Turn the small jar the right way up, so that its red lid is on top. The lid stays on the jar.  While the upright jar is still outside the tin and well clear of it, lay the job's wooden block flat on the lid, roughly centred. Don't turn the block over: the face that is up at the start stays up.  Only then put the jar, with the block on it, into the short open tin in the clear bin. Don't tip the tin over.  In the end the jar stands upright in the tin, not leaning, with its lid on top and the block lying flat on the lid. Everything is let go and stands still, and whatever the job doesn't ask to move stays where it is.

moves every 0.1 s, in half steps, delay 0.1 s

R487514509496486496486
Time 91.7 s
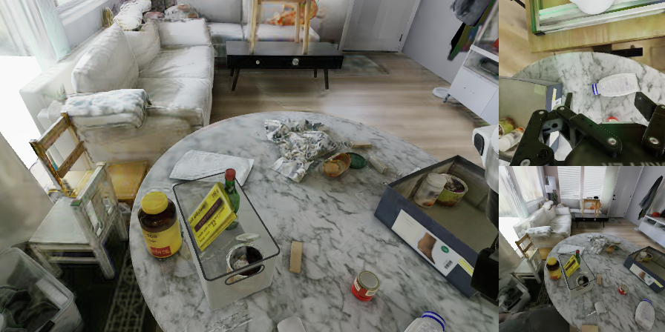C540 R593588301535593490420524445088e649481228

R475528519491470491486
R463542529488458488489
R455548538486450484500
R449550544484448483500
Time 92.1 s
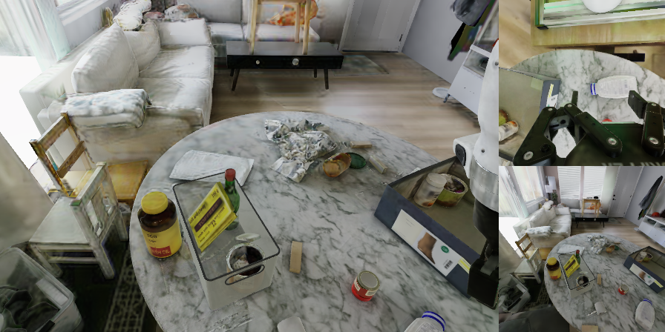C540 R590592302539592492430524433075e645481234

R446550547484446483500
R446548547482446482500
R444548546482446482500
R444548546484446483500
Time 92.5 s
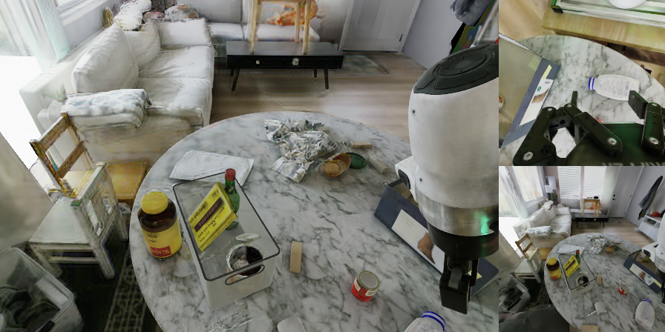C540 R585600306548588496452523416075e635480245

R443548548484446483500
R443548548484446483500
R443548548484448483500
R442548545483448485500
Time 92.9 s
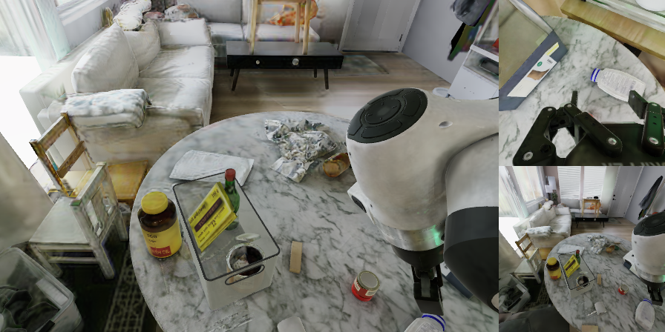C540 R578607311555583504477519405075e625482256

R442550545483448485500
R442550545483446485500
R442550545483446485500
R454536535487462489500
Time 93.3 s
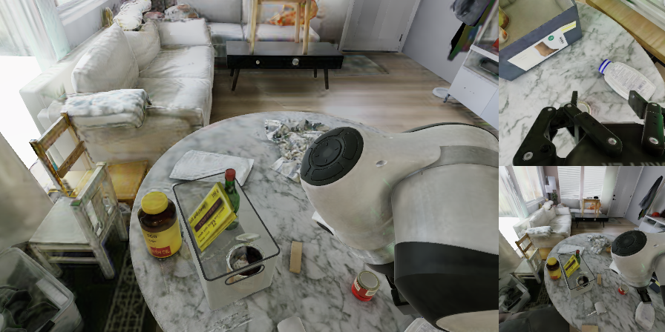C540 R572614316559580512503512401075e617486264

R456532534489464490500
R461528534491466491500
R461526534491466491500
R467520526495476493500
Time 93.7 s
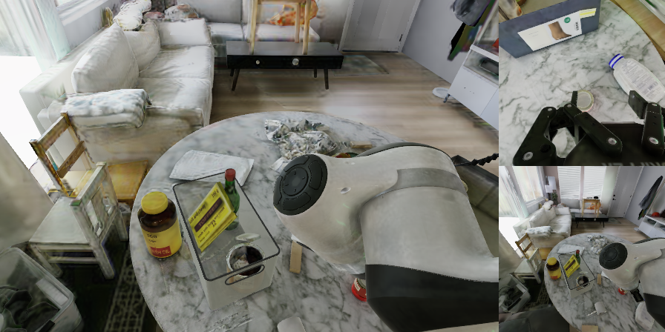C540 R568618319561578517520506402075e611489269

R471518523494478495500
R473514523494480495500
R473512523496480496500
R473512523496480496500
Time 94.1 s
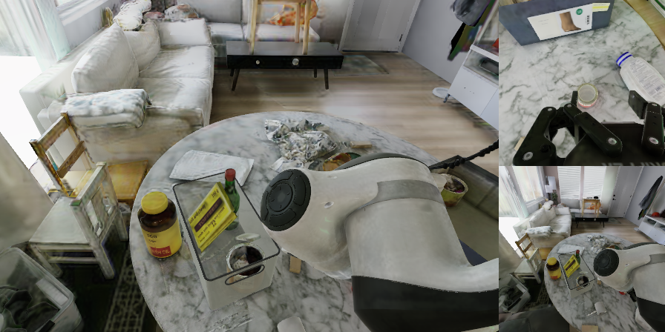C540 R565621321561577520528503404075e608491272

R474514521496482496500
R474514521496482496500
R477512520497484496500
R480508517497488496500
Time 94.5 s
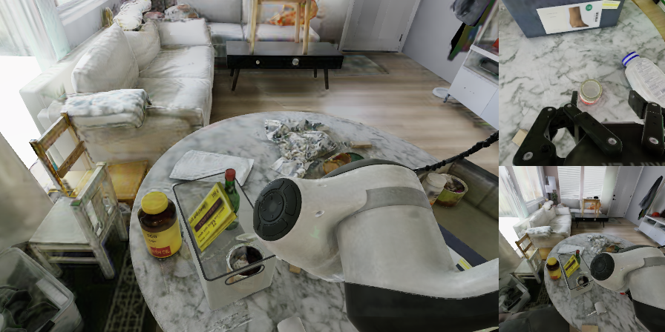C540 R563623322561576523535500406075e606492273

R482504514498490499500
R485500513498492499500
R487498513500494500500
R487498513
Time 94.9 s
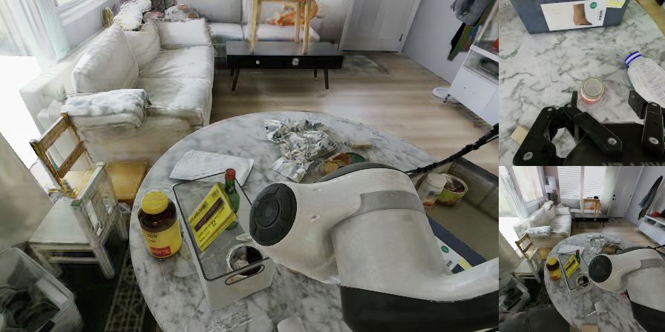C540 R563624323561575524537499407075e605493274

R488500510
R493502505
R496502503
hold
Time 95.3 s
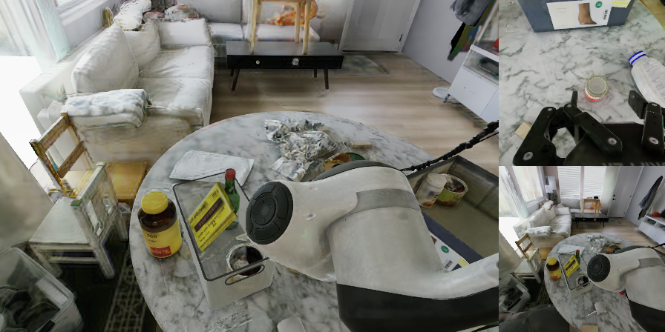C540 R561624324560576525539500408075e605494274

hold
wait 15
R514520503502500496500
R524542505504500493500
R536568509505500489500
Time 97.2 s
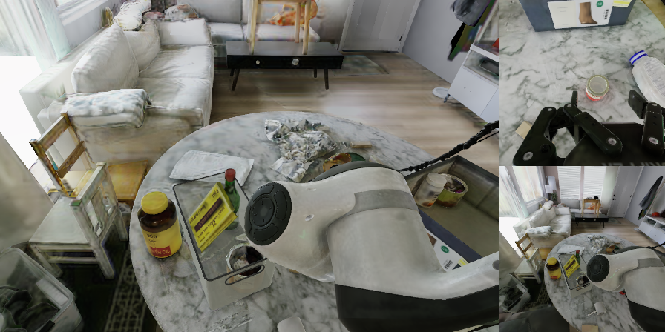C540 R562625325561575526540499408075e604495275

R542588510505502489500
R541596511506504492500
R535596511504504496500
R524578510
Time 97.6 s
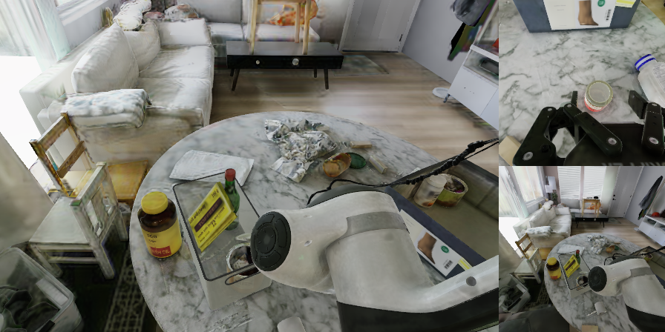C540 R568634326565571527540498408075e601498279

R516562508
R506540505504502504500
R500524504504502506500
R496516503504502506500
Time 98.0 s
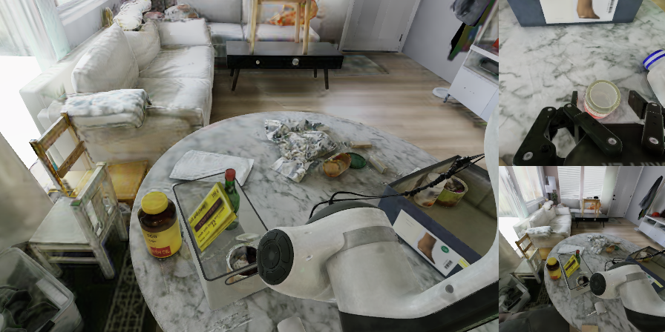C540 R571641327567569527540497408075e598502282

R497514501504502506500
R499514502504504506500
R499512502504504504500
R502512501503502504460
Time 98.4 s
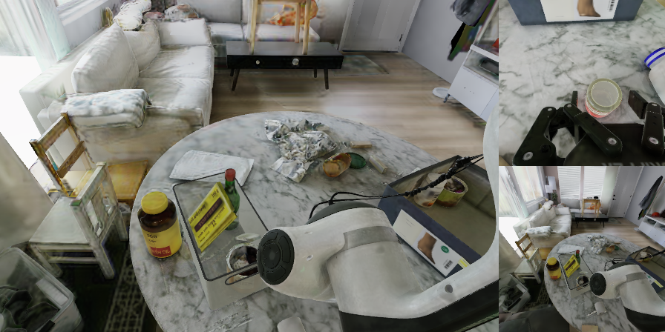C540 R570642327566570527539498408075e598502283

R501510498502500501460
R501506498502500501460
R499504497502500501460
R498500499500500500460
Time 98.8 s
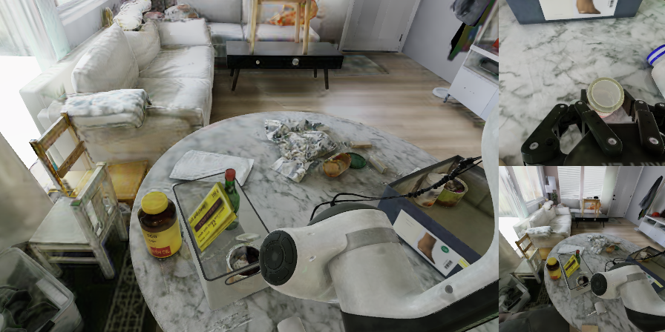C540 R571643327565571527539500408045e598502283

R498498499500500500460
R498498499500500500460
R498498499500500500460
hold
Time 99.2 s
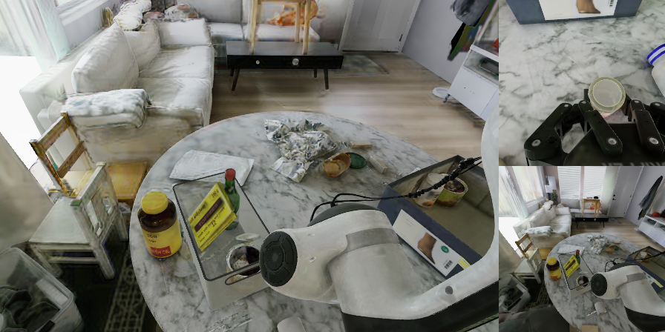C540 R571643327565571527539500408044e598502283

hold
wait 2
R498480499496500507490
R498464499492500516490
R496458498486498529490
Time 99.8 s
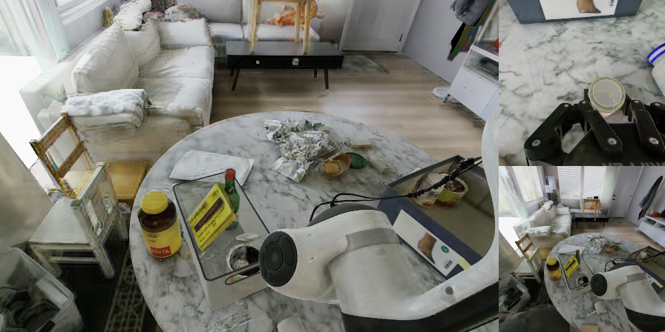C540 R569643328563572528539501408044e600501282

R502454496480498537490
R505458494474498543490
R507462490473498547490
R506470487472496548490
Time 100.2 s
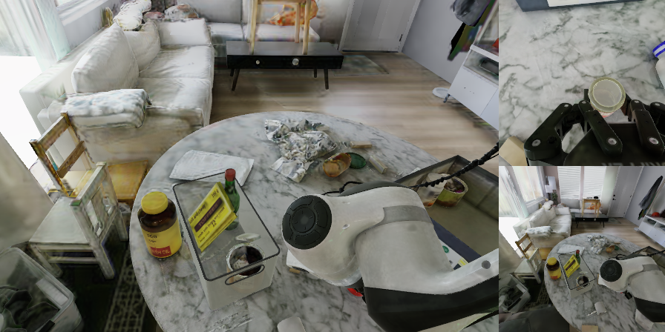C540 R566639329547586521539501408044e608495279

R503476484472494548490
R501480485472494548490
R500484487473494549490
R497486487475494550490
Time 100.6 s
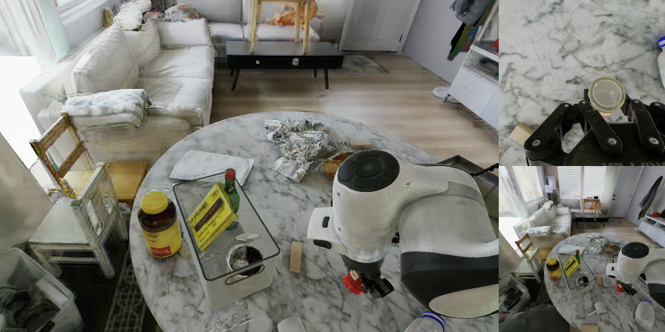C540 R564638328523597508540499408044e616490276

R498488490475492550490
R497490492475492550490
R496492494478492549490
R495492497480492550490
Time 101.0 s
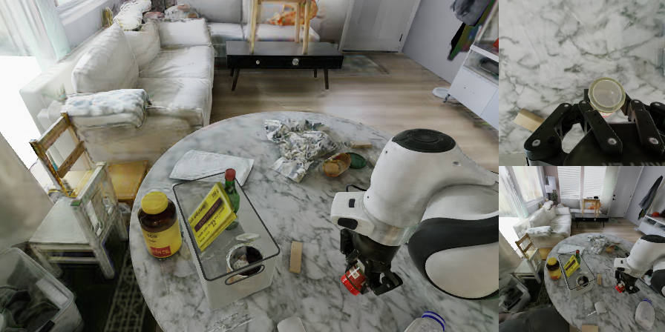C540 R562638327496600495541497409044e622488276

R493494496480492550490
R490494497482490551490
R487496500481490553490
R483500498478490554490
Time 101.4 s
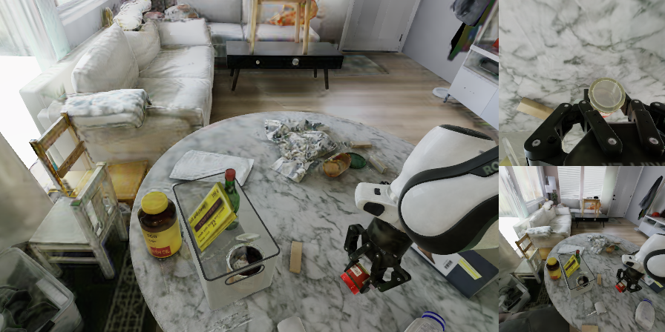C540 R562637327472595485542498409044e626488278

R478502496475490555490
R468500497474492556490
R461496503476492557490
R460492505479494552490
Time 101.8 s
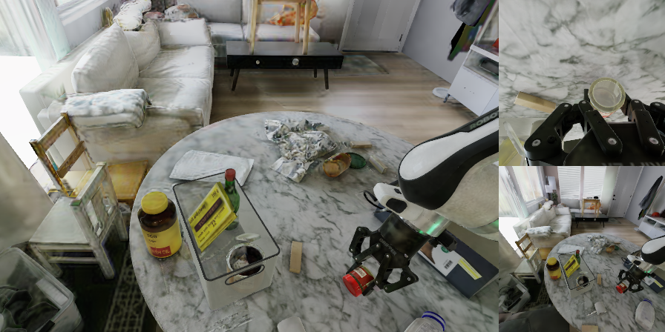C540 R562639326453584474545497411044e631490285

R462490506481494547490
R463502506489496537490
R466510506493496528490
R470508503497498521490
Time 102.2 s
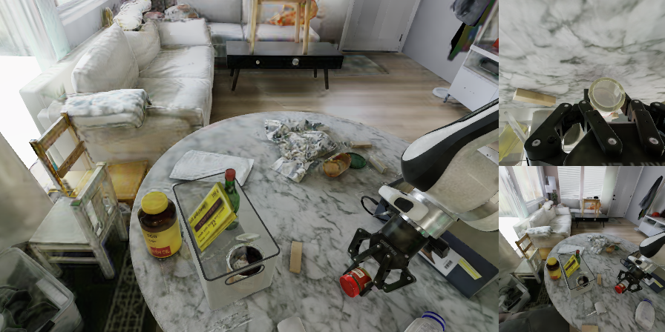C540 R561641326443575468546497411044e635495292

R471510504498498517490
R476510508499498515490
R481506511501498512490
R485506513501500512490
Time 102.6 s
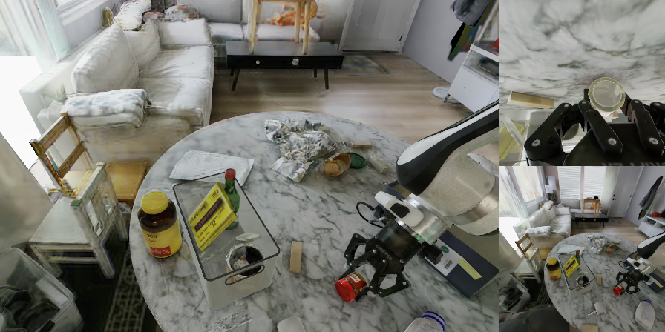C540 R559643325441573466547497412044e636497296

R487506513504500511490
R489502513504498511490
R489500513505498509490
R489500513503500508490
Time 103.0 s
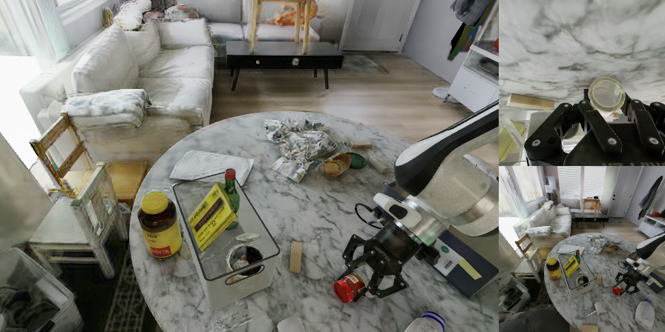C540 R558644325440573466547497412044e637498298

R489500513503500508490
R489500513503500508490
R490500511503500508490
R492500507501500507539
R494498504502500505539
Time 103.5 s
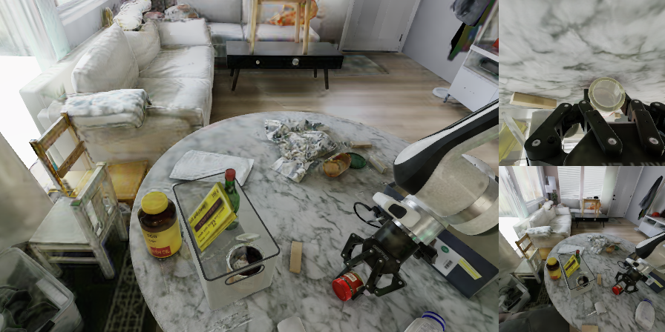C540 R558644326439572467547499412044e637499299

R495498502500500504539
R496496500501500503530
R496496500499500502521
R496494500499500502512e509500500
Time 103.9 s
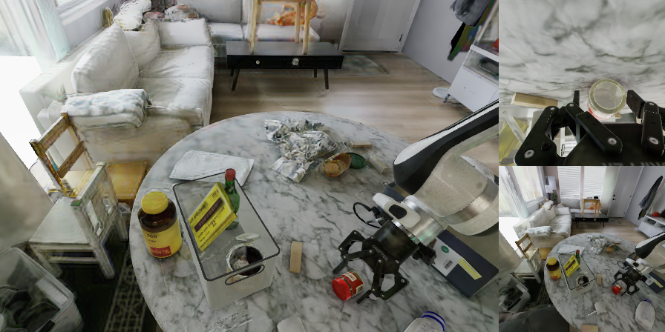C540 R557645327438571467547500412079e638500299

R498494499
R500496500
hold
R502502496
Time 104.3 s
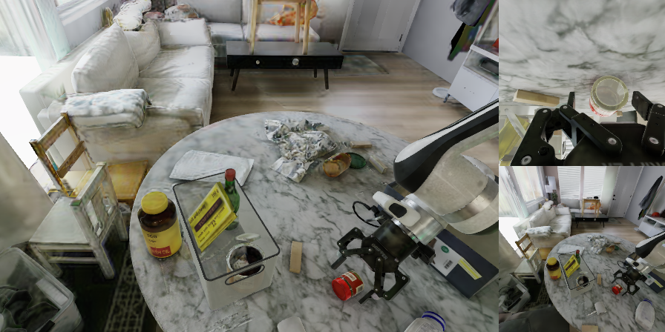C540 R557644327437570467546500411083e638500300

R502502496
R502502496
R504500497
R504500497
R505500498508500484500
R505500498515500470500
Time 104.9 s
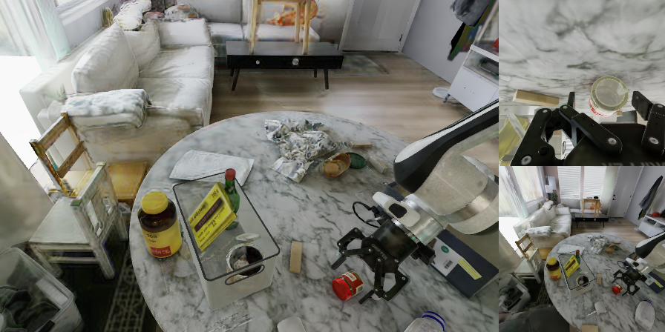C540 R557644327437571467547500412083e637500299

R506498496522500455500
R504492491526498448500
R506486492527500444500
R513482495530500443500
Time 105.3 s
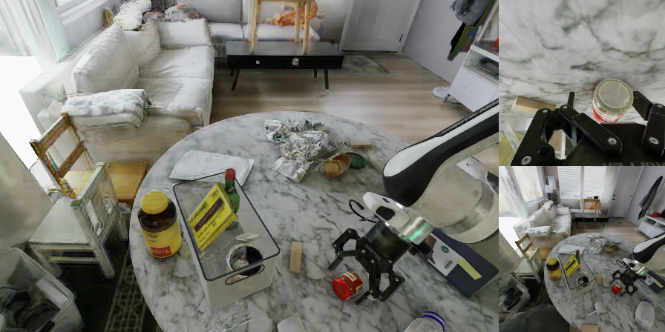C540 R556646327453585474548500412083e631497295

R520480501530502443500
R521480502531504446500
R521478503530506448500
R518478504531506451500
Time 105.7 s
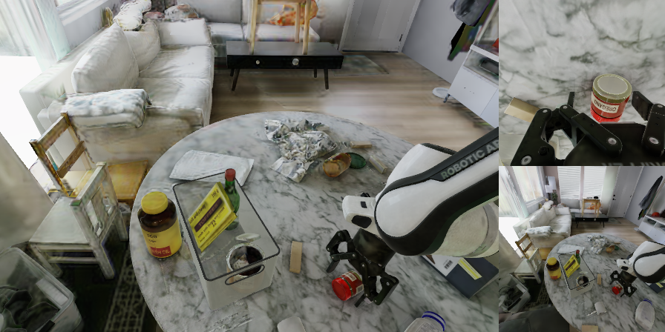C540 R557647327479597486550498413083e620494286

R513476504531506451500
R512476504530508452500
R510476503530508452500
R510474507528508452500
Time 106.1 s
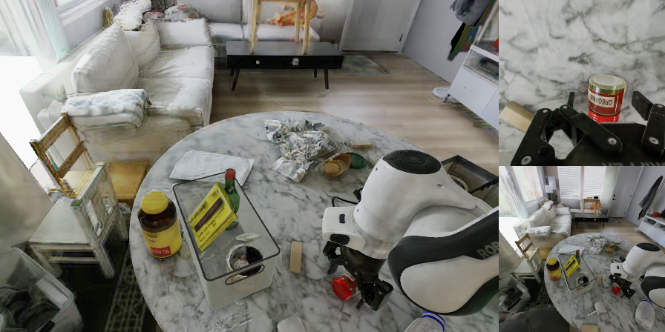C540 R559647326504600501550499413083e612492279

R507472512529508450500
R505474516531508451500
R500478518531506451500
R499486520531506451500
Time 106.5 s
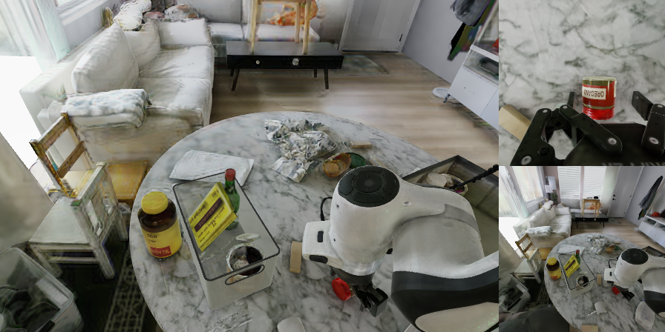C540 R560644326528595514549498413083e606493274

R497490519532506449500
R497494521532506449500
R494496522534506450500
R492500521534504450500
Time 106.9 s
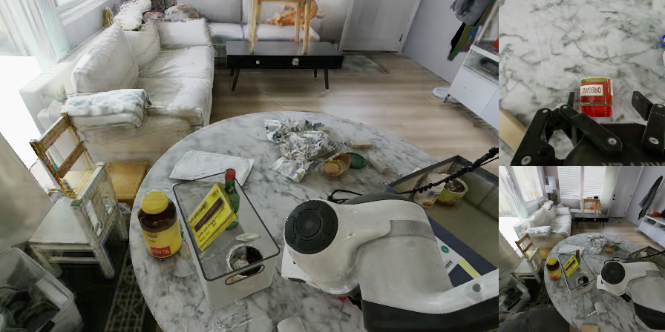C540 R562644326550583525549497413083e597498273

R490498520527504464500
R488496519520504478500
R490490520514504489500
R495482520512504493500
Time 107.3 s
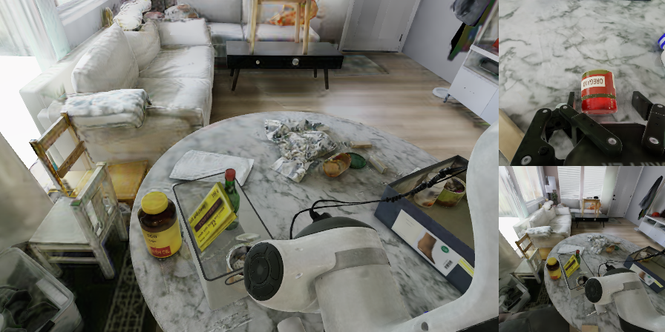C540 R561647326561573531548496413083e589504273

R497478516511504496500
R496482509508502497500
R495488502
R497494501
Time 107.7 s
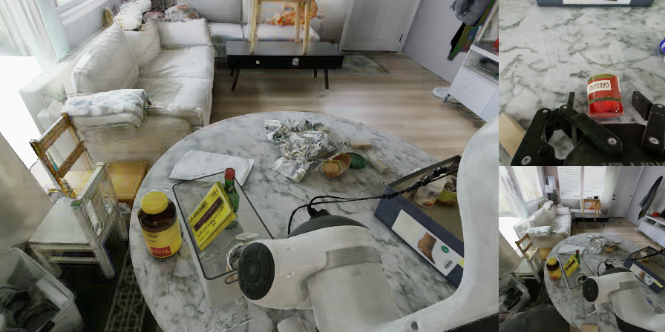C540 R561644328563571533547499412083e588505272

hold
hold
hold
hold
R503500499500500500460
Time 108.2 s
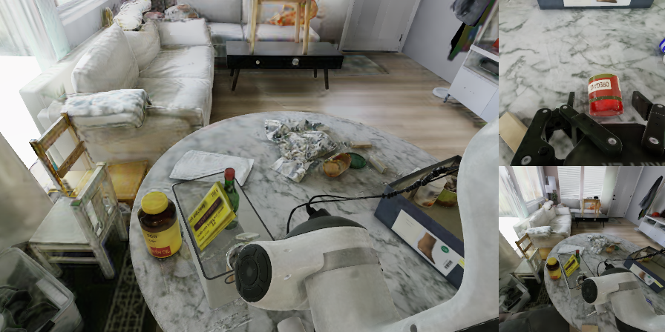C540 R560644328563570533547500412083e588505272

R503500499500500500460
R503500499500500500460
R503500499500500500460
R503500499500500500460
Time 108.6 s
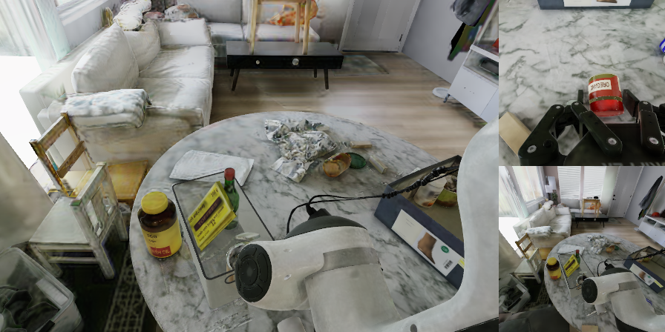C540 R560644328563570533547500412050e588505272

R503500499500500500460
R503500499500502500460
R503500499500502500460
R503500499498500499460
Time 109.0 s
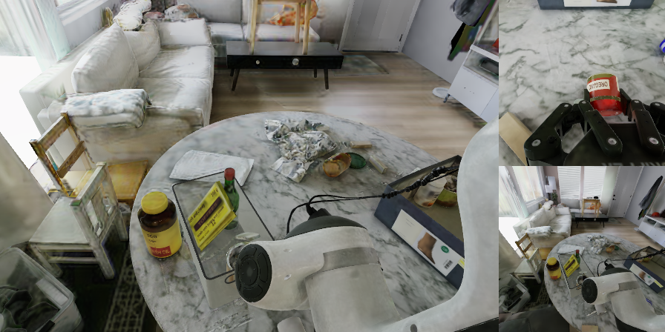C540 R560644328563570533547500412044e588505272

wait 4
R499492497496502509490
R499482497492502516490
R496476498489504528490
R493472496483504539490
R490470493479506548490
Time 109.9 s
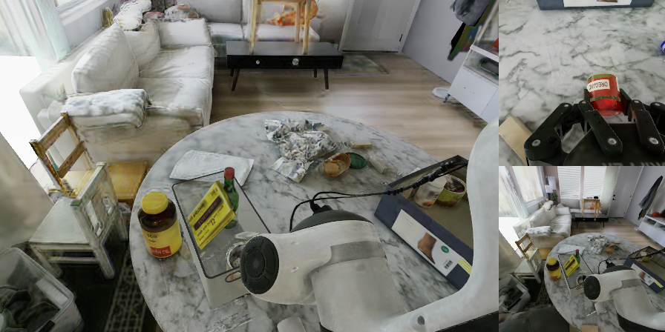C540 R560642330558575532545502411044e592502272

R491472487476506553490
R491474482475506555490
R490476479477504556490
R490478479477504556490
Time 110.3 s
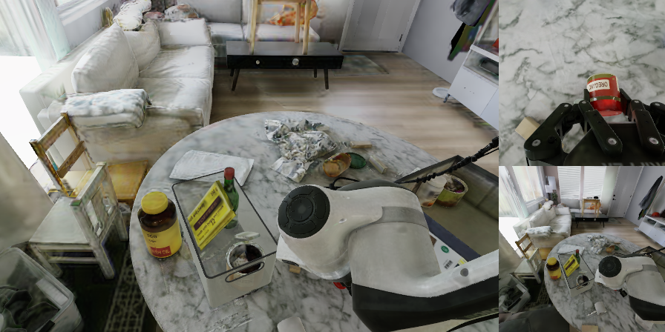C540 R559640331540589522541504409044e602495273

R488480479477504556490
R487482480479504556490
R486482484481504557490
R486482488482504556490
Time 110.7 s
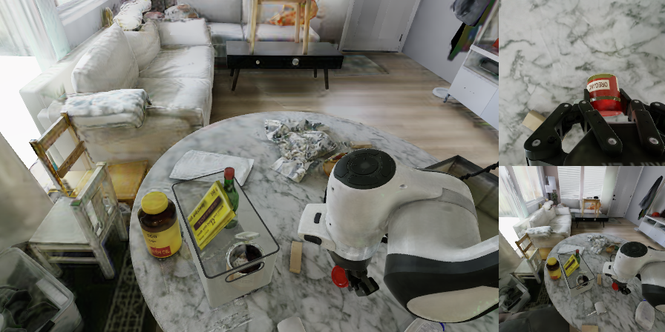C540 R558639330516598510536503407044e610491273

R488482492484502555490
R488482496486502556490
R489482499487504554490
R493484505490504553490
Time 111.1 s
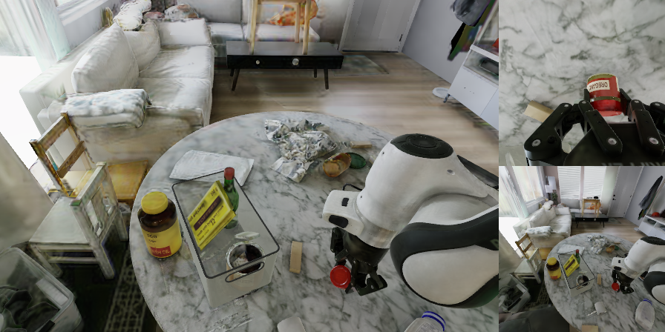C540 R556639328489599498531501405044e616489274

R496484509490504551490
R496486513492504552490
R497488514493504550490
R496494513491504549490
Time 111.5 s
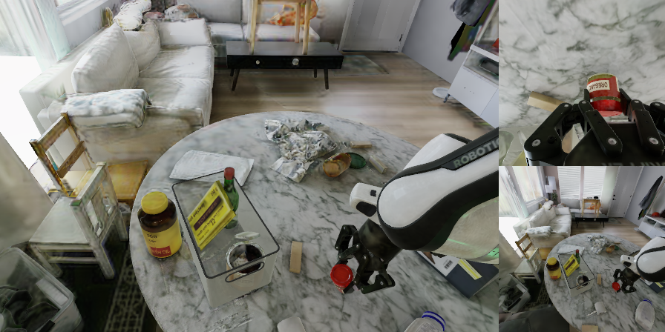C540 R555637327464593491527501404044e621489277

R490498511487504549490
R486500515487504549490
R484500519488506547490
R483502521490506542490
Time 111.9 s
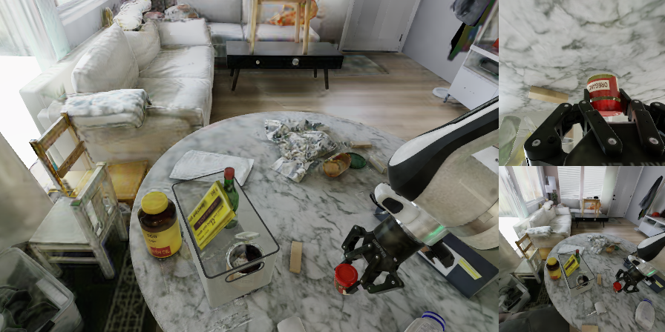C540 R555637327443581485525499403044e625489281

R484504519493506537490
R486512515497504523490
R488518514502502514490
R489520513503502508490
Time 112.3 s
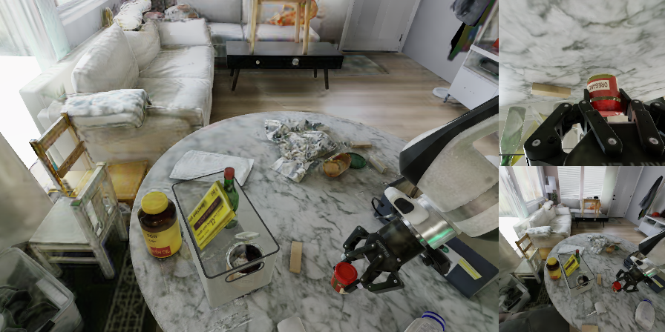C540 R554638328434573483523498403044e627491286

R489520513504502506490
R494520513504502506490
R496518513504502504490
R497520514
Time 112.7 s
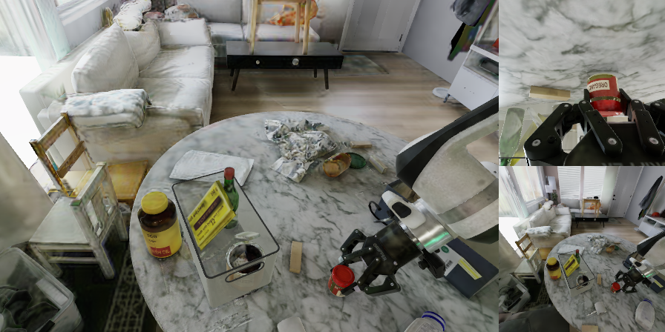C540 R553640327432571482524498403044e627493289

R499522515
R500518518
R502516519
R502512519504504500490
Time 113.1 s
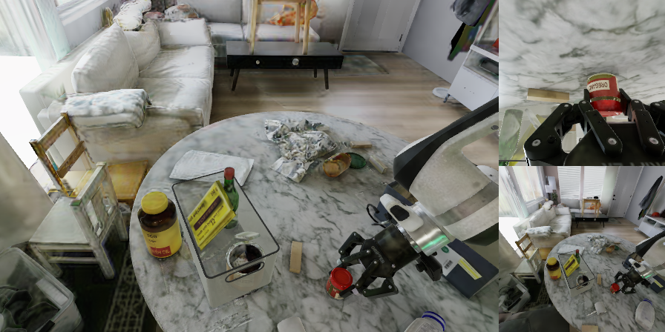C540 R552641327432571481524498403044e627495291

R505510518504504500490
R505508518504504500490
R505508516504504500490
R504510515
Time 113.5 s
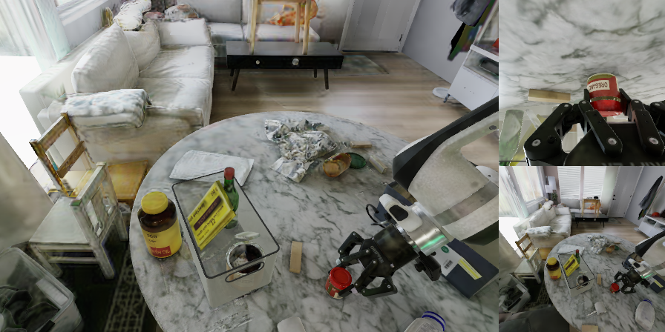C540 R552642328431570482523498403044e627495292

R504508511
R502508505
R502508501
R504508497
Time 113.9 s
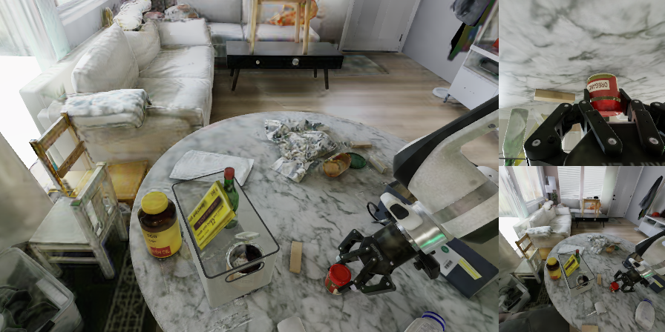C540 R552642329431570484522500403044e628495292

R504508497
R504508497
R504508497
R501504498500500500514
R500500500
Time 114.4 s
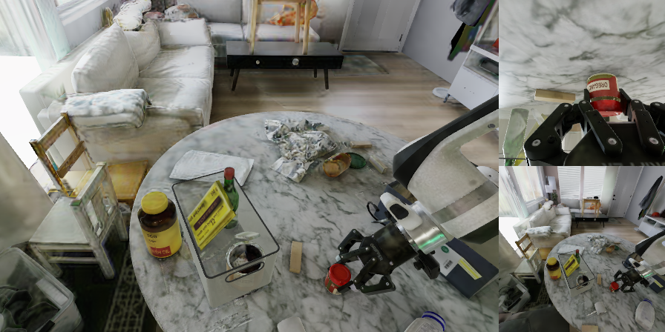C540 R552642330431570484522500403044e628495292

R500500500500500500537
R498498499500500500530
R498496499500500500521
R496494498499500502512
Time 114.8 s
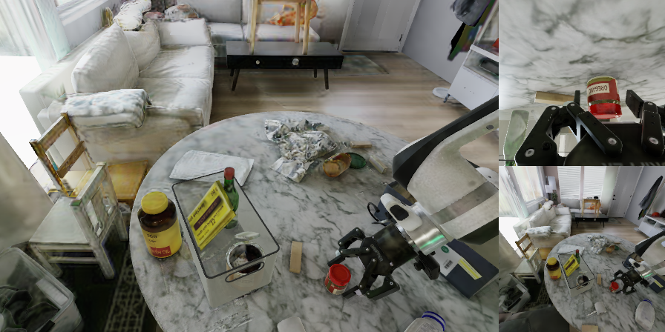C540 R553643330431571484522500402078e628496293

R496492498
R496492498
R496492498
R496494498
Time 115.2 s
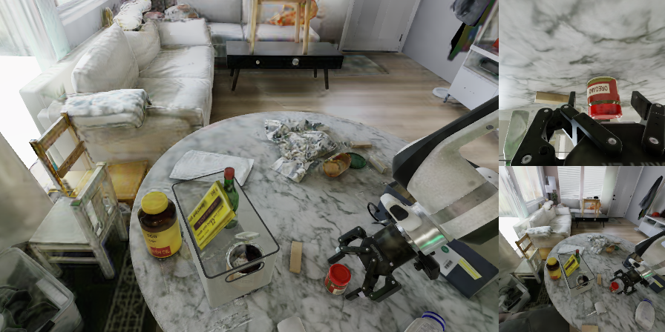C540 R553643330431571484522500402081e628496292

R496494498
R499494497
R499494497
R499494497
R509462500495506497500
R517428502490512493500
R517420506485524486500
R516422503480532477500
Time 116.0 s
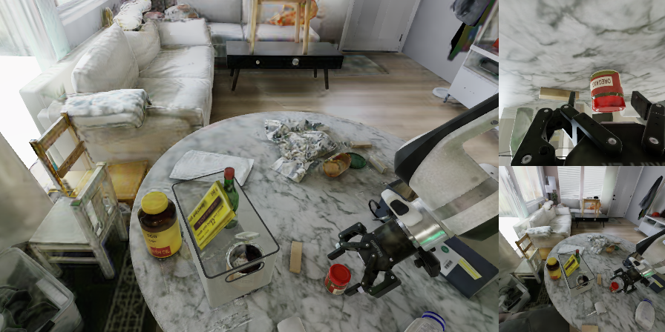C540 R552637332430570486516497401081e628493289

R509444495474536472500
R505466494474540467500
R502486496473540464500
R498498499473542464500
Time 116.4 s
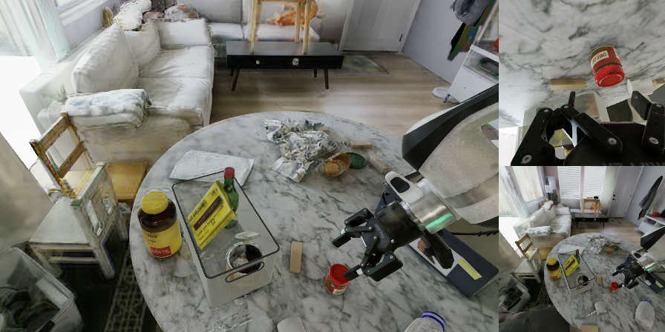C540 R551630334435575490496483402081e627489281

R496502504475542465500
R492502512475544465500
R488500516477544466500
R485500522476546468500
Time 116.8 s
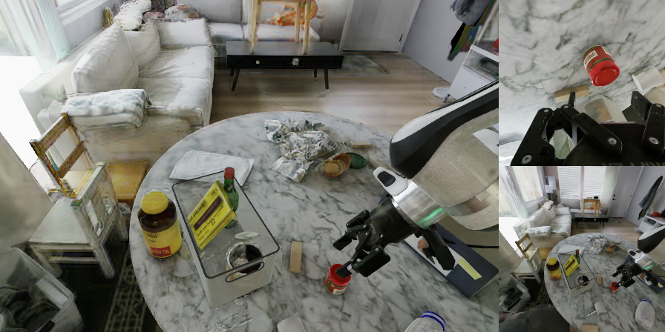C540 R550630334445583490473471408081e625488279

R484500523477546469500
R483502525477546469500
R482504527477546469500
R480508526477546469500
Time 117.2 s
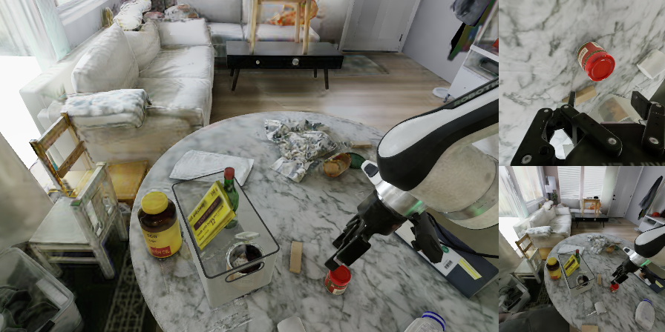C540 R548629336455589489450465421081e623488278

R478510527477546471500
R475512523477546471500
R474510521474546472500
R474510521472546471500
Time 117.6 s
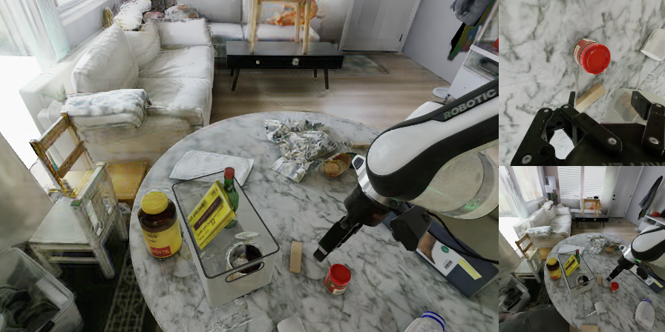C540 R546630338465593488429465439081e620490280

R476508522472546471500
R475508523472544471500
R475510523475544470500
R475510523475544470500
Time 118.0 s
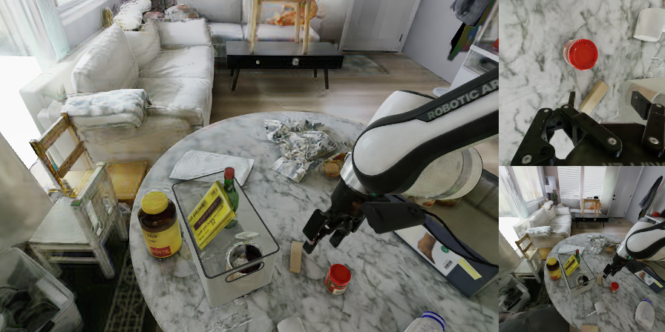C540 R543629340472594481414467462081e617492282

R475512523473544469478
R475512523474544467478
R476512526474544467481
R476512526475544465491
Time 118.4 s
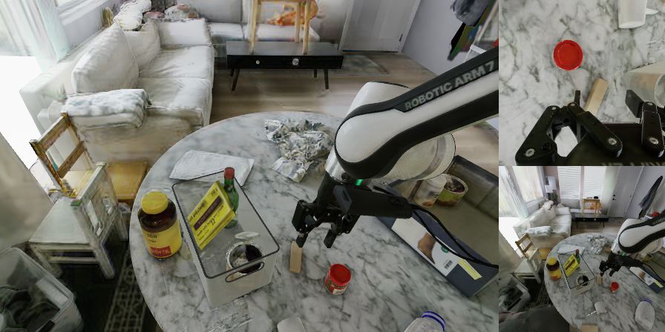C540 R540629342479594473404474486059e614496286

R480512522482532473500
R483512521486528475500
R486512520485528472500
R488510516486526473500
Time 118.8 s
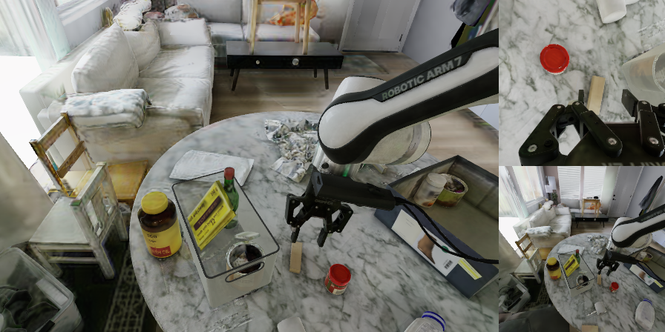C540 R537629344482592466402483505058e611500290

R486510520485528472500
R486510520483530471500
R486512520485528472500
R491512518491520478500
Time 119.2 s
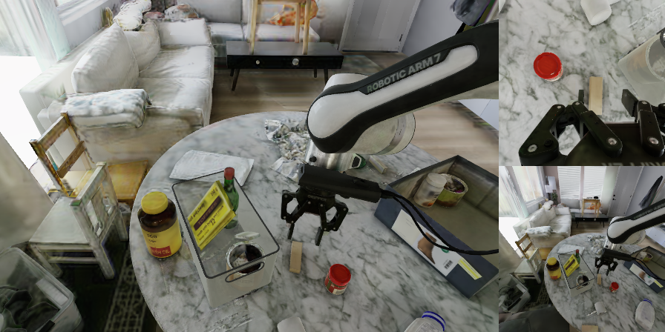C540 R535629345485590460402492520058e608503293

R494512513497510483500
R498510508500504487500
R500508504500502487500
R500506504502502487500
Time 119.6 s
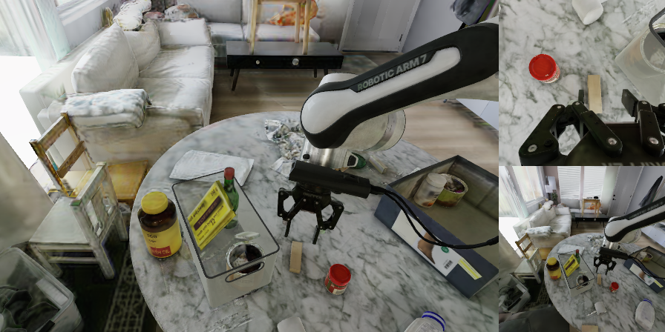C540 R534630346485590458403495524058e607505295

R502506505502502487500
R500506504503500490500
R501506503502500492500
R501504503
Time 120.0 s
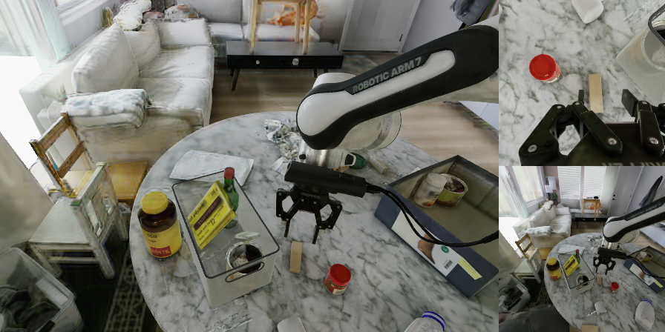C540 R534630347489591459403499524058e606506294

R503502504
hold
hold
hold
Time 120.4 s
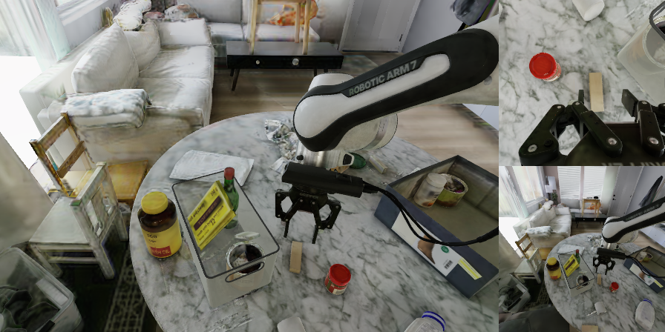C540 R535631347490591459403501524058e605507295

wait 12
R499524497499496502500
R500550496499492502500
R500576496499492502500
R499596502502492501500
R496586509504494502500
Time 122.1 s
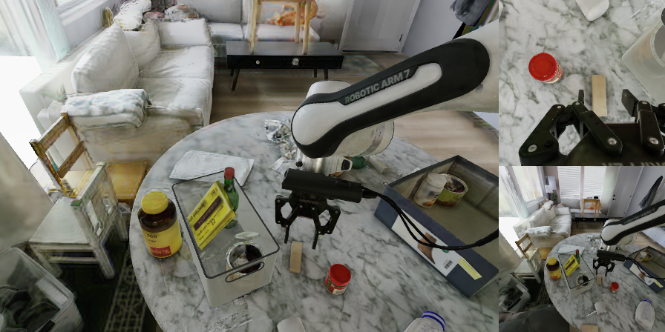C540 R535637345492590457402502522058e604509296

R494568513505496503500
R490542515504498504500
R488522519504498504500
R488512519504498504500
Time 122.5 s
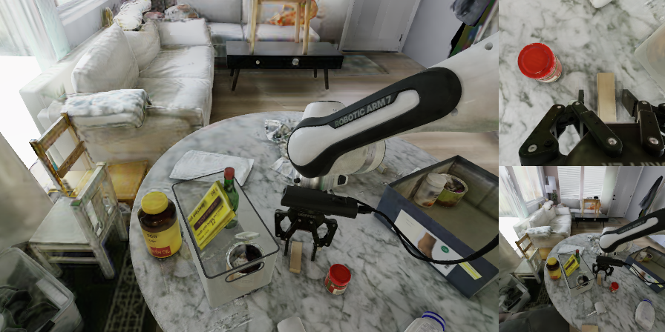C540 R536644344493590456402502521058e602513299

R489510517504498504500
R491510513505498503500
R492512512
R492512512505498503460
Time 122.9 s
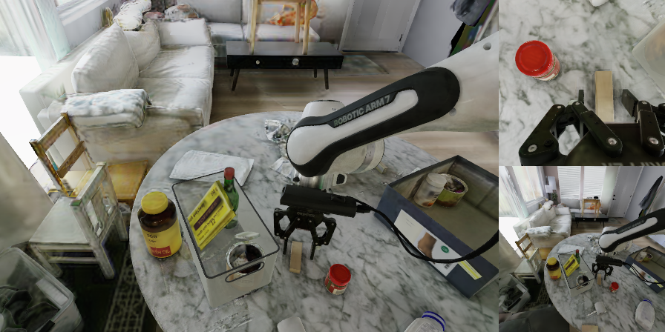C540 R535644345492590457402501520058e602513299

R494510508504500502460
R497508505502500501460
R499502502500500500460
R499500502500500500464
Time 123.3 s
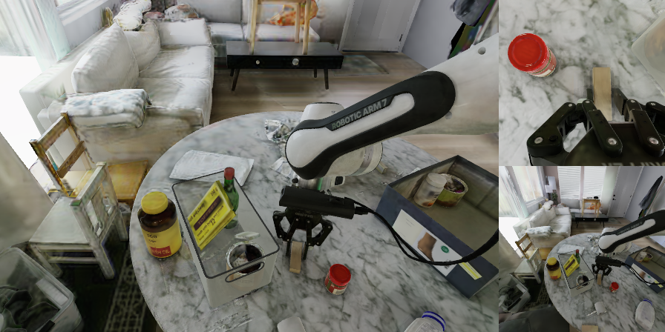C540 R534646346492591458402500520027e601514299

R500498500500500500474
R501498498500500500476
R501498498500500500476
R501498498500500500476
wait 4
R504468497500486500490
R504438496500474500490
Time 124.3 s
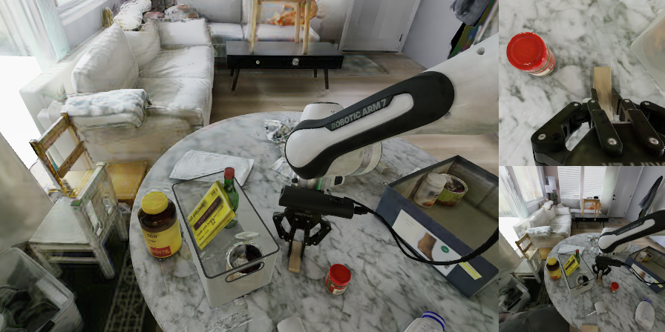C540 R534646347492591459402500519025e602514299

R516414486498460499490
R528396474498454499490
R548404457497452496490
R564418442497450496490
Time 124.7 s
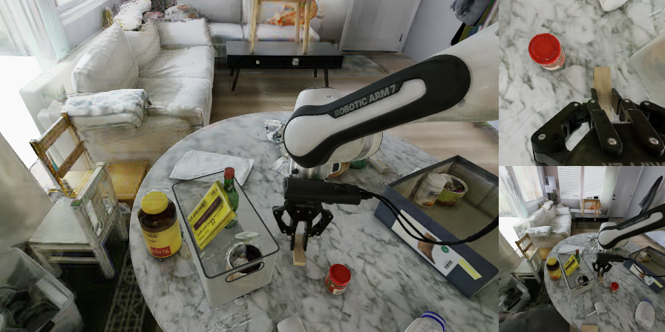C540 R536635346500591459400499498025e603510297

R561442443497462496490
R569456436497464496490
R573464433497466496490
R575466434497468496490
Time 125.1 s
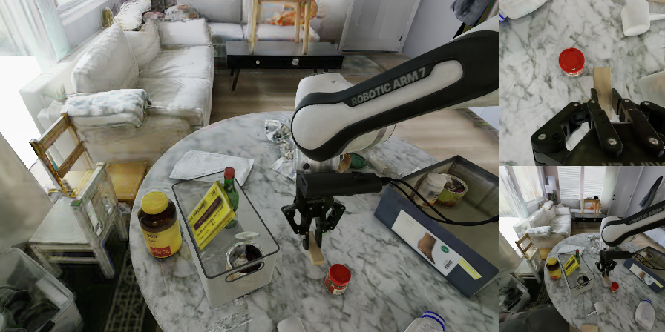C540 R543629340508591460402499479025e606504292

R561470445497476496490
R552486454498482499490
R541500462498486499490
R536510468498488499490
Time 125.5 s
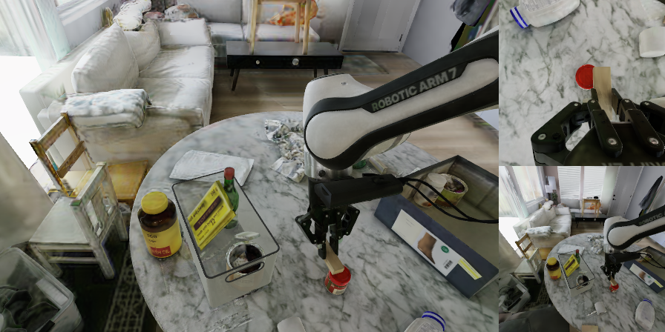C540 R549628334513591460405499468025e608500288

R528514476501490498490
R523514480503492499490
R520512483502494501490
R519510485502494501490
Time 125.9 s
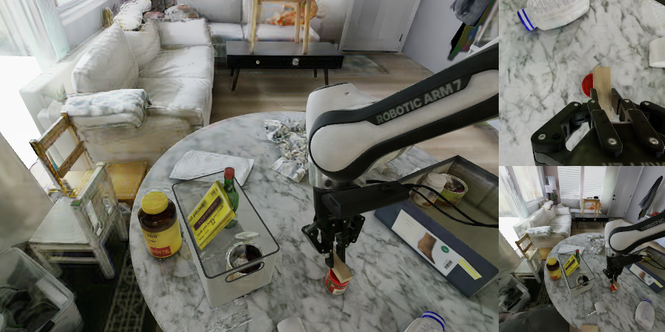C540 R552631332515590460407500464025e608500288

R519508485502494501490
R518508486
R514504489
R511498492
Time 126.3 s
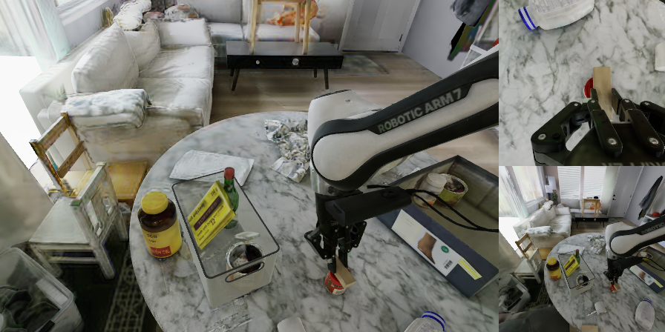C540 R553633331516590460407499462025e608499288

R508496493
R507494495
R507494495
R507494495
R507494495
R507494495
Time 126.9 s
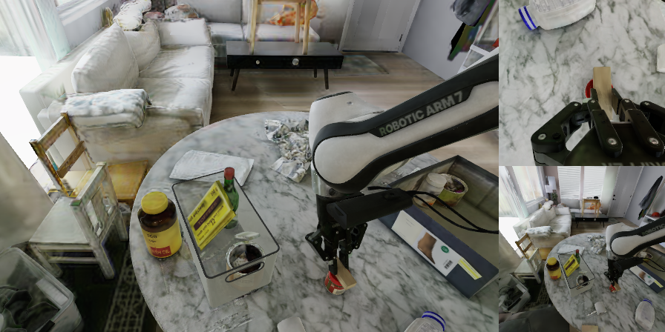C540 R554633331516590460408500462025e609499287

R504494496
R502496496
R500500500
hold
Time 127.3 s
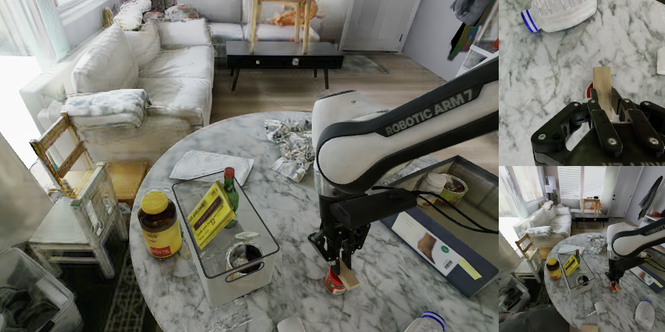C540 R554632330516591461408500462025e609498287

hold
hold
hold
hold
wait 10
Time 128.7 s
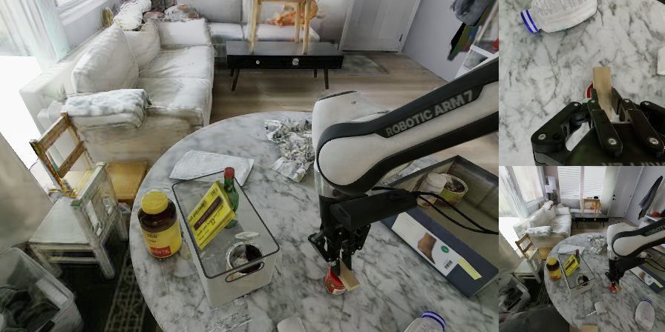C540 R554632330516591461408500462025e609498287

hold
hold
hold
hold
hold
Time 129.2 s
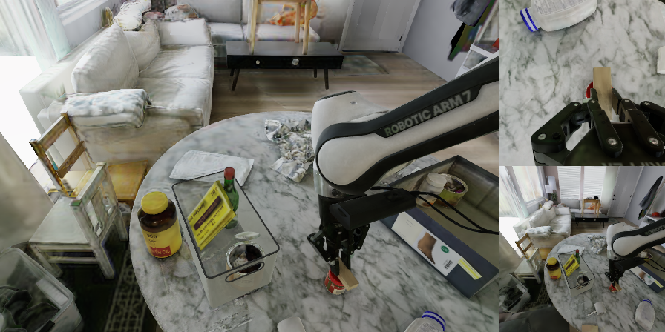C540 R554632330516591461408500462025e609498287

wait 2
R501500498
R501502498
R501502498498498499540
R503502499500498500540
R503500499500500500540
R502500501500500500538
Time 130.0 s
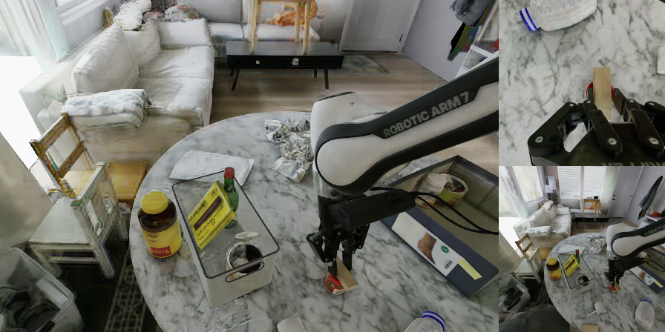C540 R554633330516591461408500461043e609499287

R502500501500500500529
R500500500500500500520
R501500498500500500511
hold
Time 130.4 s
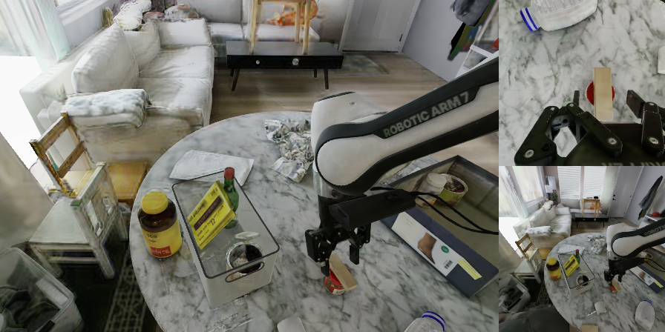C540 R554633330516591461408500461072e609499287

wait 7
R501518498504500502500
R501538498510500503500
R501536498510500503500
R502528496508500502500
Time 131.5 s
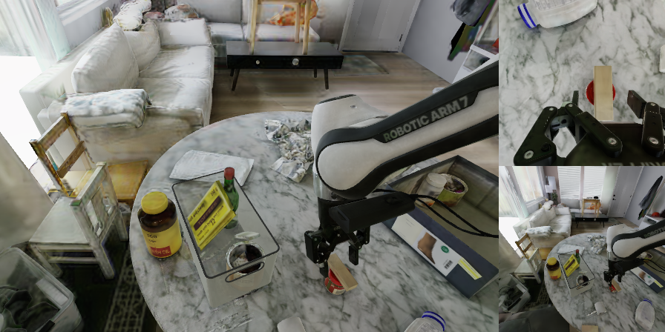C540 R554636330515592463408500461072e609499287

R502514496
R502504501
hold
hold
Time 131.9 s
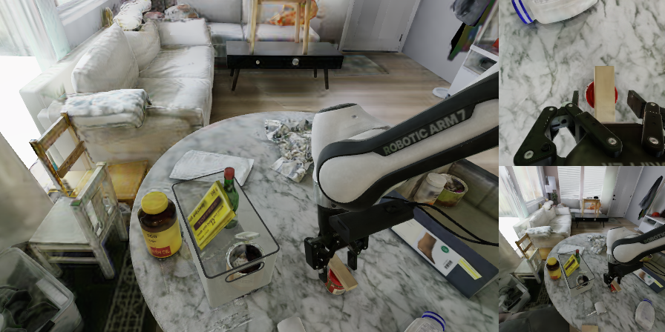C540 R554637330515592464408500460072e608499287

hold
hold
R501498498500502500460
R501496498500502500460
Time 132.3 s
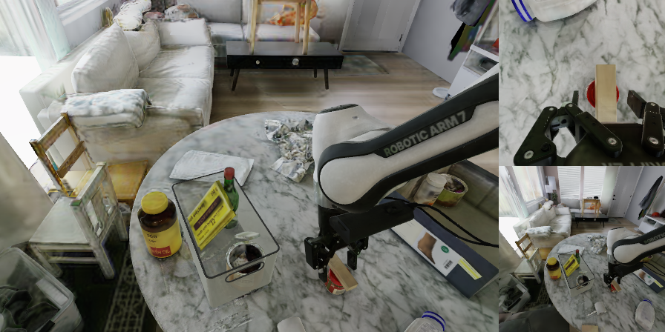C540 R554638330515592465408500461069e608499287

R501496498500502500460
R501496498500502500460
R501496498500502500460
R501496498500500500460
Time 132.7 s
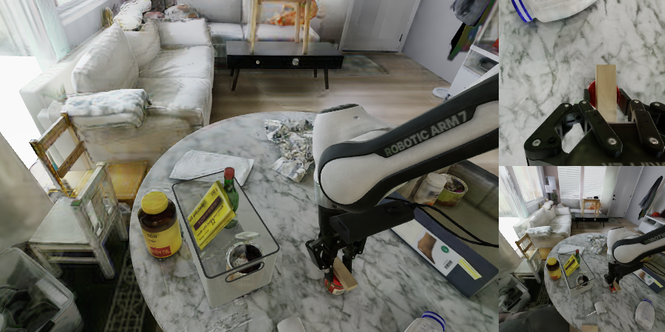C540 R554638330515593465408500461044e608499287

R501498498500500500460
R500498500500500500460
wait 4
R498474499500494500490
R498448499500486500490
R491416500500478500490
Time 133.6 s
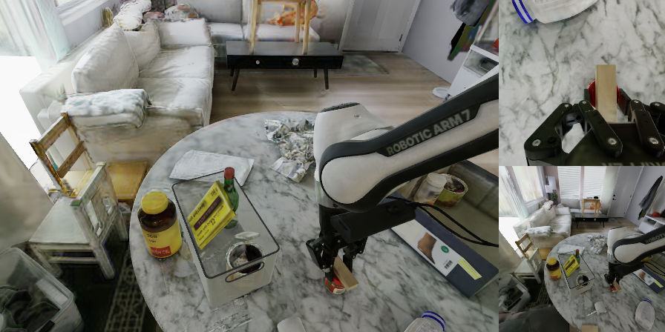C540 R554636330515593466408500460044e609497285

R485392495496472498490
R470374497496466500490
R461366498496462500490
R452368503496460500490
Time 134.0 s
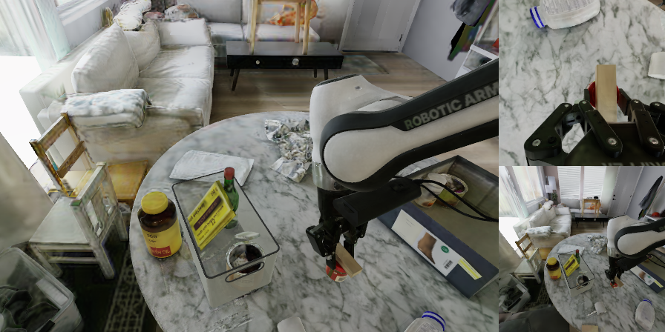C540 R550620330519593469414501450044e611494280

R447372503495458497490
R433382505495456497490
R420394508493454496490
R409422509492456498490
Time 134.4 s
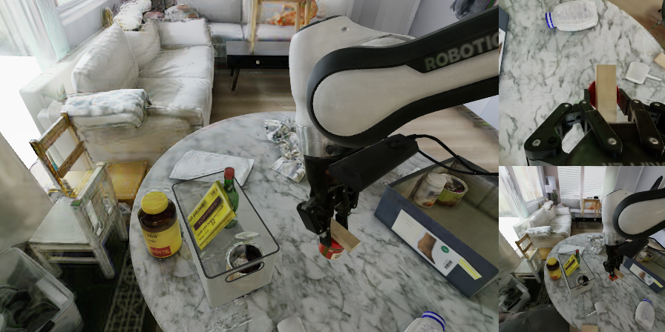C540 R542601330524594475424502434044e611492277

R403450512492460498490
R405476516491466496490
R404498518491468496490
R399510519491468496490
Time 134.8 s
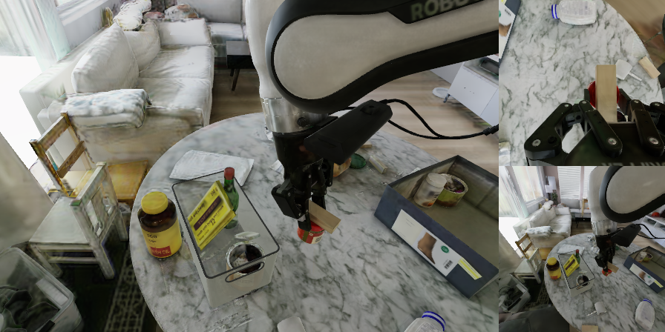C540 R531592330527594479435502424044e606495278

R402516518491470496490
R397522518490470497490
R400524518490470497490
R404526518490472497490
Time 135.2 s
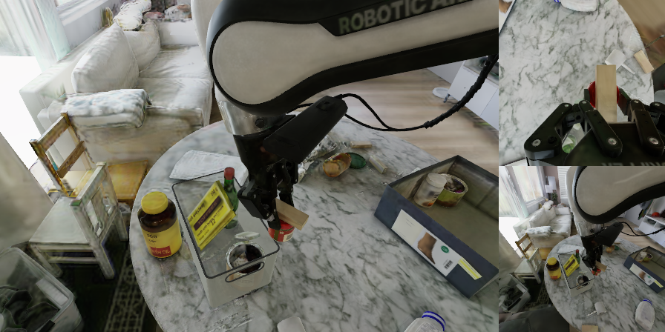C540 R516594331531594483446502416044e596504283

R428522516491478496490
R437524514491480496490
R446524514492482498490
R451522514492482498490
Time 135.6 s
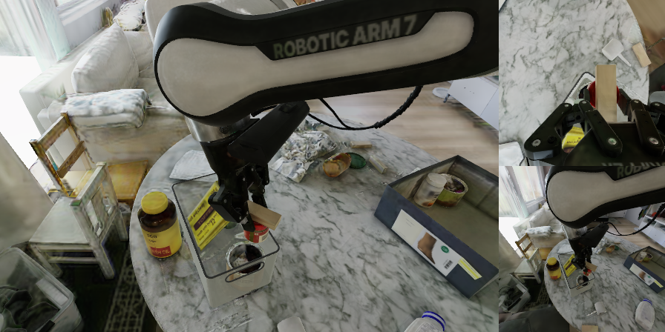C540 R506596331533593485453503412044e588514285

R458520513492484498490
R464518509492486498490
R469518509492488498490
R474518507492488498490
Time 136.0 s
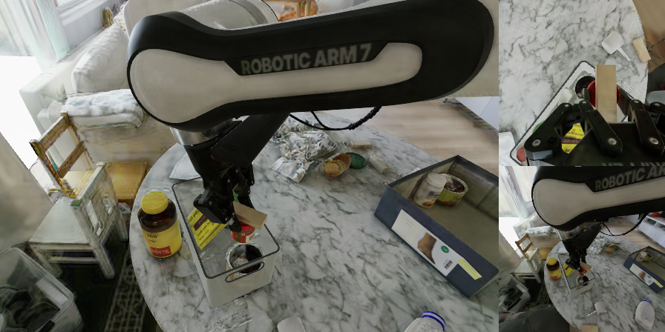C540 R501597332533593486457502410044e583521286

R474518507494488499490
R477518506495488497490
R479518505495488497490
R487516505495490497490
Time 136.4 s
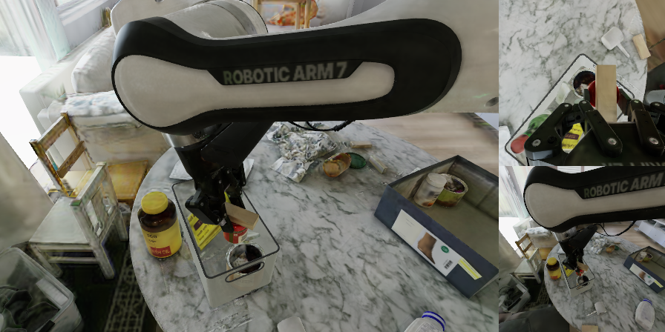C540 R498598332534593487459502409044e580526286

R493514505494492499490
R497512505495492497490
R501510507495492497490e485538504
R502508505495492497490
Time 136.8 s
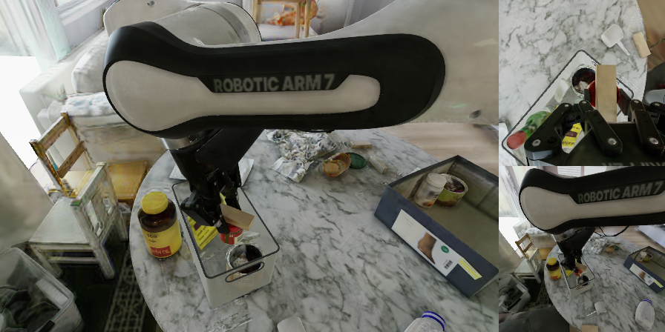C540 R498599332535593487460502408044e578529286

R497508505496494500490
R494502508
R494494508
R495488506
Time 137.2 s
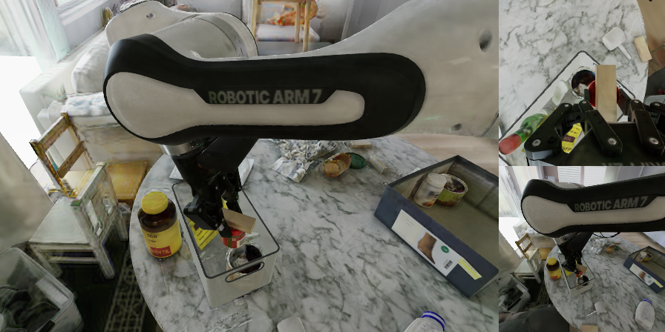C540 R498602333536592485463500407044e577532287

R496488503
R498492499
hold
hold
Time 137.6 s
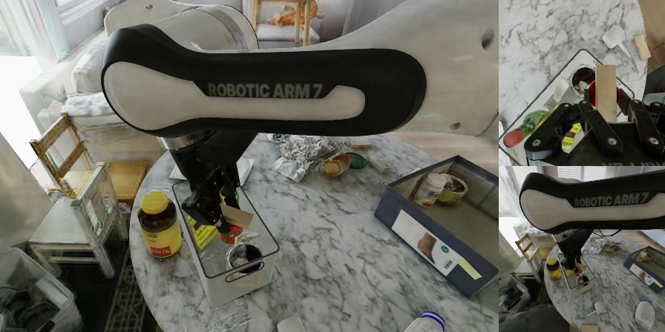C540 R497600333535593486463500407044e577532287

R503502499
R504502500
R503502499
hold
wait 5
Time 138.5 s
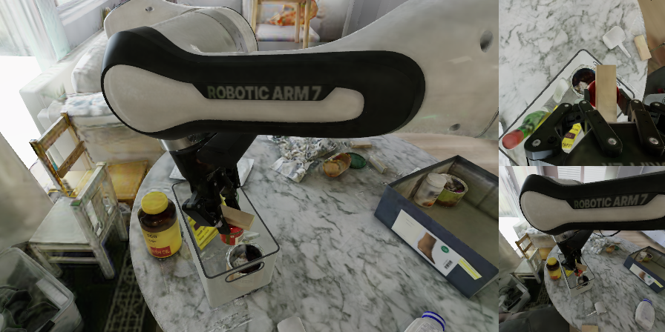C540 R497600333535592486463500407044e577532287

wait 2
R510524507500498500490
R520548514500494500490
R527574518500490500490
R534586521499488502490
R531570518499488502490
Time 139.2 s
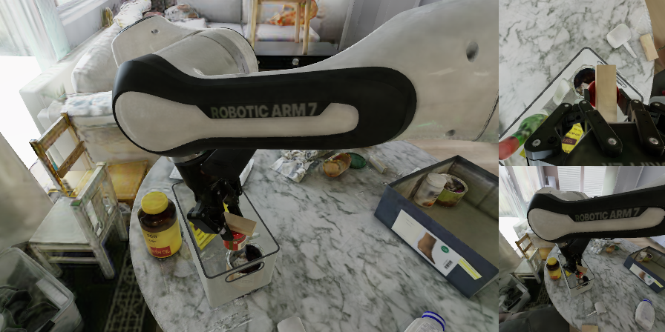C540 R499608334536592486464500407044e578531288

R526564511499490502490
R520554505501492503490
R513550502501494503490
R508532502
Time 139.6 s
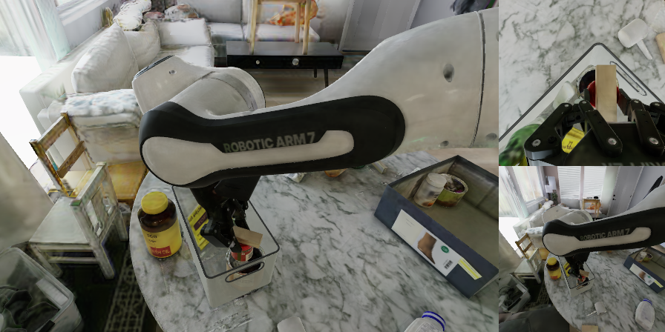C540 R503620336537592487467500405044e580530289

R506528501
R503524504
R503524504
R502522505
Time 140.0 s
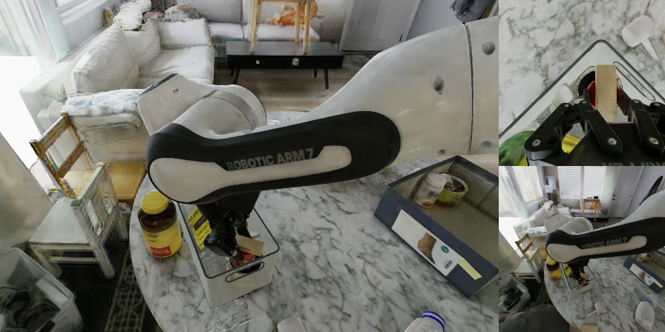C540 R504624335538592487468500405044e580530290

R500520504
R499520506
R497520505
R497522505
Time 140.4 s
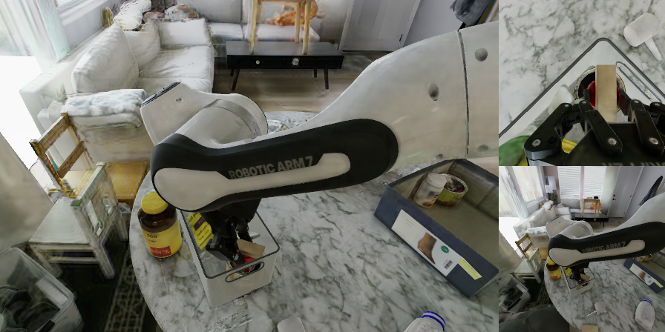C540 R504627335538592487468500405044e580530290

R497518505
R495514506
R495508506
R494506508
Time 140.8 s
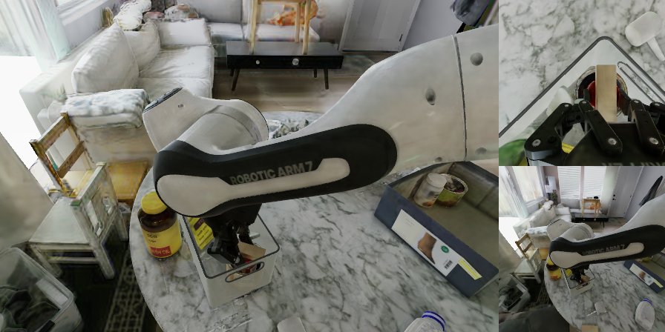C540 R505628335538592487469500405044e580530290

R494506508
R494506508
R495506506
R496504503
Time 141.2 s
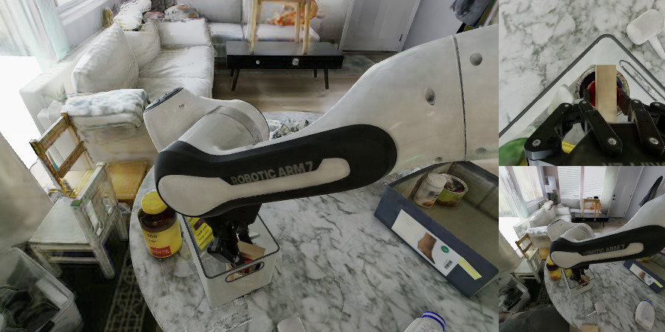C540 R504629336537592488469500405044e580530290

R496502498
R496502498
hold
hold
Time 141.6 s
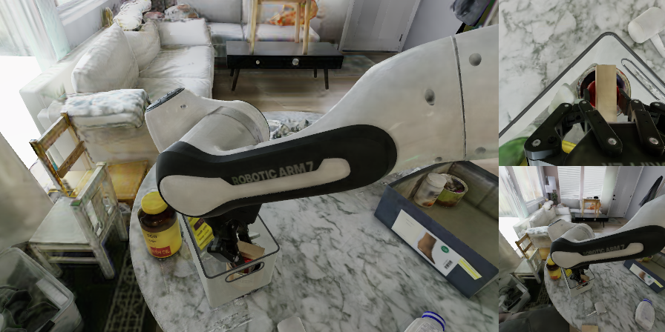C540 R504629336536592488469500405044e580530290

hold
hold
hold
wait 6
R500498500500500500514
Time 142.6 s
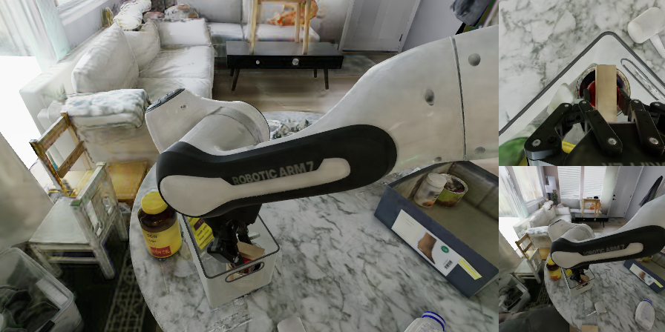C540 R504629336536592488469500405044e580530290

R500498500500500500512
R500498500500500500512
R500498500500500500505
hold
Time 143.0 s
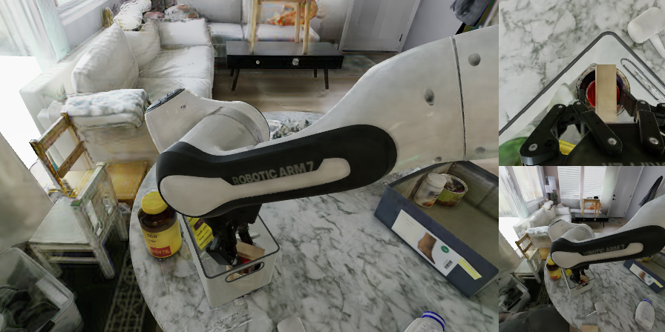C540 R504629336536592488469500405056e580530290

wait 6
R498480499
R497460501
R495438502
R497422501
R493398501499500497533
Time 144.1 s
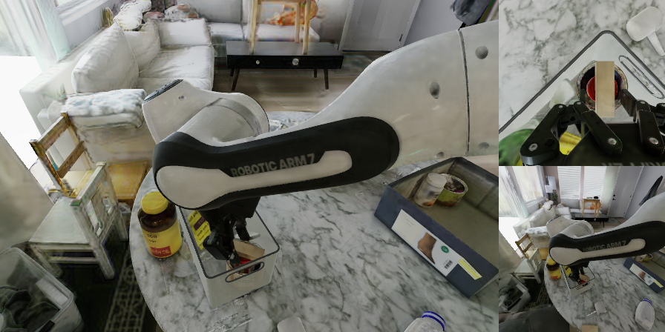C540 R502624337535593488469500405055e580530290

R488380501499500497533
R484364501499500497530
R479354501500500496521
R481396497499500497512
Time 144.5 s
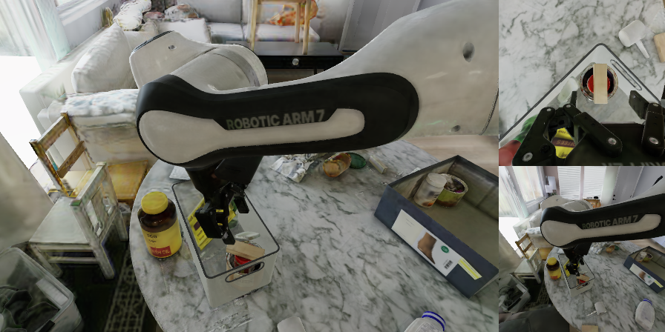C540 R500605338535593488469500405085e580530289

R484444497
R488490496
R493512496
R498514495
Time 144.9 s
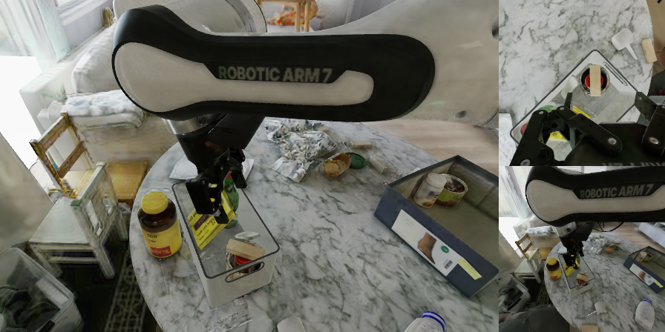C540 R499597339534593488468499405088e577533288

R498508495
R499500493e486524493
R499498493
R500498496
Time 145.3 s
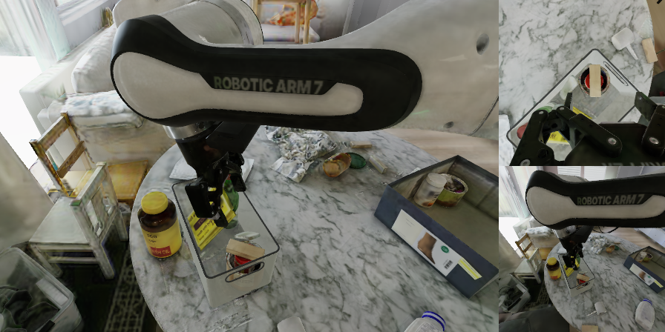C540 R498598338535593487468499405088e576535288

Re493512496
Re495510497
R503500504e496510500
Re496510500
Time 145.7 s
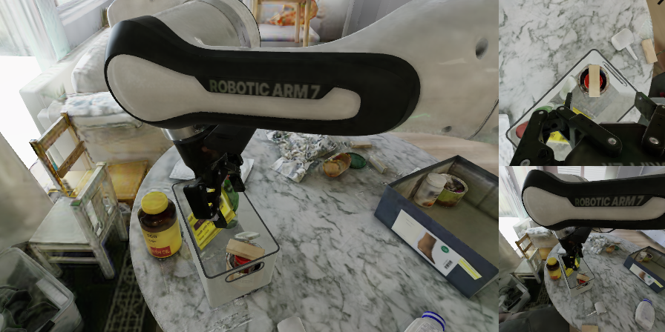C540 R498598338536593488469500405088e576535287

hold
hold
hold
hold
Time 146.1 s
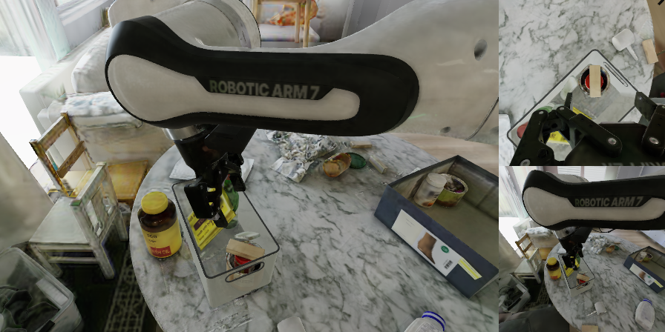C540 R499598338536593488469500405088e576536287

hold
hold
hold
hold
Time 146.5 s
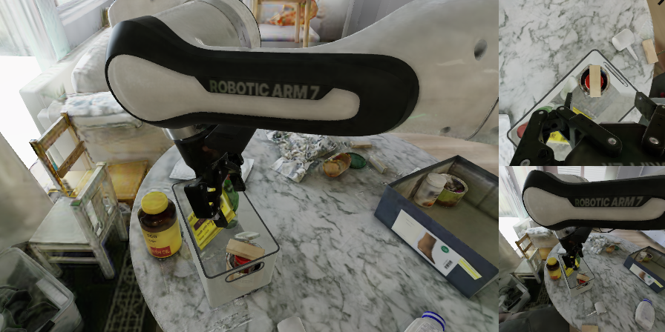C540 R499598338536593488469500405088e576536287

hold
hold
hold
hold
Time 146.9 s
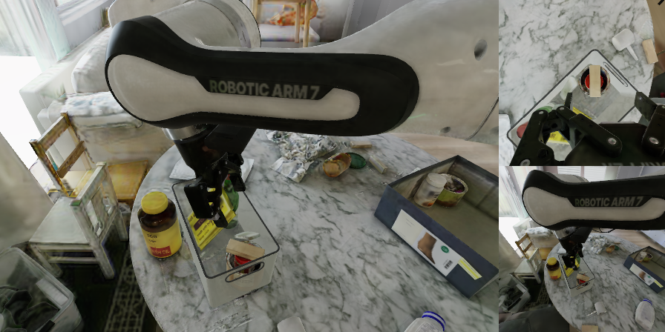C540 R498598338536593488469500405088e576536287

hold
hold
hold
hold
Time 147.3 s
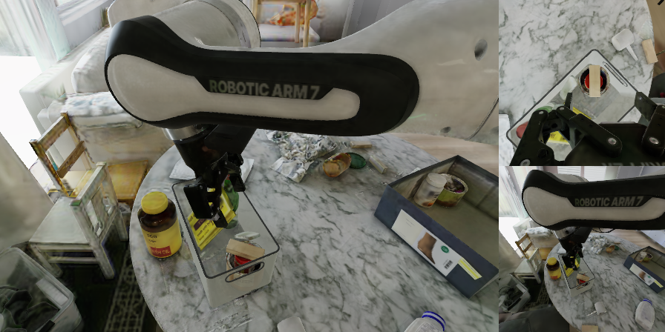C540 R498598338536593488469500405088e576536287

done
